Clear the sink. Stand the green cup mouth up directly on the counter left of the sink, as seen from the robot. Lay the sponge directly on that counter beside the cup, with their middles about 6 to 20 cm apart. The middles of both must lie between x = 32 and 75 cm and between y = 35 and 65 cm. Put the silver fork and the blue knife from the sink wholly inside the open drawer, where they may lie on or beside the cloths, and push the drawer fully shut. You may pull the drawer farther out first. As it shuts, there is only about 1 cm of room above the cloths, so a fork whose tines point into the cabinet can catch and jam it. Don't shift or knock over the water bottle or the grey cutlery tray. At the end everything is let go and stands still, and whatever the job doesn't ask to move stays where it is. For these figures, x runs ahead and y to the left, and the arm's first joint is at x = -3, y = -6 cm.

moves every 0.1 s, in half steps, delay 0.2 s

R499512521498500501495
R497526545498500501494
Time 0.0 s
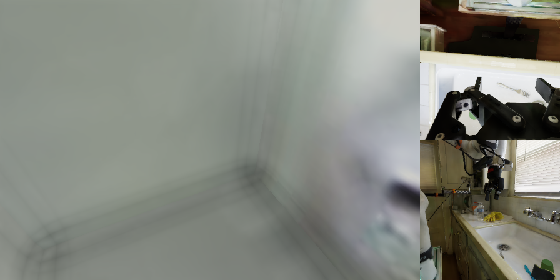C538 R499617464513597522550513414088e598536499

R493550589495502504484
R490570627495500506489
R493580650492500509480
R498584656492498509489
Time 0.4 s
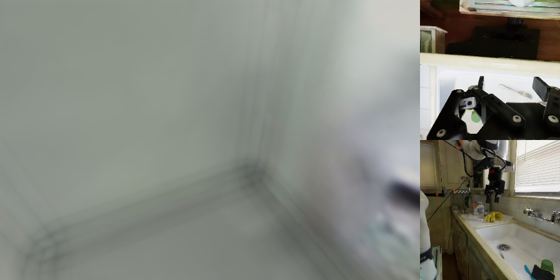C538 R497621470514597522548512413076e598536500

R501584654491498512479
R501584651491498512489
R500584647491498512478
R499584645493498511488
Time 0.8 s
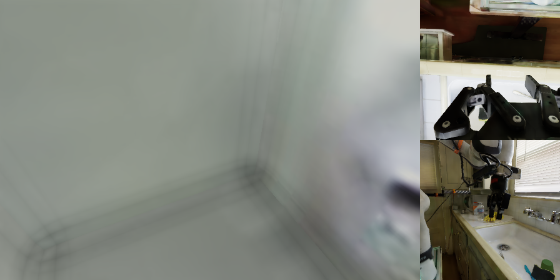C538 R495634493512598518546511412056e602538502

R497582646493498511478
R495584646493498511487
R490586647495498509478
R489588648495498506487
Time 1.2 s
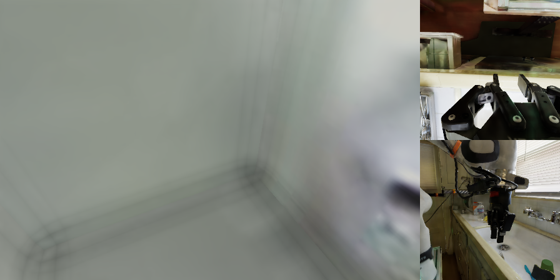C538 R495646515508599514545509411034e602538503

R489594645495498506480
R488598644496498505488
R488606638498498504485
R488610634498498504492
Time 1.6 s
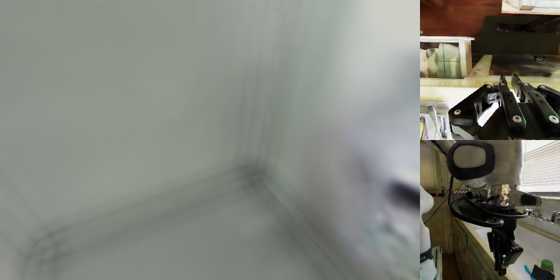C538 R494659536503600509543507410013e593536504

R485622618498498501493
R484630606498498501500
R483636592
R484642586506496498500
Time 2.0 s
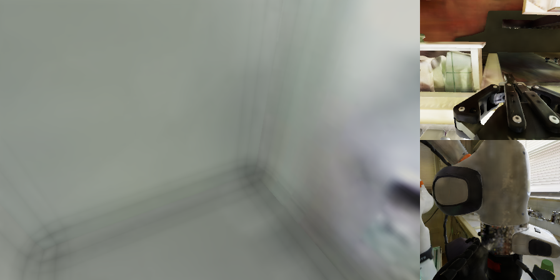C538 R494675552499600504542504409001e574536505

R487636574509496495500
R490628559509496495500
R490610543506496495500
R489590531
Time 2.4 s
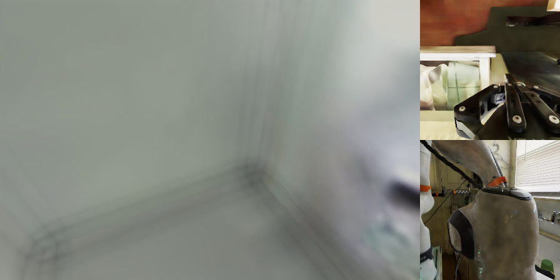C538 R493693561497600504541504409000e546542503

R487560523
R486540518
R487520515
R490506513
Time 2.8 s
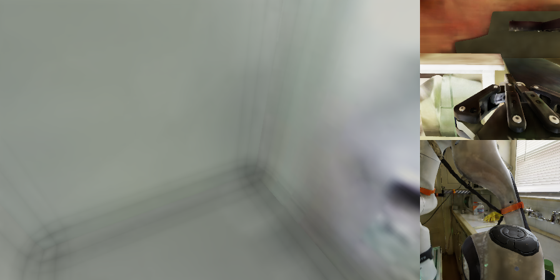C538 R493707564501600505542504409000e532550506

R495500514
R501498514
R507498515
R509498515
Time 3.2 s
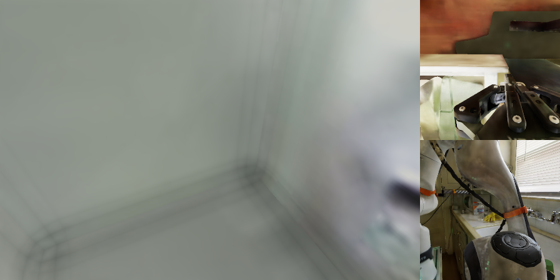C538 R493709565501600505542505410000e530552507

R514498515
R517498515
R525496519
R532496521
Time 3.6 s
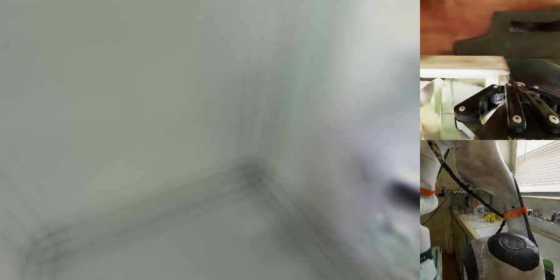C538 R494709566500600505543505410000e530552508

R553496529504498505500
R572496538505498506500
R595494547506500505500
R615494557508500504500
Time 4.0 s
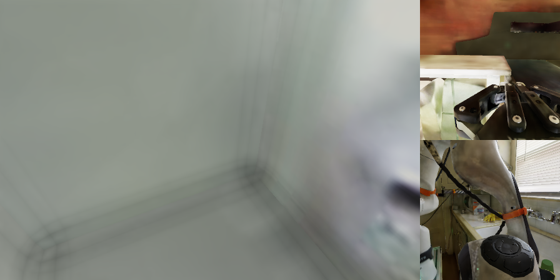C538 R496709568499600505543505410000e531552510

R617492559508500504500
R610488556509500505500
R583486545508500504500
R560484535508500504500
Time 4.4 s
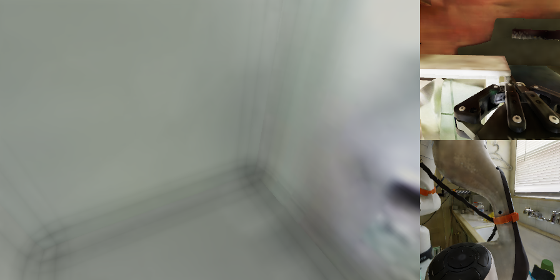C538 R509710574498600507543507410000e535551516

R533484520505500504500
R514484512505498504500
R506484508505498504500
R505484506505498504500
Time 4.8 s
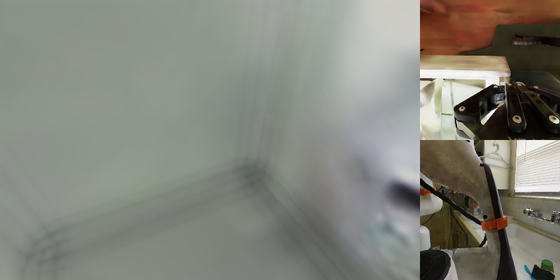C538 R518711578498600508542508410000e539550520

R505484506505498504500
R505484506
R505484506
R505486506
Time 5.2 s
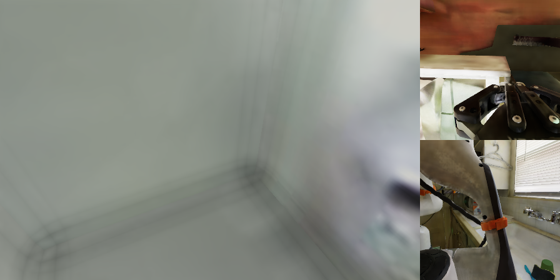C538 R518710579498600509543509410000e539550521

R504490505
R504496502
R506500498
R505504496
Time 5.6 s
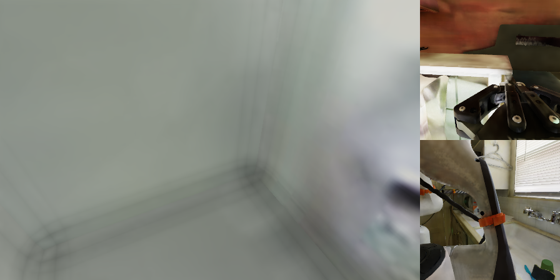C538 R518708580496599511543511411000e541549520

R504506495
R504506495
R502506496
R502506496
R500504497
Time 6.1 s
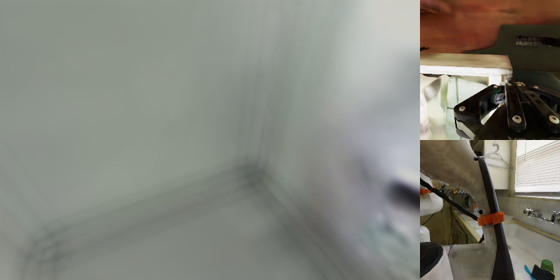C538 R519708580496599511543512411000e541549520

R500504497
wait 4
R501478492
R504454482499498498500
R495410458499494498514
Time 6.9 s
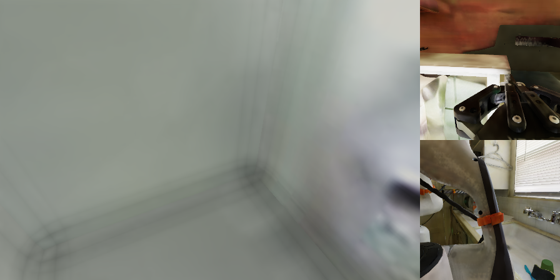C538 R519708579496599511543511411000e542548519

R486370433496492501500
R453358400495490504513e712410427
R423358365491488507500e739424448
R400364345489486506512e734442462
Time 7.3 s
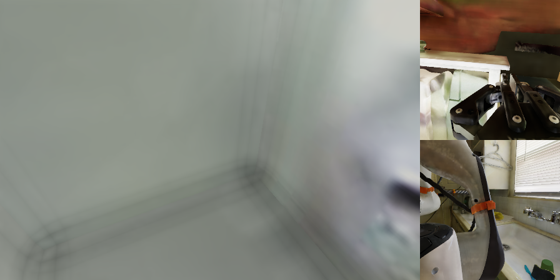C538 R520700579500599514549512413013e546544512

R386362338492486506511e716460468
R384368334494484505517e686476472
R394380341495482504508
R417406344496478501512
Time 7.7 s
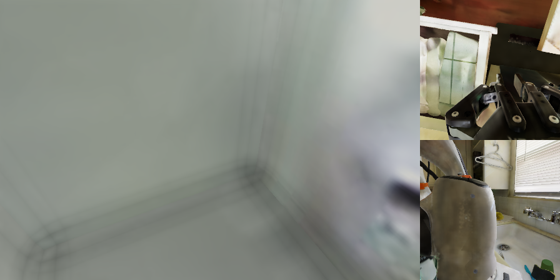C538 R507685561499600510556509418026e567536506

R432428348497476500505
R447450344498472497506
R456466339499470496500
R464478333498468497500
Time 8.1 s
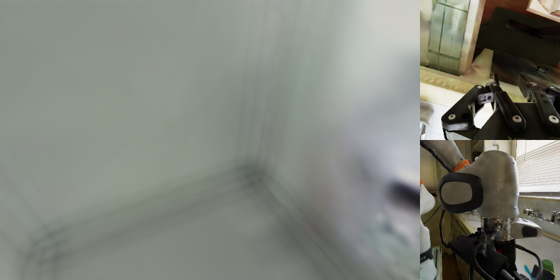C538 R492672538496600507567508426038e582535503

R467484331496468495500
R469486329496466495500
R469486329496466495500
R467486331498466494500
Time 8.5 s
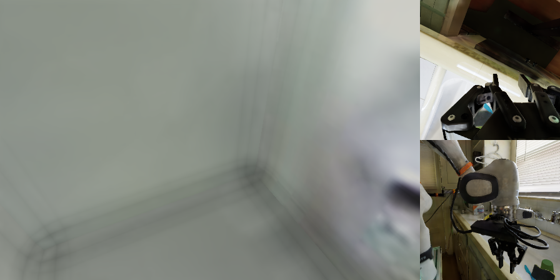C538 R485670513496600505580506441040e583535502

R462488334498466494500
R456490336499466493500
R452492337501464492500
R452504337501460492500
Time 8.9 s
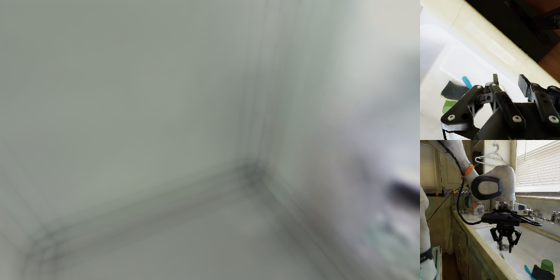C538 R482669486495600501590505457040e579534500

R452514337501458492500
R456542346501458492500
R458566355502456493500
R463598374501458494500
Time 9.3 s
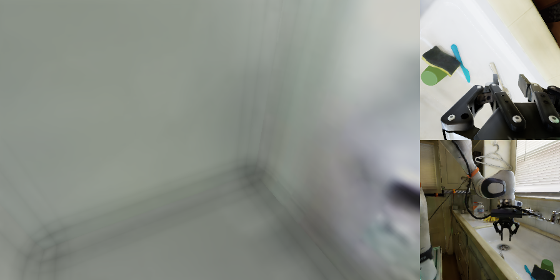C538 R477669462497600499597503476040e570535493

R465622390500458497500
R470642409499462498500
R474650421499462498500
R477642432500466500500
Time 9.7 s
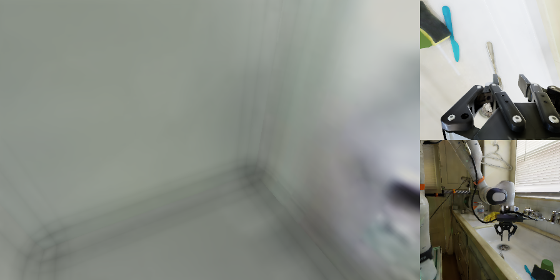C538 R475681444499600497600500497040e556538481

R478632436498470501500
R478600449498478501500
R476574460497484500500
R478542472497490500500
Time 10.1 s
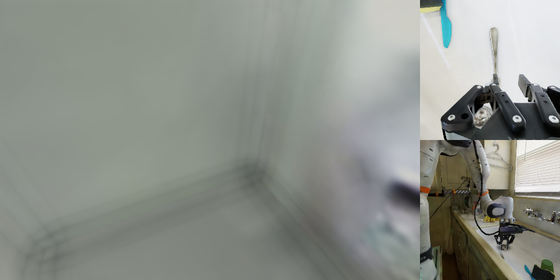C538 R475701435500600497599500514040e542547469

R478518479497494500500
R482504484
R485500484
R489500486
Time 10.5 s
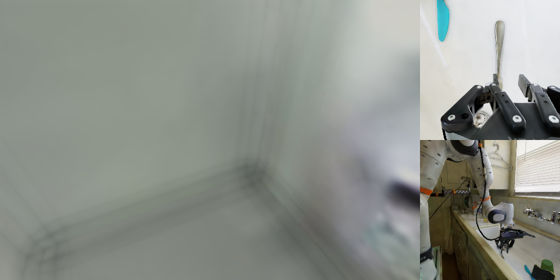C538 R474709433501600497598500519040e535552465

R491500485
R493502488
R497502492
R499504496
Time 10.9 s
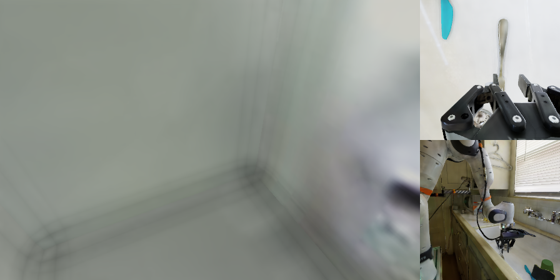C538 R472708432500600496598500520040e535552465

hold
hold
hold
hold
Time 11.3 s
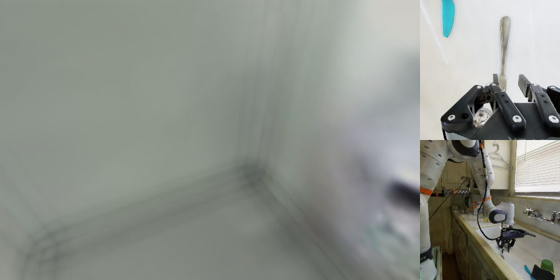C538 R472709431500600496598500520040e534553464

R501498502
R501498502
R501498502
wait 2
R501512502
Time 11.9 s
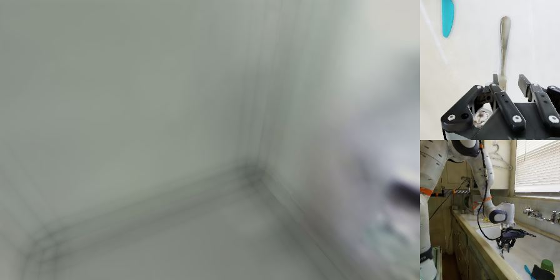C538 R472709431501600496598500520040e534553464

R501528502
R501556504
R499582506
R494594505
R490598503
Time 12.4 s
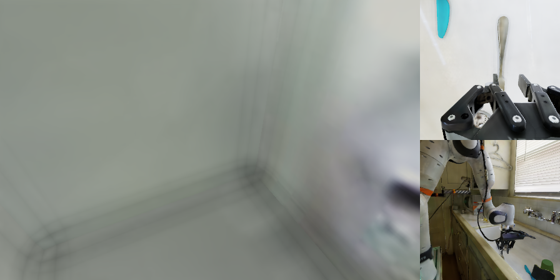C538 R473712431503600496598498520040e532555464

R487580500
R486560498499500506500
R486536495498500507500
R488518494498500507500
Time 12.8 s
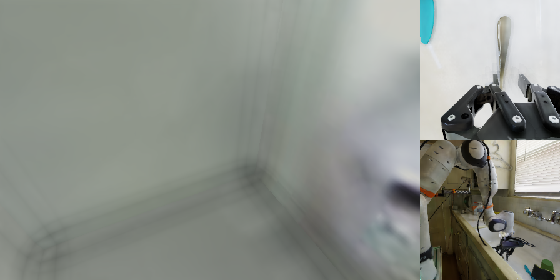C538 R474724433504600496598497520040e525562461

R489508496498500507500
R490504497499500506500
R490502497499500506500
R492504499
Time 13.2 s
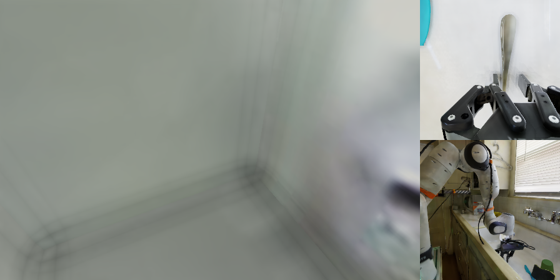C538 R473727432503600496598498520040e523565460

R494504499499500506461
R497504500500500503461
R503504500501498502463
R503502500500500500473
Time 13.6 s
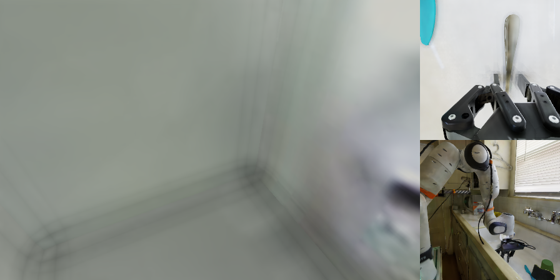C538 R472727432501600496598500520033e523565460

R503498500500500500482
R502498499500500500492
R503498500500500500492
R501498502500500500492
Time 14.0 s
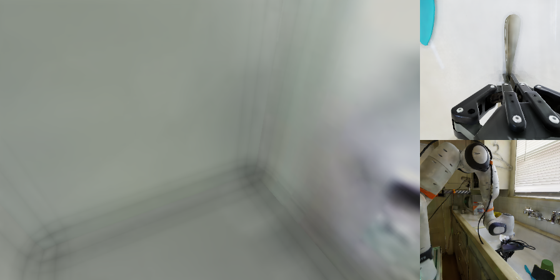C538 R472727432501600496598500520008e523565460

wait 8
R500470500
R499444498
R496390501
R498344504502502499492
R501314524506510495492
R505298542511520494492
R510302565514530492492
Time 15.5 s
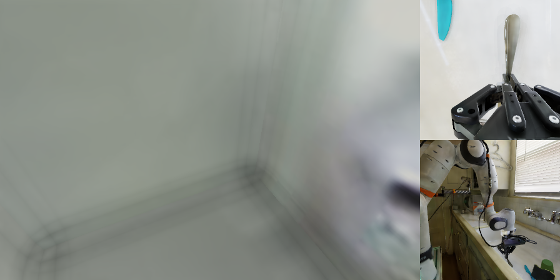C538 R469716431499600494598502520008e529558463

R514310580515538491492
R521326598518544491492
R523336611519546492492
R536362631521548494492
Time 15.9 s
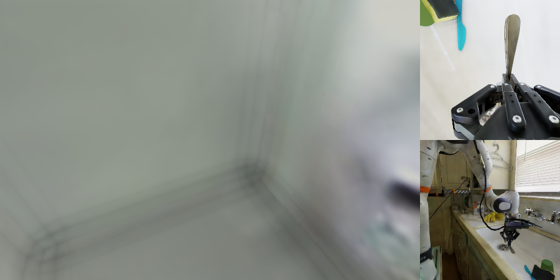C538 R467689439502600499600498508008e545544473

R546384647521550494492
R561422663522548496492
R568450672522546496492
R576472676522542498492
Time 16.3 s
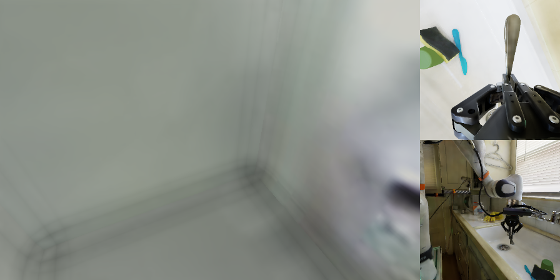C538 R470670457505600507599496486008e558537485

R579484677522540498492
R581488675520540500492
R580488674520540500492
R577486673518540501492
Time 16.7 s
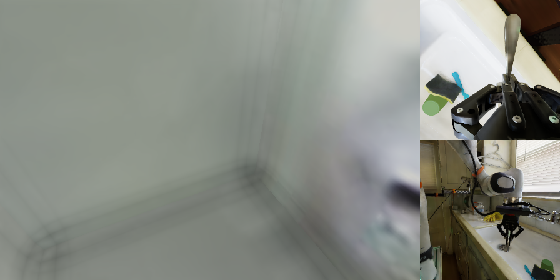C538 R479667482510598516594496467008e569535495

R576486672520540502492
R576486672520540502492
R576486672521540501492
R573486672521540501492
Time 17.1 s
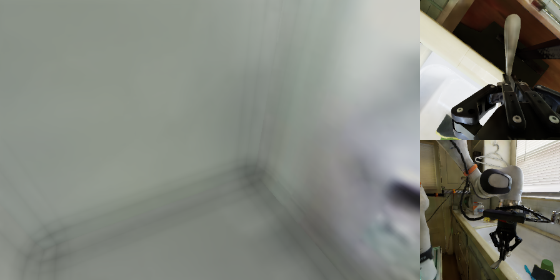C538 R489668508513597522587499451008e577534500

R571486673521540501492
R570490674521540501492
R568492675523540500492
R544520671525544503492
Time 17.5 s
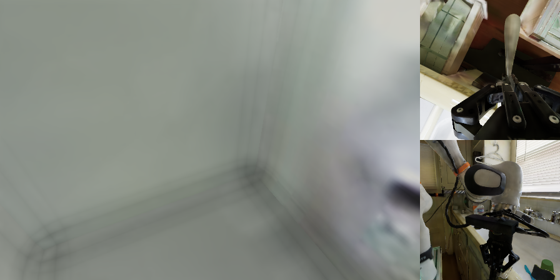C538 R500668533518595527578503437008e583535502

R518548666526546508492
R473588645529546511492
R442618631530546509492
R416626626531542507492
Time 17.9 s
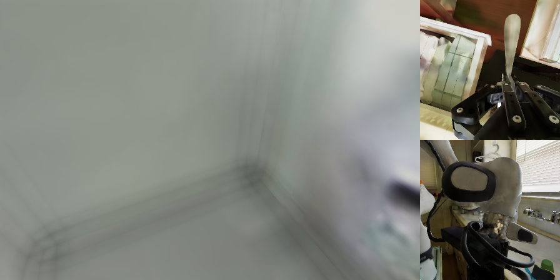C538 R507672554520593530563511423008e579535503

R401626630528536503492
R397598641524528502492
R394570651518520501492
R397542654514512499492
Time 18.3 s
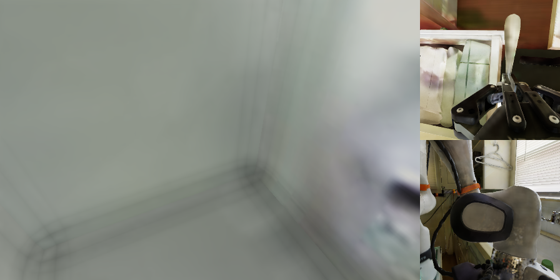C538 R499687568521592534547521414008e552540504

R400524651510506500492
R416516629507502499492
R431516607506500498492
R451516574
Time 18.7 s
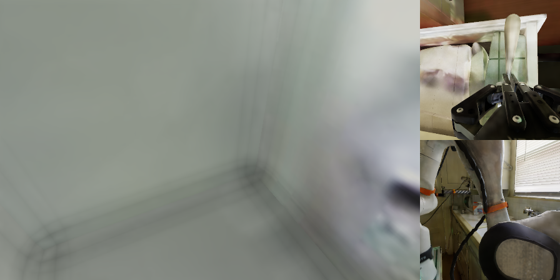C538 R486694586522590538541526413008e532551508

R464516551
R476510531
R484504522
R489500519
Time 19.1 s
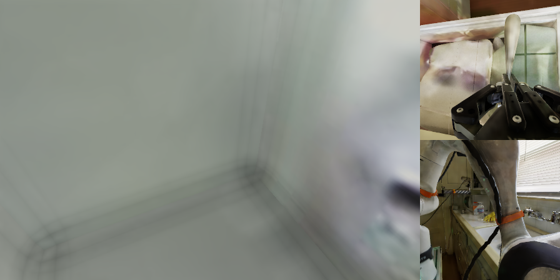C538 R480697596522589539541528413008e526557512

R492496516
R492496516
R495496514
R497498510
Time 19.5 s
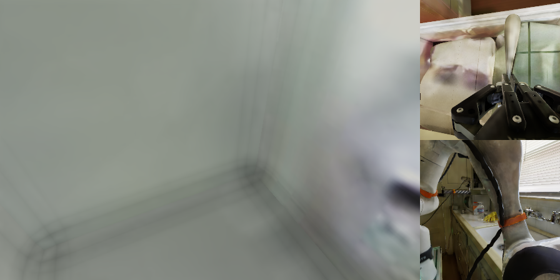C538 R479697597522589540542528414008e525558512

R498500504
hold
hold
hold
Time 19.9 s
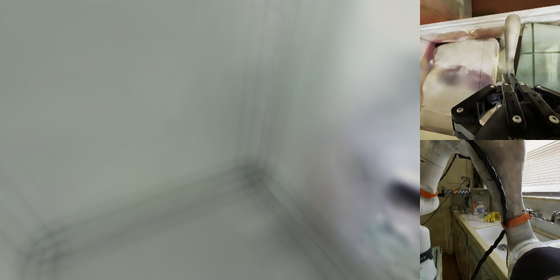C538 R478697599523589540542528413008e524559513

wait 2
R499502498
R496504498500500497492
R489510496
R484514495501496494492
R479518496501496494492
R478520497502494496492
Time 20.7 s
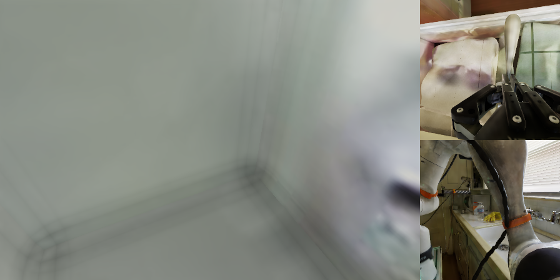C538 R477697598524589540542527413008e523559513

R474520500500492500492
R474520500496490505492
R472520499493490511492
R470522501492488516492
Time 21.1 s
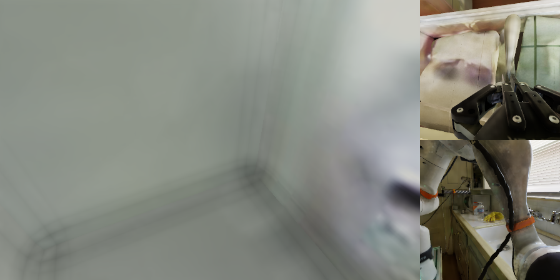C538 R475699598524588540545527415008e522561513

R474524502492488519492
R476522501490488520492
R483520498492490516492
R489516496493492513492
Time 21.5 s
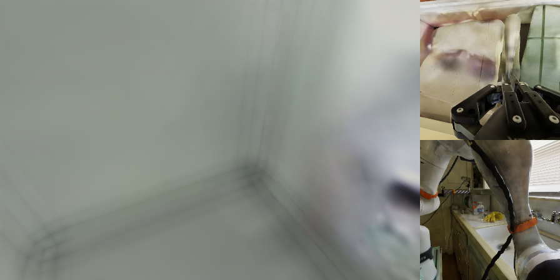C538 R471700598517591538547526416008e522562516

R494514492496494511492
R497512490498496507492
R499510488499496506492
R499510488499498506492
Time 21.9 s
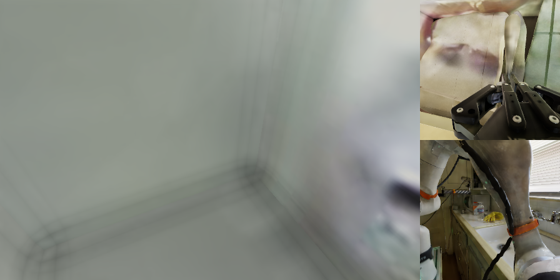C538 R469702599512593535548526416008e523562518

R501508492498498504519
R504506492500498503519
R504504495500500500519
R502500499500500500510
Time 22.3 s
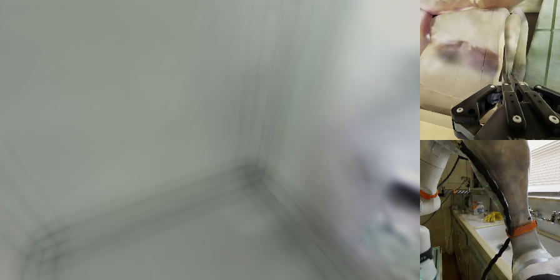C538 R468703598510593535548526417012e523562519

R498496504
R496494505
R498494504
R498494504
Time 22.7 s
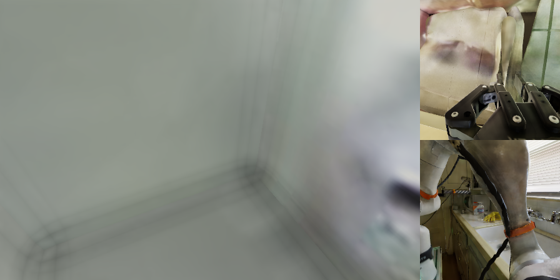C538 R469703597510593535549526417027e523562519

R498494504
R498494504
R498494504
R500496503
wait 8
R499482493
R497466487
R508442458
R520424428500502500500
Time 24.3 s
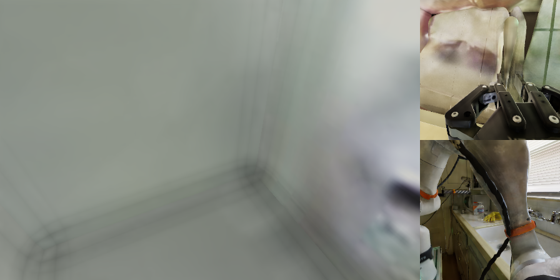C538 R468702598509593535548527417027e524561518

R553430385499504498500
R581442351498508501500
R598442330497514502512
R604438321495518504512
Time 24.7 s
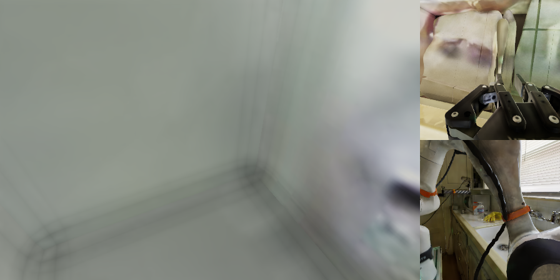C538 R469694590509593535548527417027e529554513

R593416323496524505530
R581396331495528506521
R548390334496536508535
R519392333497542510526
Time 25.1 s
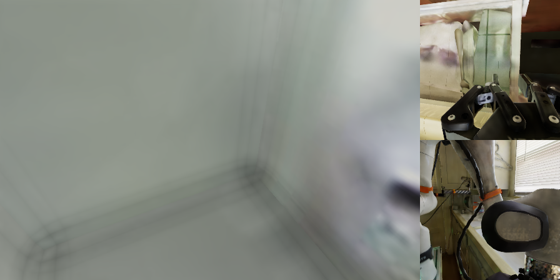C538 R481686567513593533542526413044e544543504

R470416338497550510523
R431440343497556510514
R396468360499562506500
R370486378502564503500
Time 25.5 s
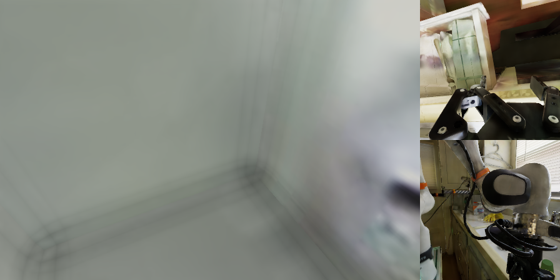C538 R482671543515595528522524406078e561536499

R350500391503564500500
R339512397504564499500
R336520400505564496500
R333522399505564496500
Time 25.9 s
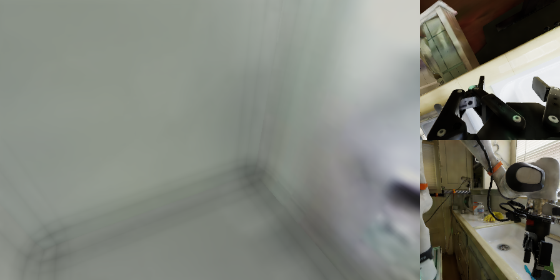C538 R466665522518596520493521403080e555538495

R333530397505566496500
R335538395505568496500
R347564398506568495500
R358588403506568495500
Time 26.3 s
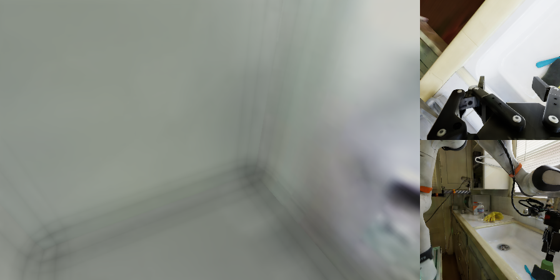C538 R445666505523597512464520409080e536546488

R380622414507566492500
R400646423508564491500
R419652439508556491500
R434648448508552491500
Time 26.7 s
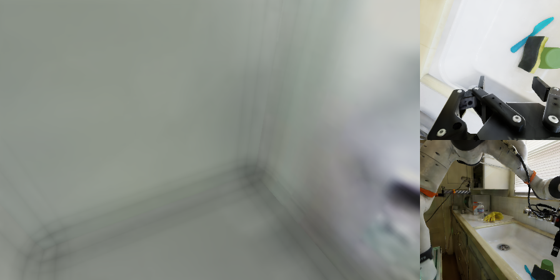C538 R427675491527596504437520425080e520560483

R449616461507540492500
R459586471505530494500
R471550482504520495500
R480528490503514498500
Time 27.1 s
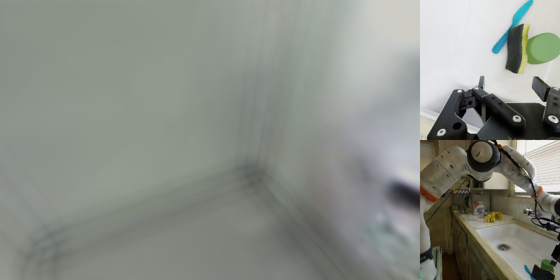C538 R419694483530595500423524441080e508576480

R488516494503512498500
R493514498502510496500
R498516497502508496500e490520513
R499520498502508496500
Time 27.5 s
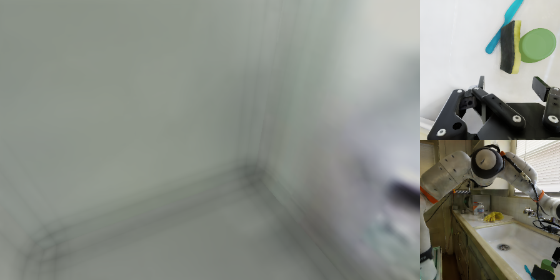C538 R417696482530595499421525444080e506582479

R498520501503506498500
R499516506
R498508504
hold
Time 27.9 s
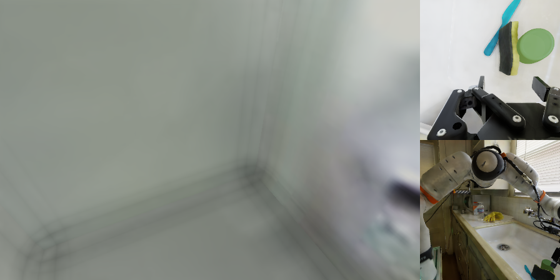C538 R417698481532595498419526447080e505583481

R500494500
R500494500
R503496500
R504498502
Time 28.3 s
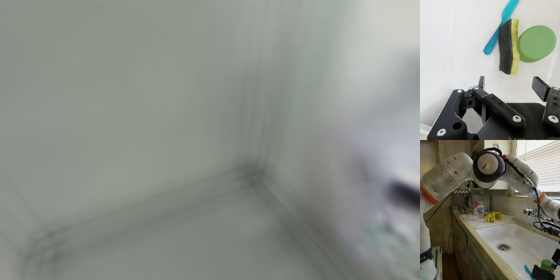C538 R416699481532595499419527447080e504584481

R504498502
R506498501
R504498499
R504498499
R504498499
R509510498
R512522499
R519544498
R520564497498502501500
R519580495
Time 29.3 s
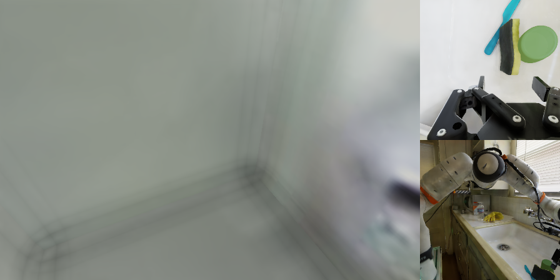C538 R417700481533595499420527447080e504585481

R519592495
R516588495499504506500
R514582495499504506500
R505562494499504506500
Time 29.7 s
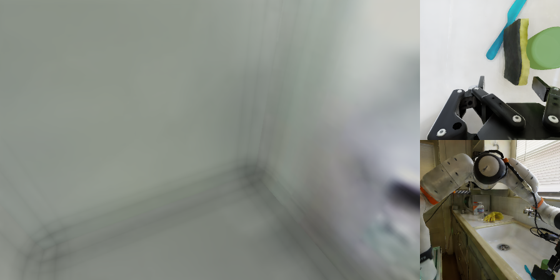C538 R422709481534594500420529447080e504586480

R499546493498504507500
R494528495498504507500
R491518495496504505500
R489512496496504505500
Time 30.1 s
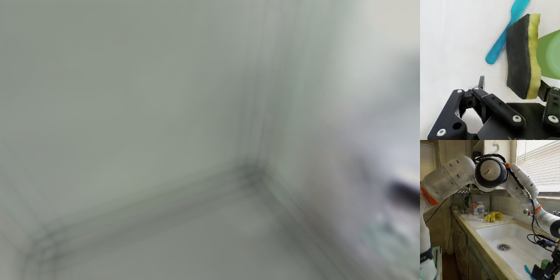C538 R424718481534594500420529447080e503589480

R489510496496504505500
R489510496496504505500
R489510496496504505500
R488508497498504504480
R489504499500502503480
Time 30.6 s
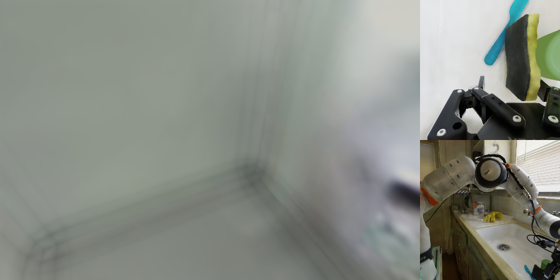C538 R424718480533594499419528448080e503589480

R489500499501500502462
R488496497501500502472
R484494495501500502462
R482492494501500502472
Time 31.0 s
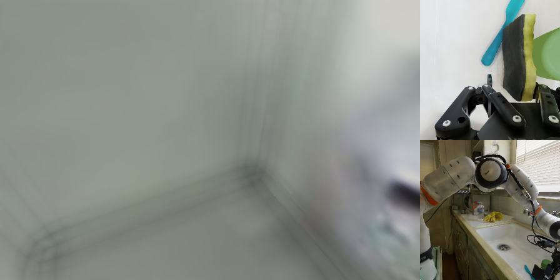C538 R423719480532595498418527449053e503589480

R481492492501500502461
R483492491503500500471
R487494493502500499481
R489496493502500499490
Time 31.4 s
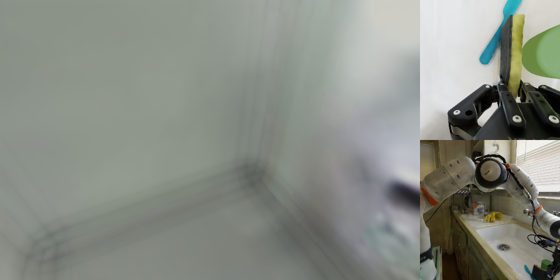C538 R422718479531595498418526449015e503589480

R494498495502500499490
R496500495500500497490
R496500495
R496500495
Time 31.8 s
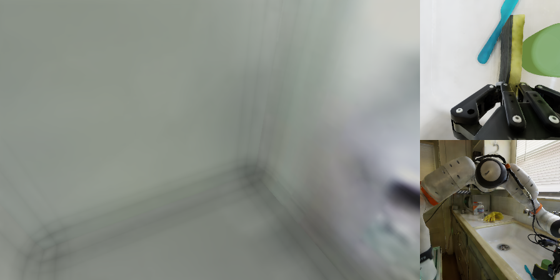C538 R421717479531595498418525449010e502589480

R498500497
hold
hold
hold
hold
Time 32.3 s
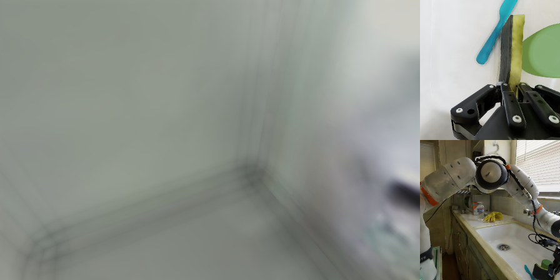C538 R420717478531595497418526449010e502591480

hold
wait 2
R505472504
R508446504
R523398497498498501490
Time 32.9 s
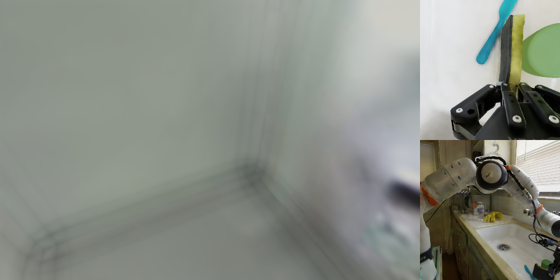C538 R420717479532595498418526449010e502590480

R539356492496496501490
R581346467483486501490
R619354448473478501490
R654378431461468502490
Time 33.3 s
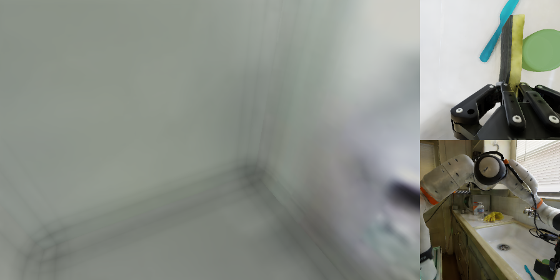C538 R420707478531595497418525448010e505584479

R674398418457464503490
R676412411455462507490
R673418406453462511490
R663424401452460517490
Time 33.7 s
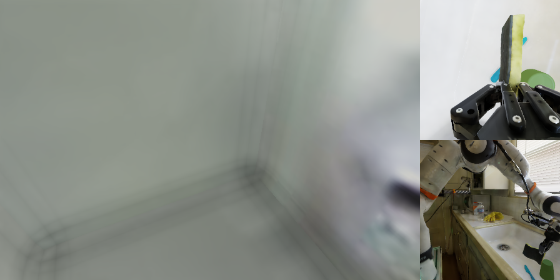C538 R435689468534593486426517435010e516565480

R657426398452462520490
R644432393453462524490
R636438389452462527490
R626444382452464530490
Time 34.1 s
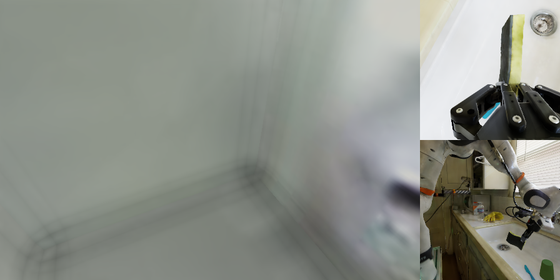C538 R455678450535588469438497422010e530551482

R619450379453464531490
R612456380455466533490
R609458380456466534490
R607462381457468533490
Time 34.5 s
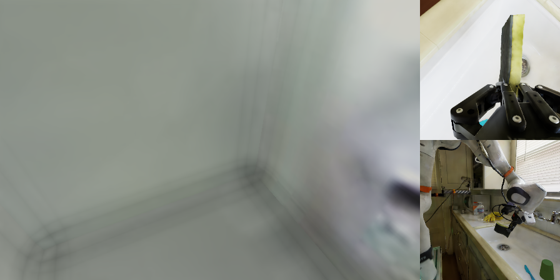C538 R472670429534580451453470417010e542543483

R606464382459468535490
R604468386463472534490
R602472390465474533490
R604478396467478533490
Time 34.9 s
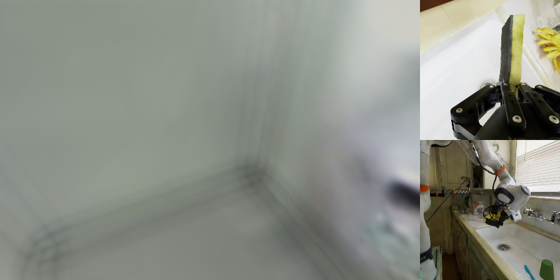C538 R486663406534569437470444423010e549540481

R605484400470480533490
R606490405475484532490
R607494409479486532490
R606496412481488530490
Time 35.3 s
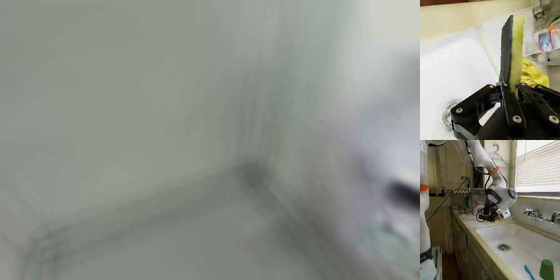C538 R501658385535558427485426434010e554539478

R606498415483488531490
R596500425485490529490
R586504435487492528490
R565510460491494525490
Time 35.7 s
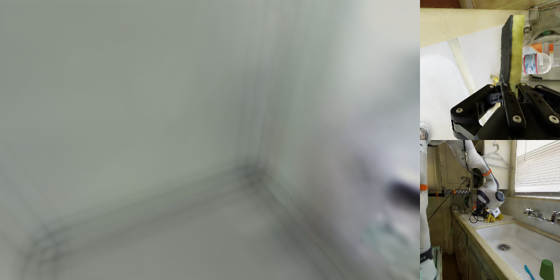C538 R516655366535550421496417445010e557539474

R542516480496496521490
R521522501501498517490
R505524514504500515490
R500524520507500512490
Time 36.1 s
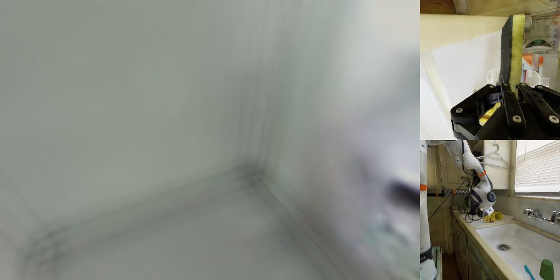C538 R527652356534546418503412452010e560539472

R499524521507500512490
R500524520506500511490
R500524520506500511490
R502520519506500508490
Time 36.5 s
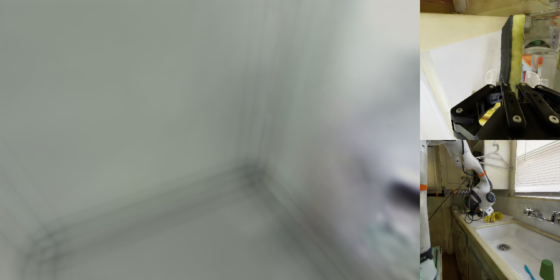C538 R527653356534546418505412453010e560539472

R504512515505500506490
R503504510
R501498507
R498494504
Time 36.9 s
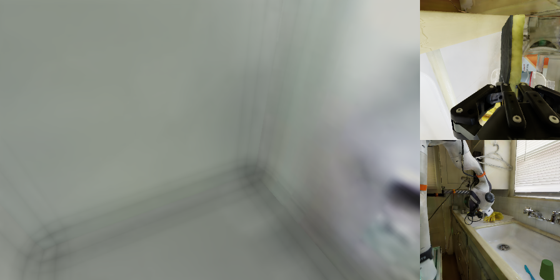C538 R527656358532549419508414450010e560539472

R498492504
R500492503
R501494502
R503496500
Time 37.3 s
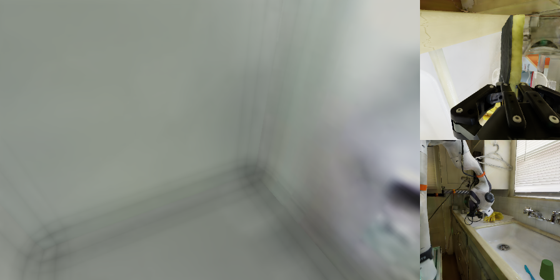C538 R527656358531550419509414450010e560539472

hold
hold
hold
hold
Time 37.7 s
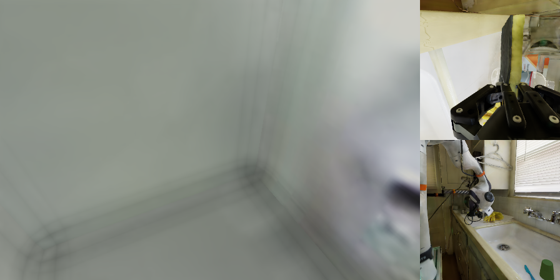C538 R527656358531550419509414450010e560538472

R505506481500496497490
R511512461500492497490
R521526426500482497490
R526540394500476497490
R528556369500470497490
R525568356503470498490
R520576353503472498490
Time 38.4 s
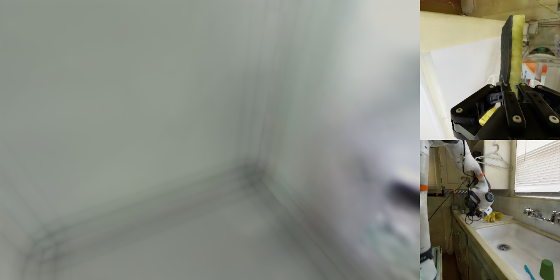C538 R532656351537549421513413452010e557541469

R517580352503474498490
R513582371503480498490
R508586387503486498490
R504584414504492499490
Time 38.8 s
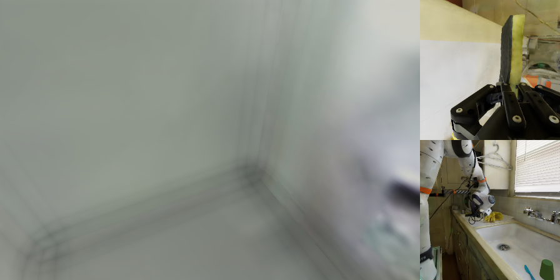C538 R538662334549549428520413455010e546549457

R501580433504496499490
R496568452
R493556465
R490544475
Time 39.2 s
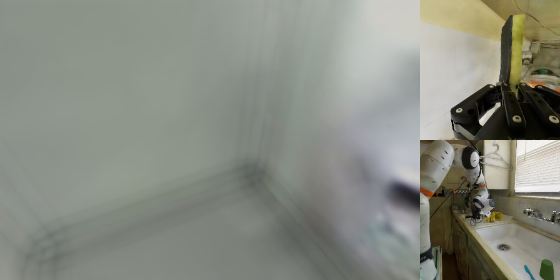C538 R540670323553548430521413456010e540559448

R491536482
R492532486
R491530489505498504490
R493530491505498504522
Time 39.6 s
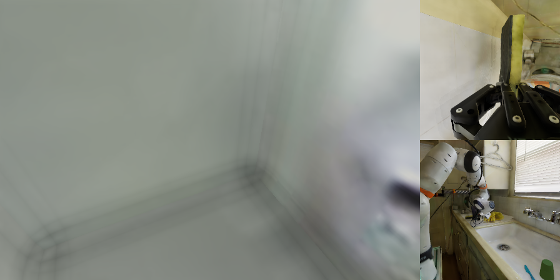C538 R540672320553547430520412456010e538562446

R494530492505498504522
R495528491506500501522
R495522494504500499513
R496514495
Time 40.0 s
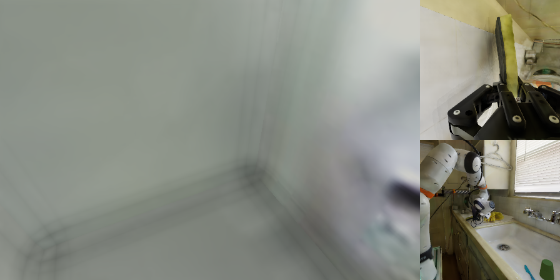C538 R540674320553549431522413456024e538563445

R496504498
hold
R500494503
R501494504
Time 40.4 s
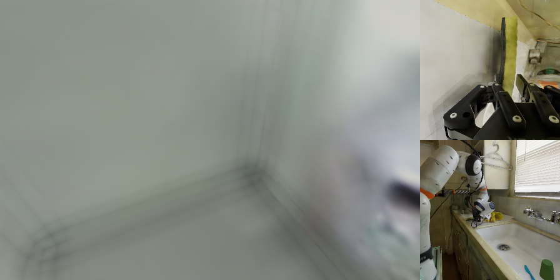C538 R539677319553550431521414454032e537565444

R504496505
R504496505
R504496505
R504496505
R504496505
R502496506
R489484521
R477472538
R453454577503500500500
R437436608
R427436643510502500515
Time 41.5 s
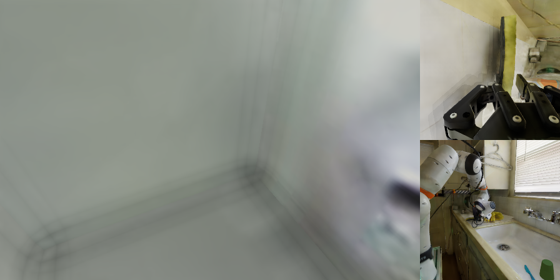C538 R537675320552550431522414454032e537563445

R425444665517504499515
R434456678524504499528
R444464683529504498519
R449468682532506498528
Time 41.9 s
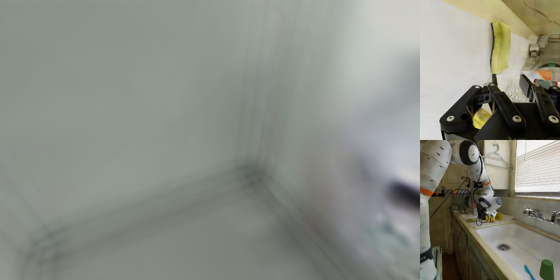C538 R524668337550554433522417449045e540554455

R448472680533508500522
R443478674538512503522
R439484672542518505513
R431494665551524511513
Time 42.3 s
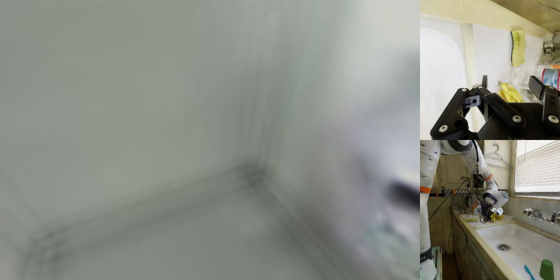C538 R512665363547565441520427435074e546545466

R429504662558530516507
R423514651564536521500
R418522642566540527500
R416528634569542530500
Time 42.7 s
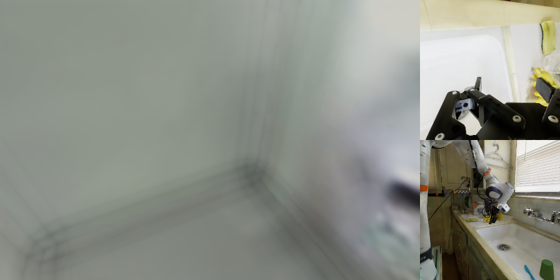C538 R500664388537582456514449415089e553540474

R414532630569544530500
R410534628570544532500
R407538625569544533500
R400546619561542536500
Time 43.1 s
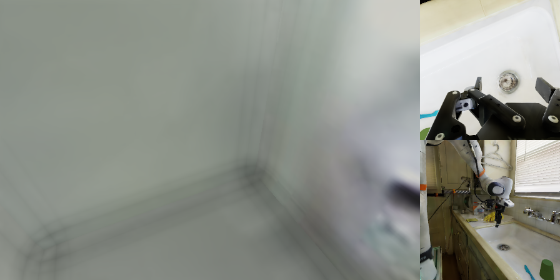C538 R486668410517598486499486401089e557538477

R391556610554540539500
R380568593542534544500
R371578582535530549500
R368590568523524553500
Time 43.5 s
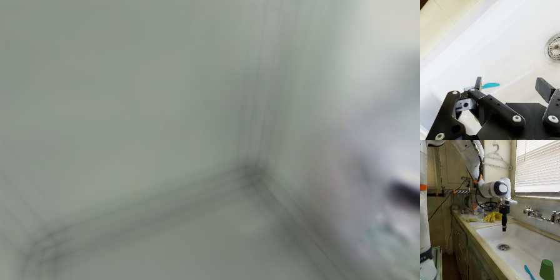C538 R471672431496598517476516404089e554539477

R366596556516520556500
R366600549508514559500
R365602544504510560500
R374598537503508556500
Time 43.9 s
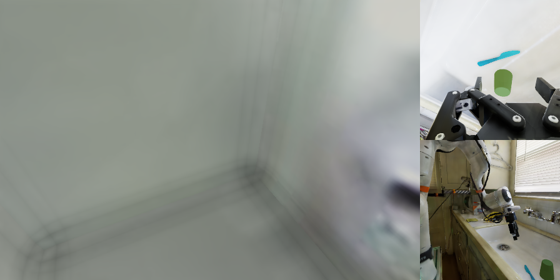C538 R453681445471590532457518412089e544544472

R382594531502506552500
R405578515504504538500
R427564504504500528500
R451546492503498513500
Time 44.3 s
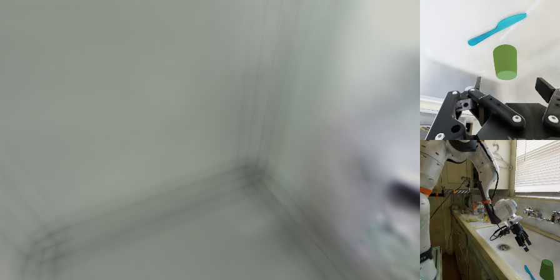C538 R436692454448577537447504415089e535553464

R469532489502496506500
R483524491
R489520493502494499500
R494520495503494498500
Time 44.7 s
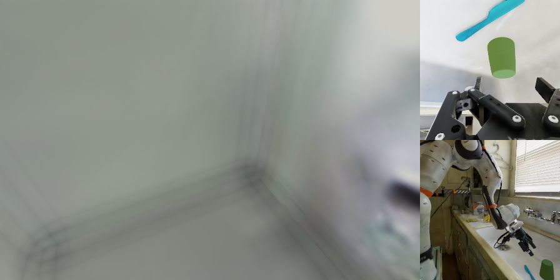C538 R429696454441571538445499416089e531559458

R495522496503494498500
R496522495503496498500
R496518495
R498512497
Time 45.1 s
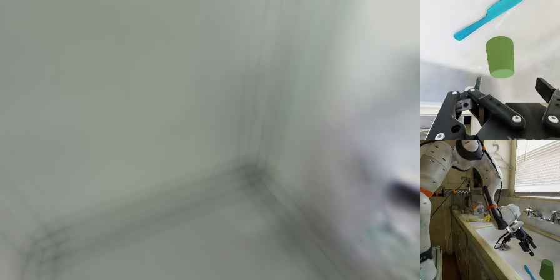C538 R429697454440571537446500416089e530560458

R498504497
hold
R500496500
R503496500
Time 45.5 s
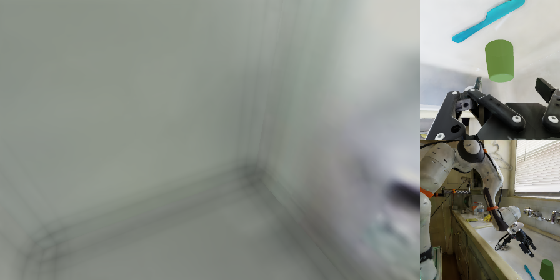C538 R428699453440571537447501415089e529561456

R504496502
R504496502
R504496502
R504496502
R504496502
R504496502
R493508508
R485518514
R465538527
R447560536
R431578541
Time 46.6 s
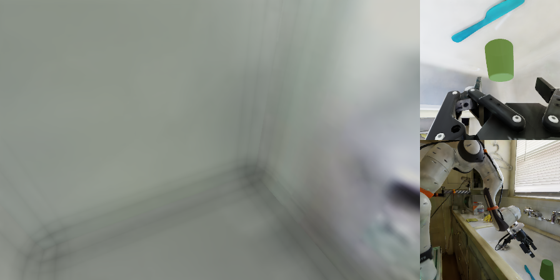C538 R428699454440571538447501415089e528562456

R422590543
R424590536
R427586529
R441570518
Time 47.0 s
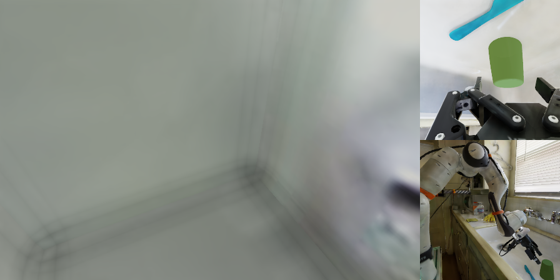C538 R421706461441572538447502415089e522569457

R453554508
R467538500
R478524494
R485518494
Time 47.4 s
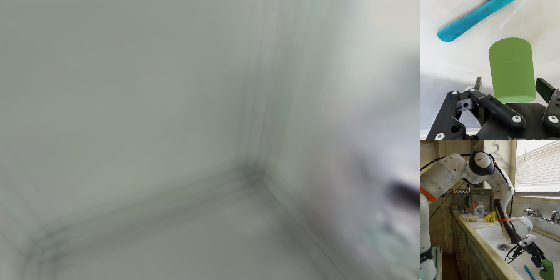C538 R414714465442571538447503415089e516577456

R489516496
R490516497
R492516499
R493516501497500500460
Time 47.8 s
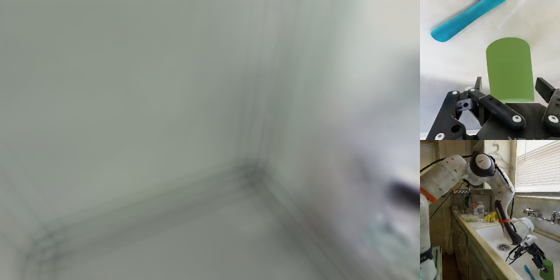C538 R413715464441571538448502415089e515579456

R496512501497500500460
R496506501498500501460
R497500500498500501460
R499498498500500500460
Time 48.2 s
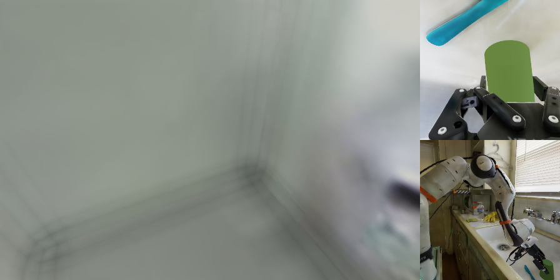C538 R412717464441572537448501415071e514580456

R502498499500500500460
R502498499500500500460
R503498500500500500460
hold
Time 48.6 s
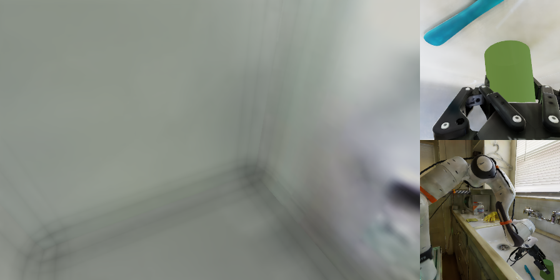C538 R411717464440571537448500415064e514580456

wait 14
R513478500499500498490
R523456497498502497490
R564438491487504487490
R602428484478508479490
R640436477470510468490
R663448475465512461490
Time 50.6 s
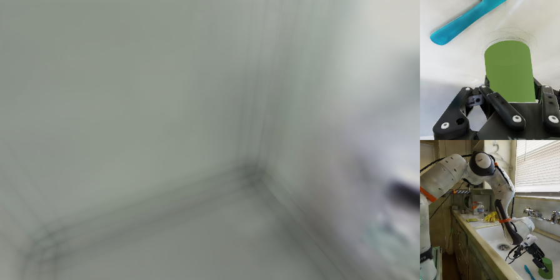C538 R415714463442574535447498416064e516576458

R669466463456514453490
R666478452451514447490
R639490440446514443490
R594490458458510459490
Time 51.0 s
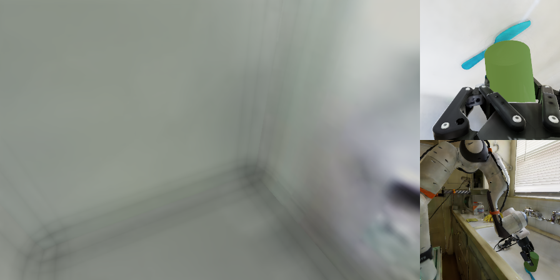C538 R436709457460589522439492421064e523562466

R574498452456510460490
R549502469469506471490
R549512446461510462490
R550522431453512453490
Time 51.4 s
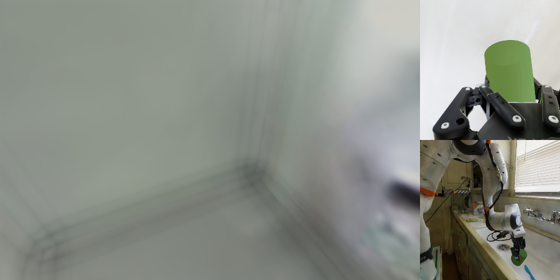C538 R451708448482598502431488428064e523557481

R556532409443516443490
R550540395435518439490
R543542386429520438490
R535544376425522437490
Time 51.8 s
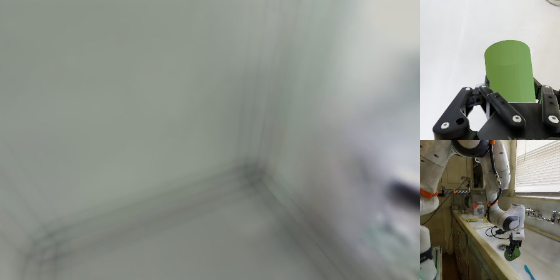C538 R461710439503598481424490436064e519560496

R530542370422524436490
R528540367422524436490
R514542391436520451490
R500544416452516464490
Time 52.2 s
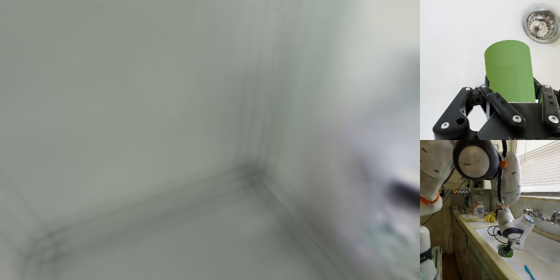C538 R471715424527583452416496446064e511577513

R488534446467510477490
R485520464479506486490
R481504479485504491490
R483498488489502493490
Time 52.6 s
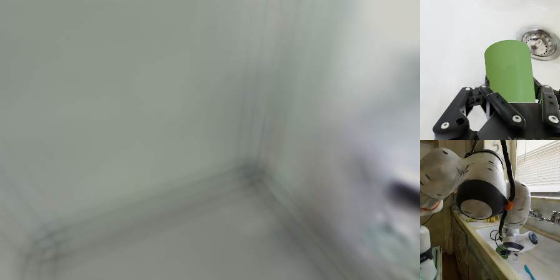C538 R474723414535567435412500453064e505596521

R485496491491502495490
R488496491491502495490
R488496491491502495490
R489496493491502495490
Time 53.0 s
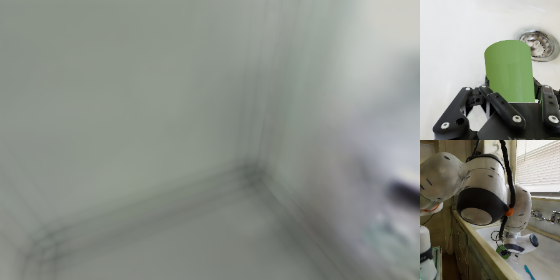C538 R473723413535565433412500453064e505599522

R489496493494500495524
R494498495495500496524
R496498495499500498524
R500500497500500500518
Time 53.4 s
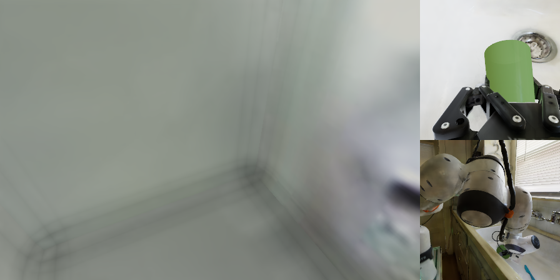C538 R472723412536563431411500454067e505600522

R503500500500500500509
hold
hold
hold
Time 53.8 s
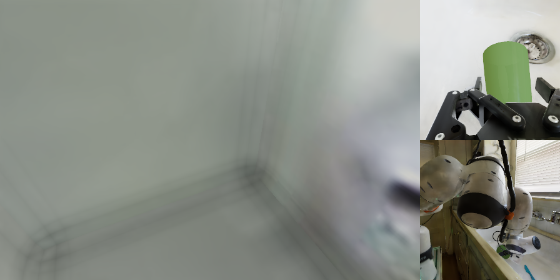C538 R472723412536562430411500454088e504600521

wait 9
R501500502513500507500
R501498502527500515500
R501494502552500528500
R501492502577500537500
R500486503593498544500
R492474503601498551500
R486468505592500550500
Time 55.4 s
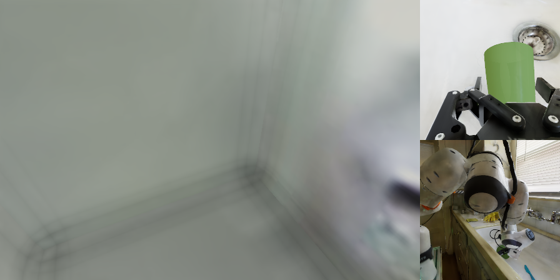C538 R473725411531576443411501454088e505591510

R478458504570502544500
R482466506562502543500
R484478512544504534500
R491498517555504535500
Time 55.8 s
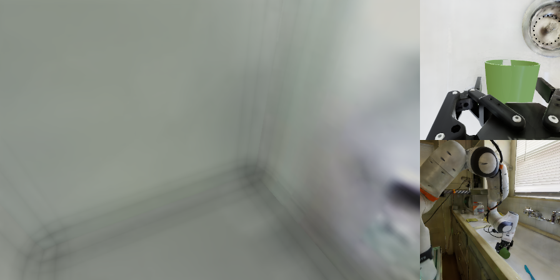C538 R474723410514597482412504452088e514571474

R497508512562502538500
R498506507555502531500
R496504488556500533500
R491506485557500534500
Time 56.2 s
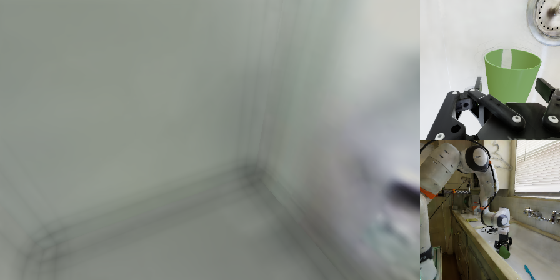C538 R473722413498600509411502454088e526566455

R481514492549500530500
R480520490538498526500
R479522493525498519500
R478520497515498513500
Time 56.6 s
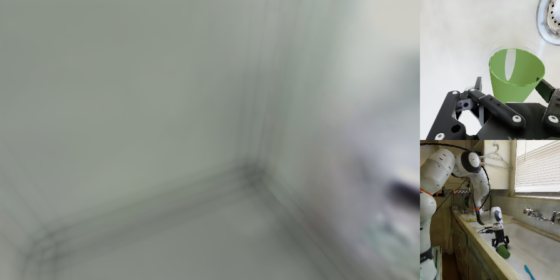C538 R475721412486593534411503455088e537568441

R478514497509498508500
R480512498506498508500
R485510494505498506500
R489510493505498506500
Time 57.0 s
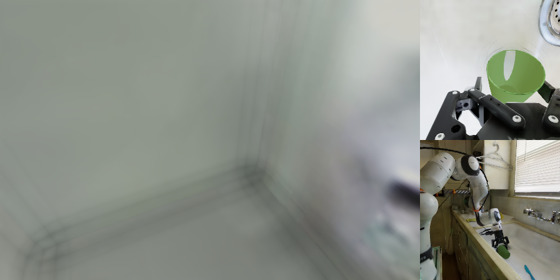C538 R473722412482590540411502455088e539571436

R494510492504498505460
R497510492502498503460
R501506494501498502460
R500502497500500500460
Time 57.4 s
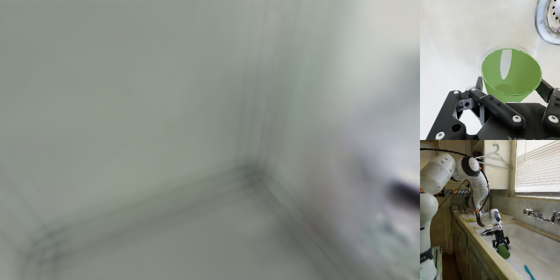C538 R472723412480589541411501454081e539572435

R500500500500500500460
R501500502499500498460
R501500502499500498460
hold
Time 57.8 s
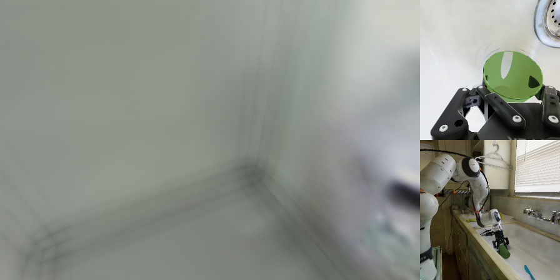C538 R472723411479588542411501454071e539573435

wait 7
R503476500496500498490
R506452498495500496490
R519404488484500492490
R531360481475498487490
R557330469456498476490
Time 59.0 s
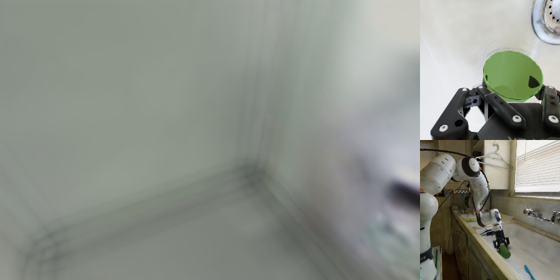C538 R470721411479589541411500455071e539571436

R578318460441498467490
R591320454428498462490
R596326453421498463490
R597334452419498464490
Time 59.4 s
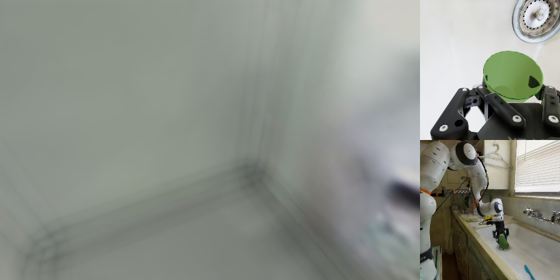C538 R475702404490597522410501456071e542557449

R599342451419498464490
R603356440421498467490
R610368432424498468490
R620392419432496472490
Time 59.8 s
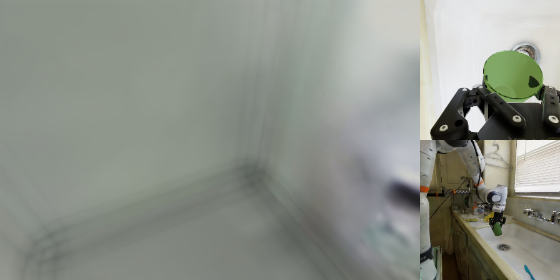C538 R487678394511597480410502457071e550543468

R625412410439496474490
R629442402449498477490
R628464398456498479490
R626482395462498484490
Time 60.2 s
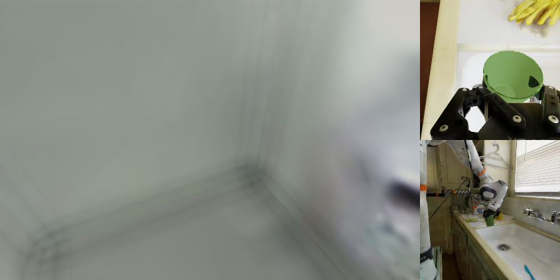C538 R502663380525581447410500457071e558539474

R623492391465498484490
R616506395471500485490
R605518398475500487490
R579538416483500491490
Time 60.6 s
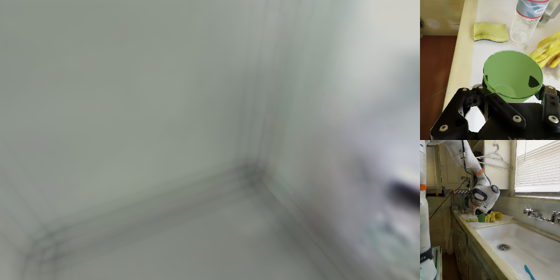C538 R520659364533566432410500457071e560539472

R553552428488502494490
R528558445493502498490
R513558455
R504546466
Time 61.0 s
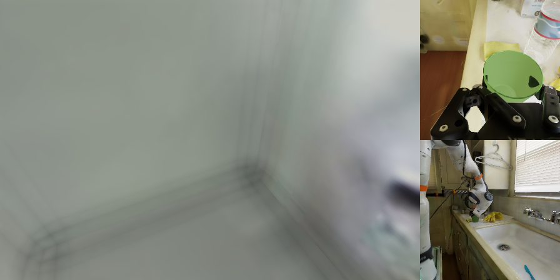C538 R534663353537557426410501456071e557541466

R502534470
R500520477
R500510480
R501504484
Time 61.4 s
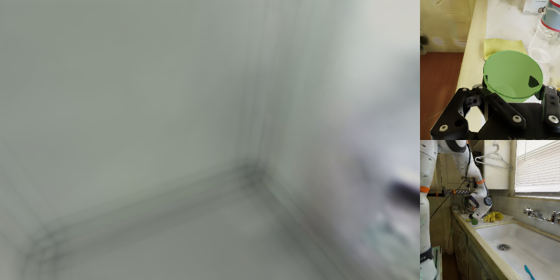C538 R535670350538555426410501456071e552544462

R500502487
R501504489
R501504489
R503504490501502502518
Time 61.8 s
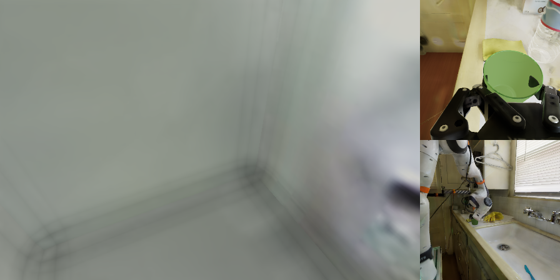C538 R535670349537555426410501456071e552545461

R502504493501502502518
R499502496500502500518
R497502500500500500512
hold
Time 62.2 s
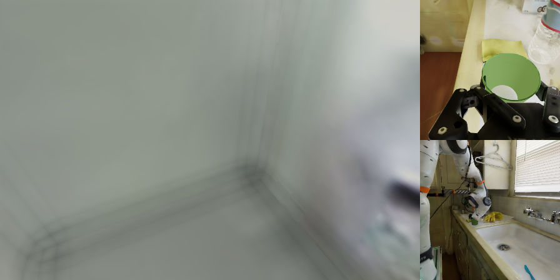C538 R536671348536556426410500457081e552545460

hold
R497500502
R497500502
R497500502
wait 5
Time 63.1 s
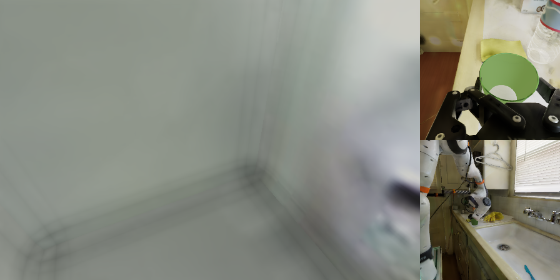C538 R535671348536556425410500457089e552545460

R493486521
R484472538
R462448575500496503494
R447426607499494508494
R422428631500482523473
R408438642501472537478
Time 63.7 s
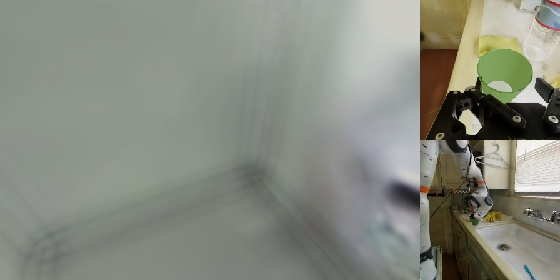C538 R530670352536557426411497455085e552544462

R405458642500456548466
R410478638497444555476
R421494630496434554480
R429504624498430552490
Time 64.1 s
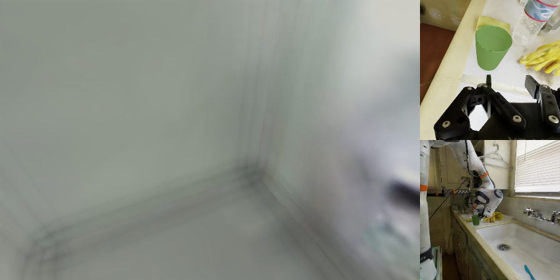C538 R513663371534565432421480442055e556540472

R436508613498426550494
R439508604498422547500
R439508598498420547500
R438512596499420544500
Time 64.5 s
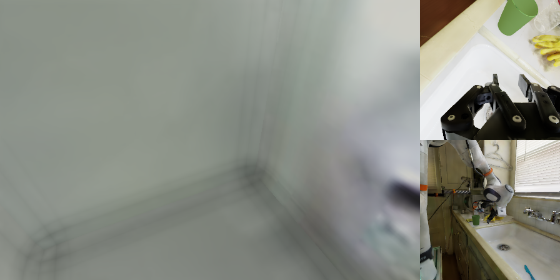C538 R499665391535576445455462419040e554539476

R437516595499420544500
R438518596500420543500
R437520598502418544500
R435518596502418544500
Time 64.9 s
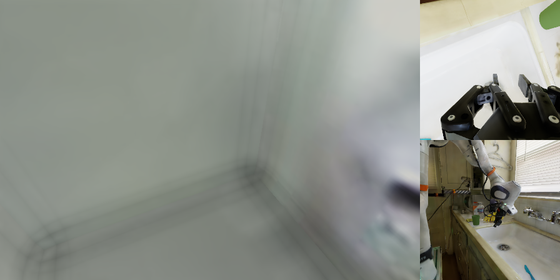C538 R488668406533585460501457410040e552540478

R431522597500418546500
R424526597501420547500
R419540601503418546500
R416550606503418543500
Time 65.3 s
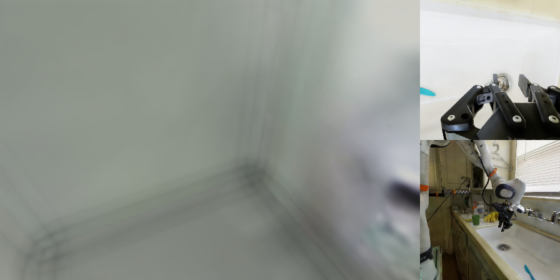C538 R478671422526593474546464419040e550540479

R413570606505418539500
R413582606507420535500
R412596599509426528500
R410604590512432521500
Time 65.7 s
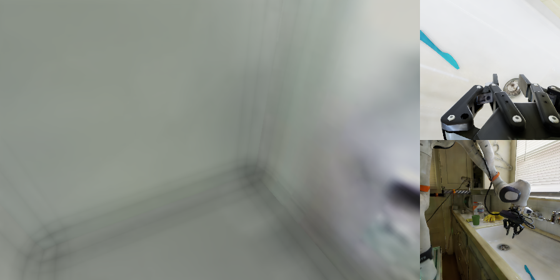C538 R464678439513598484581480445040e545542480

R406608581512438516500
R401612575512440516500
R404606565511446514500
R410598560510450513500
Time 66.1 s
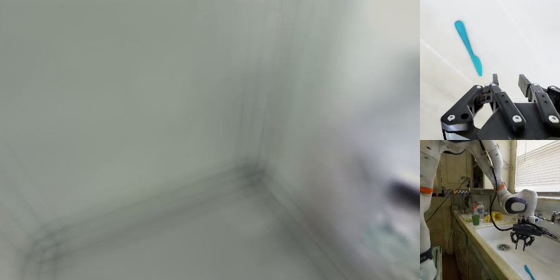C538 R452692454506600494596493475040e534549480

R429574542507462509500
R444552529505472506500
R463526511504482505500
R474510500501490504500
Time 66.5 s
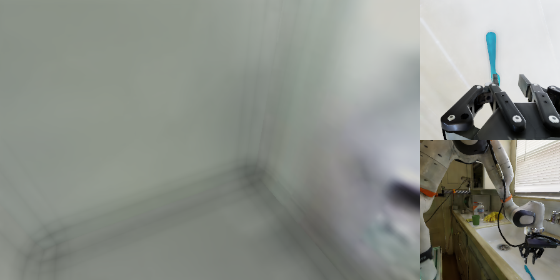C538 R441706464502600500600498497040e522558480

R485500494501494504500
R491496495
R494496495
R495496494
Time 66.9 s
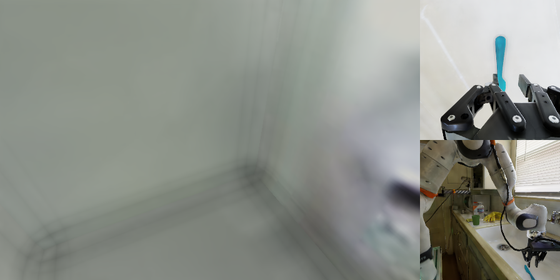C538 R438709465501600501600499502040e519561480

R496496495
R499498496
hold
hold
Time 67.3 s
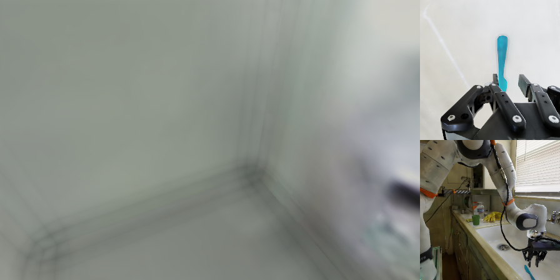C538 R438709465500600501600500503040e519561480

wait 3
R501514502
R501528502
R501558502
R500584503
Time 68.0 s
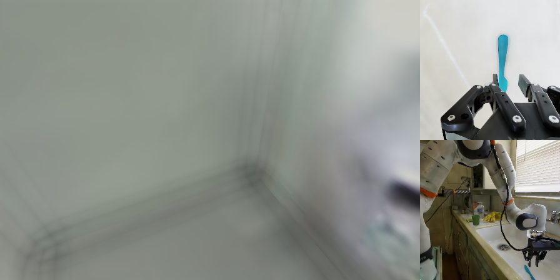C538 R437709465499600501600501503040e519562479

R498596501
R493598501
R490576500
R487556500
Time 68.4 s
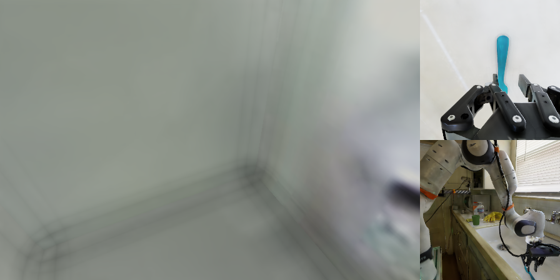C538 R439719465499600502600501503040e515567479

R486532498
R487514500
R489506499
R492504499
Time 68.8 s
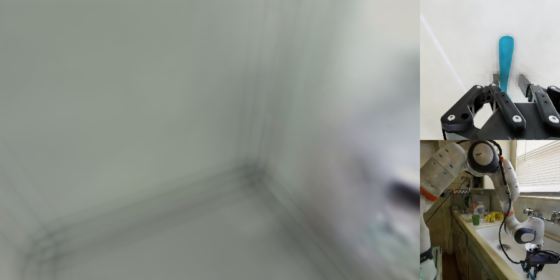C538 R438727465500600502600500504040e511573478

R496504501
R497506500
R498506501499502498460
R498504501499502498460
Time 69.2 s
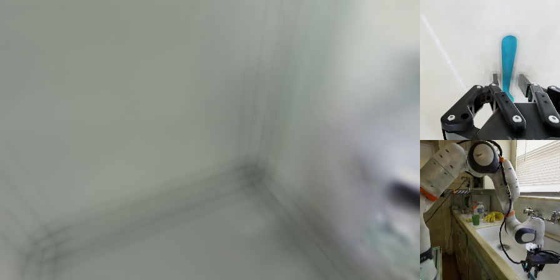C538 R438727465499600502600501504040e511573478

R499502498499502498462
R500500497499502498472
R504502495499502498482
R505502496499502498486
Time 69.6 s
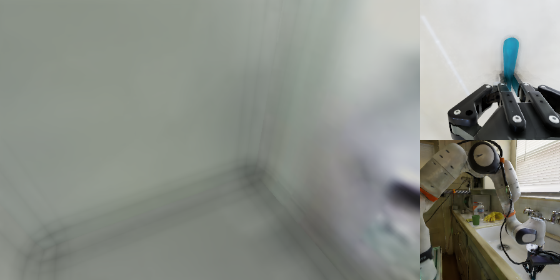C538 R437727466499600502600501503016e510573478

R505502496499500498486
R506502495499500498486
R506502495
R505502496
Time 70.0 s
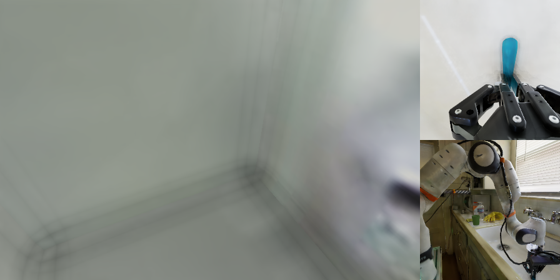C538 R437727466499600501600501503014e510574479

R505502496
R505502496
R504502499
R504502499
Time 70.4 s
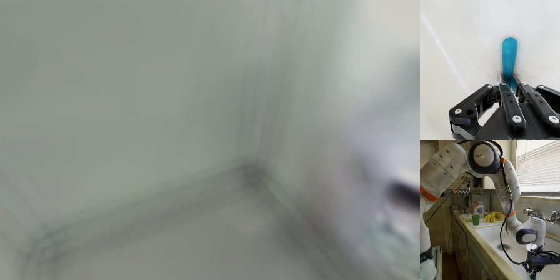C538 R437727465499600501600501503014e510573479

R504502499
R504502499
R504502499
R504502499
R504502499
R503502500
R503502500
R503502500
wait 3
R508476504
R515448506
R524396512
R529344521501504502490
R534300534501512504490
R541278546502518506490
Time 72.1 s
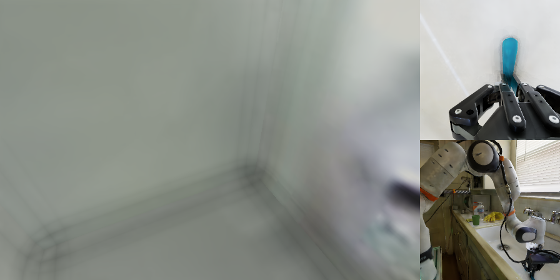C538 R439724464501600501600499503014e512570479

R548276559505526506490
R553282565506532508490
R563298580507538509490
R571312592507542509490
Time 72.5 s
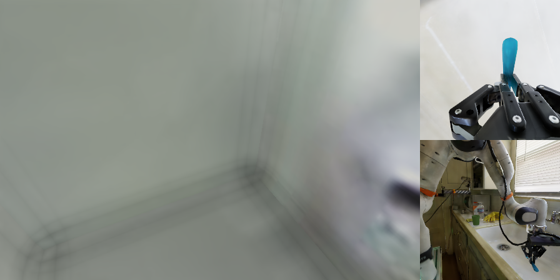C538 R441698468501600502600499494014e526554483

R588346614506546511490
R602374628507548512490
R616416643505546514490
R625448648504544515490
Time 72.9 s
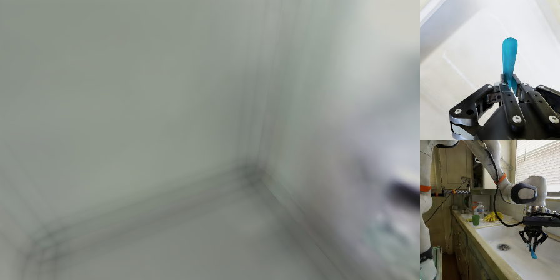C538 R449674481500600506597501474014e546541488

R628470649501544514490
R625480644501542517490
R617484640502542519490
R613486635502540522490
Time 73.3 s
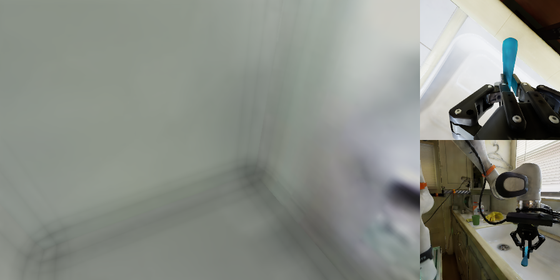C538 R466668504501599510588504453014e563536494

R609486633503540523490
R608486632503540523490
R605486631503540523490
R600486632503540523490
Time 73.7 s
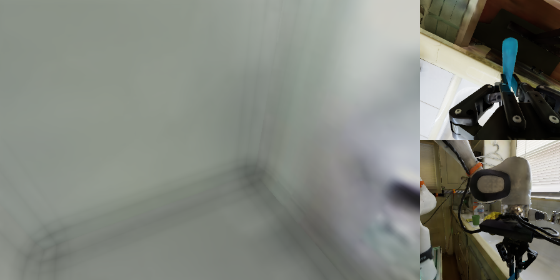C538 R483669527500599513576508435014e575534497

R583500636503538523490
R565512639504538522490
R530536636504534522490
R500558637505530519490
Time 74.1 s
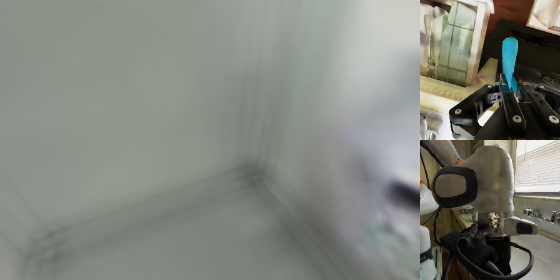C538 R499670549498599515560513421014e583534498

R466580633505524514490
R442594637505520509490
R428600632508514507490
R421602627509510505490
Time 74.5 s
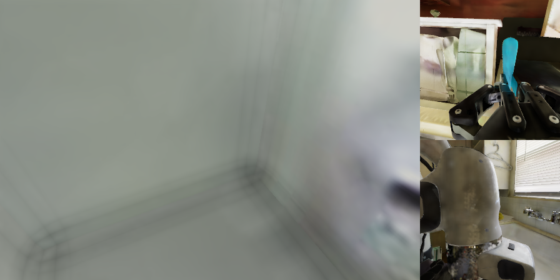C538 R503678566493599515544517412014e572536504

R429598604511504504490
R438592584510500503490
R453574567508498504490
R462556555509498505490
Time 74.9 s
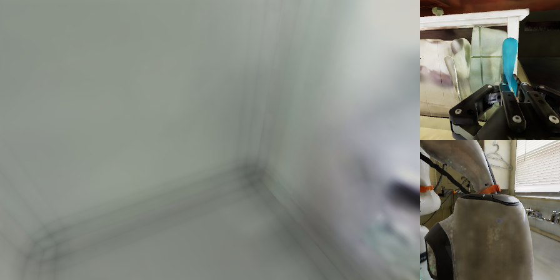C538 R494694578494599516538517409014e546543512

R470532546508498507490
R475514540508498507490
R480498536508498507490
R483486534509498508490
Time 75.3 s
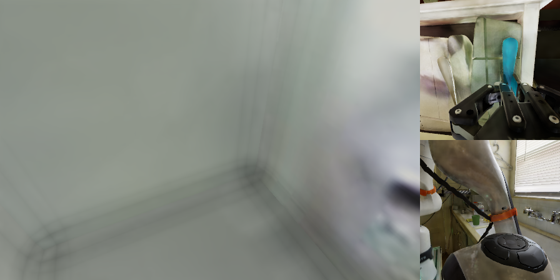C538 R490705582495599516537516409014e536552518

R488482530509498508490
R489482529509496508490
R492482529508496507514
R492480529508496507514
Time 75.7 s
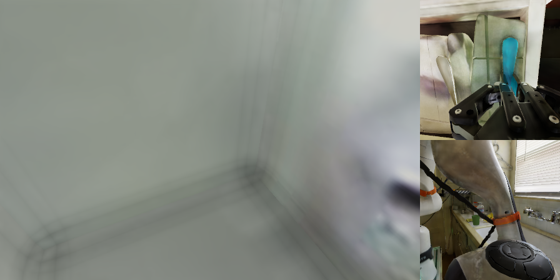C538 R489707582495599516537517409014e534553520

R496484524506498505514
R497486515505498504507
R498492507
R499494498
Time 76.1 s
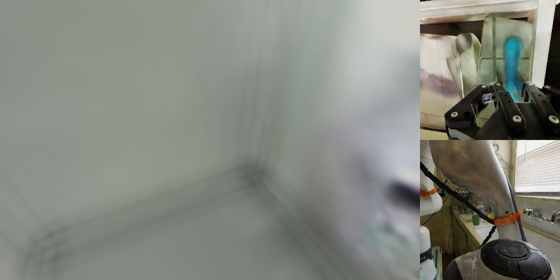C538 R488705586492598519538520410028e535553520

R500496497
R500496497
R500496497
R500496497
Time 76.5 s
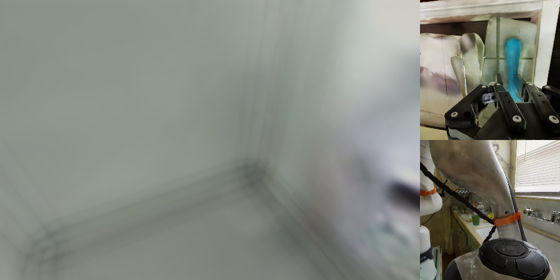C538 R488705586491598520538521410028e535553520

R500496497
R500496497
R502496496
R502498496
R502500496
R505500496
R505500496
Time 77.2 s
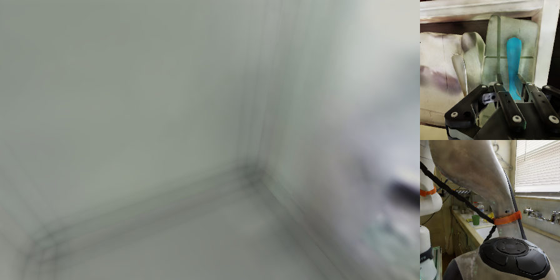C538 R488704586491598520538522410028e535553520

R506500498
R506500498
R504500499
hold
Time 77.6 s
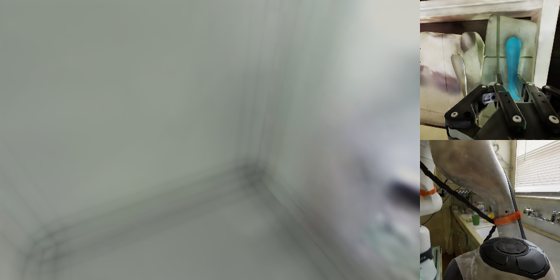C538 R488704586491598520538521410028e535553520

hold
hold
hold
hold
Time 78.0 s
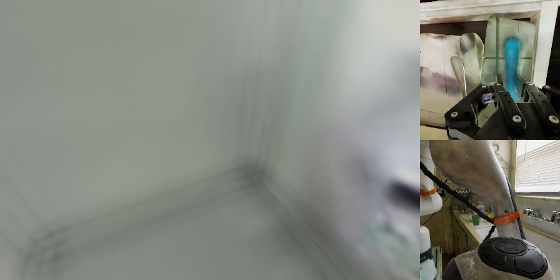C538 R488704586491598520538521410028e535552520

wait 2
R509480493
R517462486
R553440484499500498496
R583426483
R616442496493498498488
R637464507493496498491
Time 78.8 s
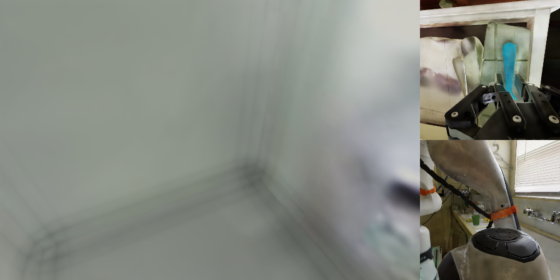C538 R492700586492598520538522410026e538550518

R647484520492492496484
R649496529492490496492
R629516526493492498486
R608532525493492498493
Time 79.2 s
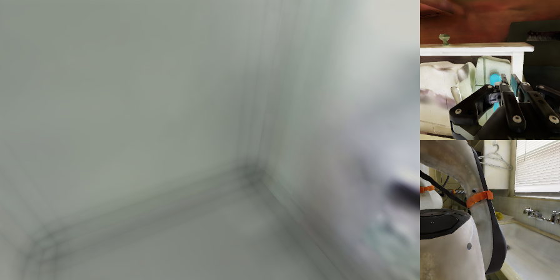C538 R512695587494598517539518410010e550543517

R558554513497492500494
R519574508498494501500
R491584505
R479588506
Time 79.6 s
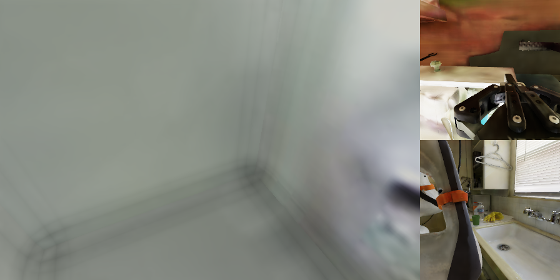C538 R529699589495599513541514410000e555543522

R478574514
R480560520
R483540524
R484526525
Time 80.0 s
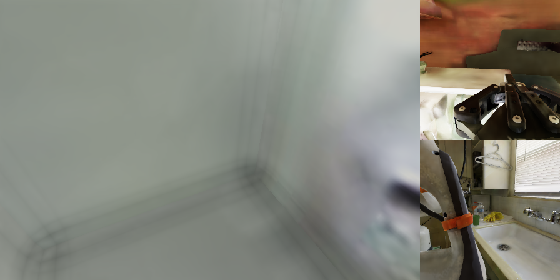C538 R528708586495599511542512410000e552548529

R482516522
R479512519
R475512514
R473512511
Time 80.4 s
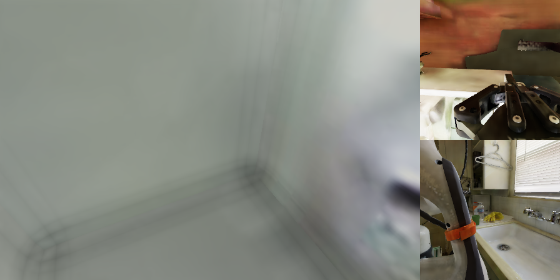C538 R527711587495599511542512410000e551550532

R469514509
R465514507
R461514505
R456514502
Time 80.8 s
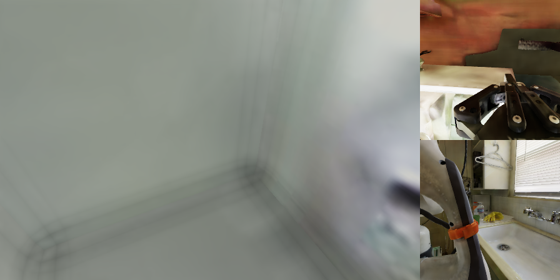C538 R525711586495599512543513411000e550550531

R433514492
R412514482
R384516468498502507500
R364518459491502515500
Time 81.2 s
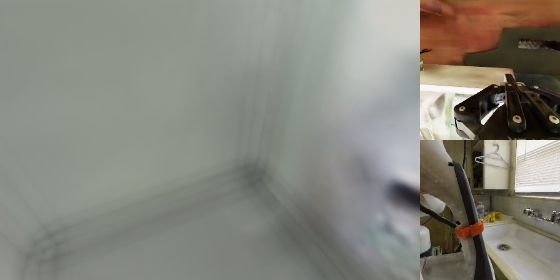C538 R522711585495599512544513411000e548550530

R355522453483502524500
R351524451477502528500
R354526452472502532500
R356526455470500533500
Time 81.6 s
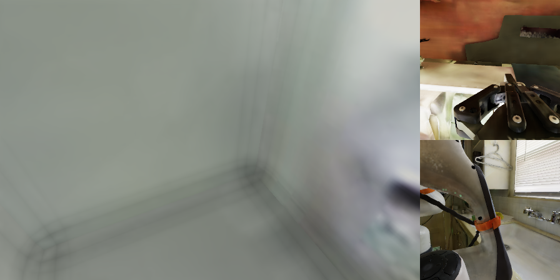C538 R507711578489599509544513411000e546551530

R355528453470498533500
R351528451469498535500
R352526453470500533500
R352524453470500533500
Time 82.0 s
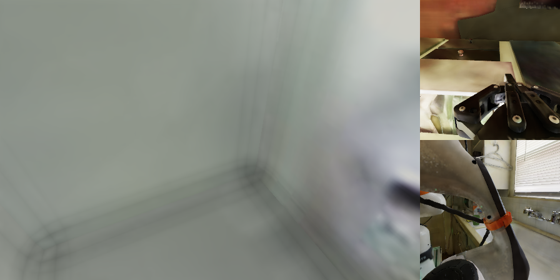C538 R491713570476597497543507410000e550555538

R372518463477500528500
R389514472481500525500
R410510482486502518500
R423506489489502516500
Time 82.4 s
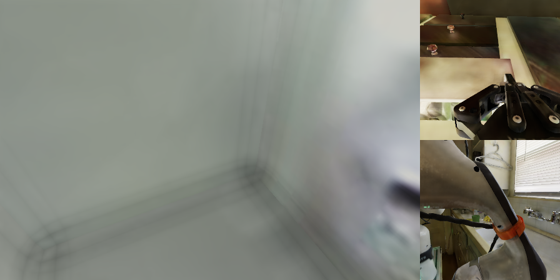C538 R476715562466593486544502410000e552562547

R435504495493502513500
R443500499493502513500
R453500501494502512500
R458500505495502509500e499522518
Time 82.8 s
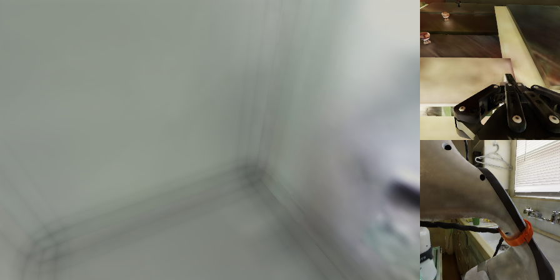C538 R470716560463591482544500410000e552566550

R462500507496502508500e499520516
R464498505496502508500
R464498505496502508500
R464498505496502508500
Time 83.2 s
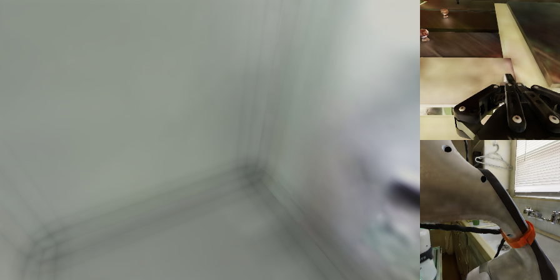C538 R469716559462590481544500410000e552567551

R468498505496502508500
R475498504498502507500
R487500503
R494500502
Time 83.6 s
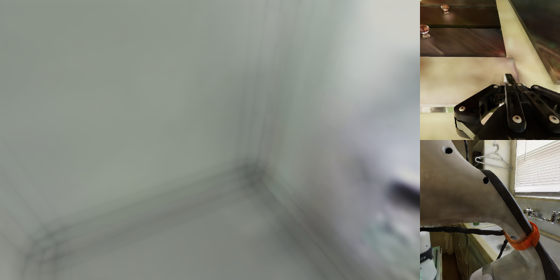C538 R465716560459589481543500410000e552568552

hold
R498498497
R499498496
R499496496
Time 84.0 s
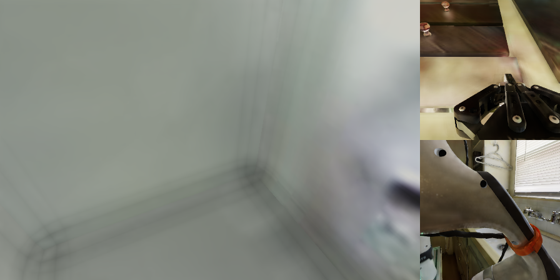C538 R464717560458589480543500410000e552569554

R499496496
R499496496
R499496496
R499498496
R499498496
R512490499502500499518
R527482502502500499518
R555466508500500500540
R584452510500500497540
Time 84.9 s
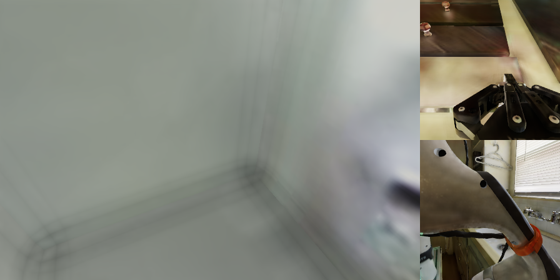C538 R464716561458588481543501410007e553569554

R605448515499498496540
R620450518502498493540
R611462515501498492540
R596472509501498492540
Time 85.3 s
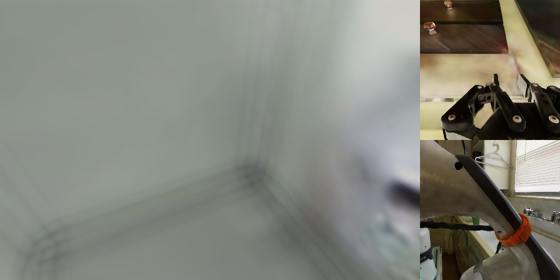C538 R468710562455587480542501409043e560566554

R572486502501498492531
R557492499501498492522
R546498497501498492513
R543500500501500492500
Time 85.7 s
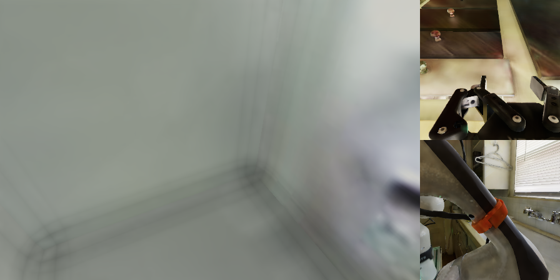C538 R476706564455587480542501409080e566561551

R541500501501500492500
R542500502501500492500
R539500505501500492500
R531500507501500494500
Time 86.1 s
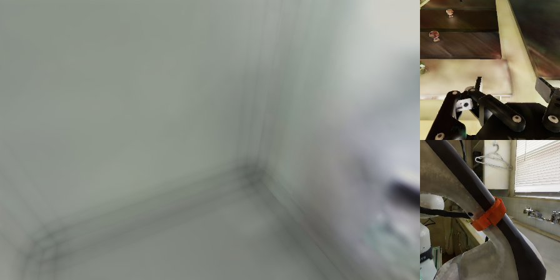C538 R477706563456587480543501410088e566560550

R519500505
R507500502
hold
R496502498
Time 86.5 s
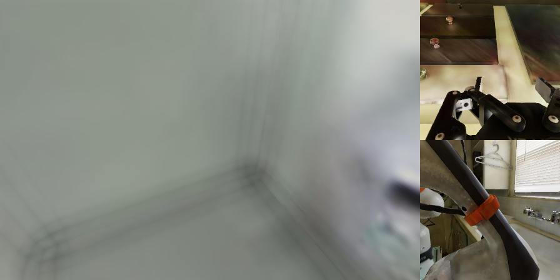C538 R482706564458589481543500410088e567557548

R494504499
R494504499
R494504499
R494504499
R494504499
R494504499
R494504499
R494502499
R494502502
R495500504
R494500505
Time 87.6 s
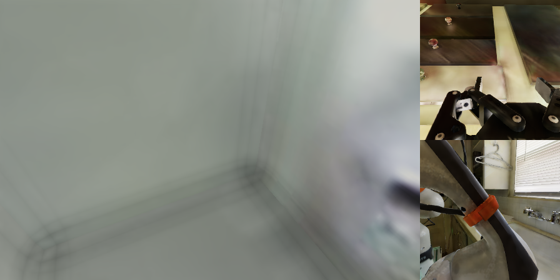C538 R482706563458589480543500410088e567557548

R495498504
R495500504
hold
hold
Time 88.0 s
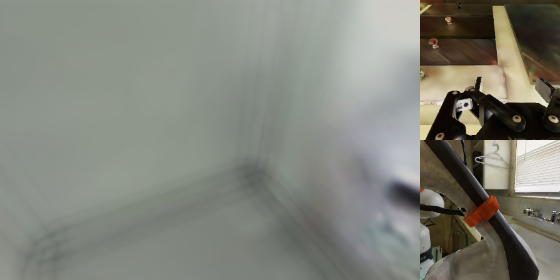C538 R482706564458589480543500410088e567558548

hold
hold
hold
hold
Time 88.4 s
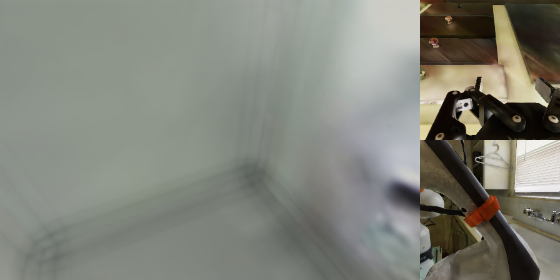C538 R481706564458588480543500410088e567558548

done
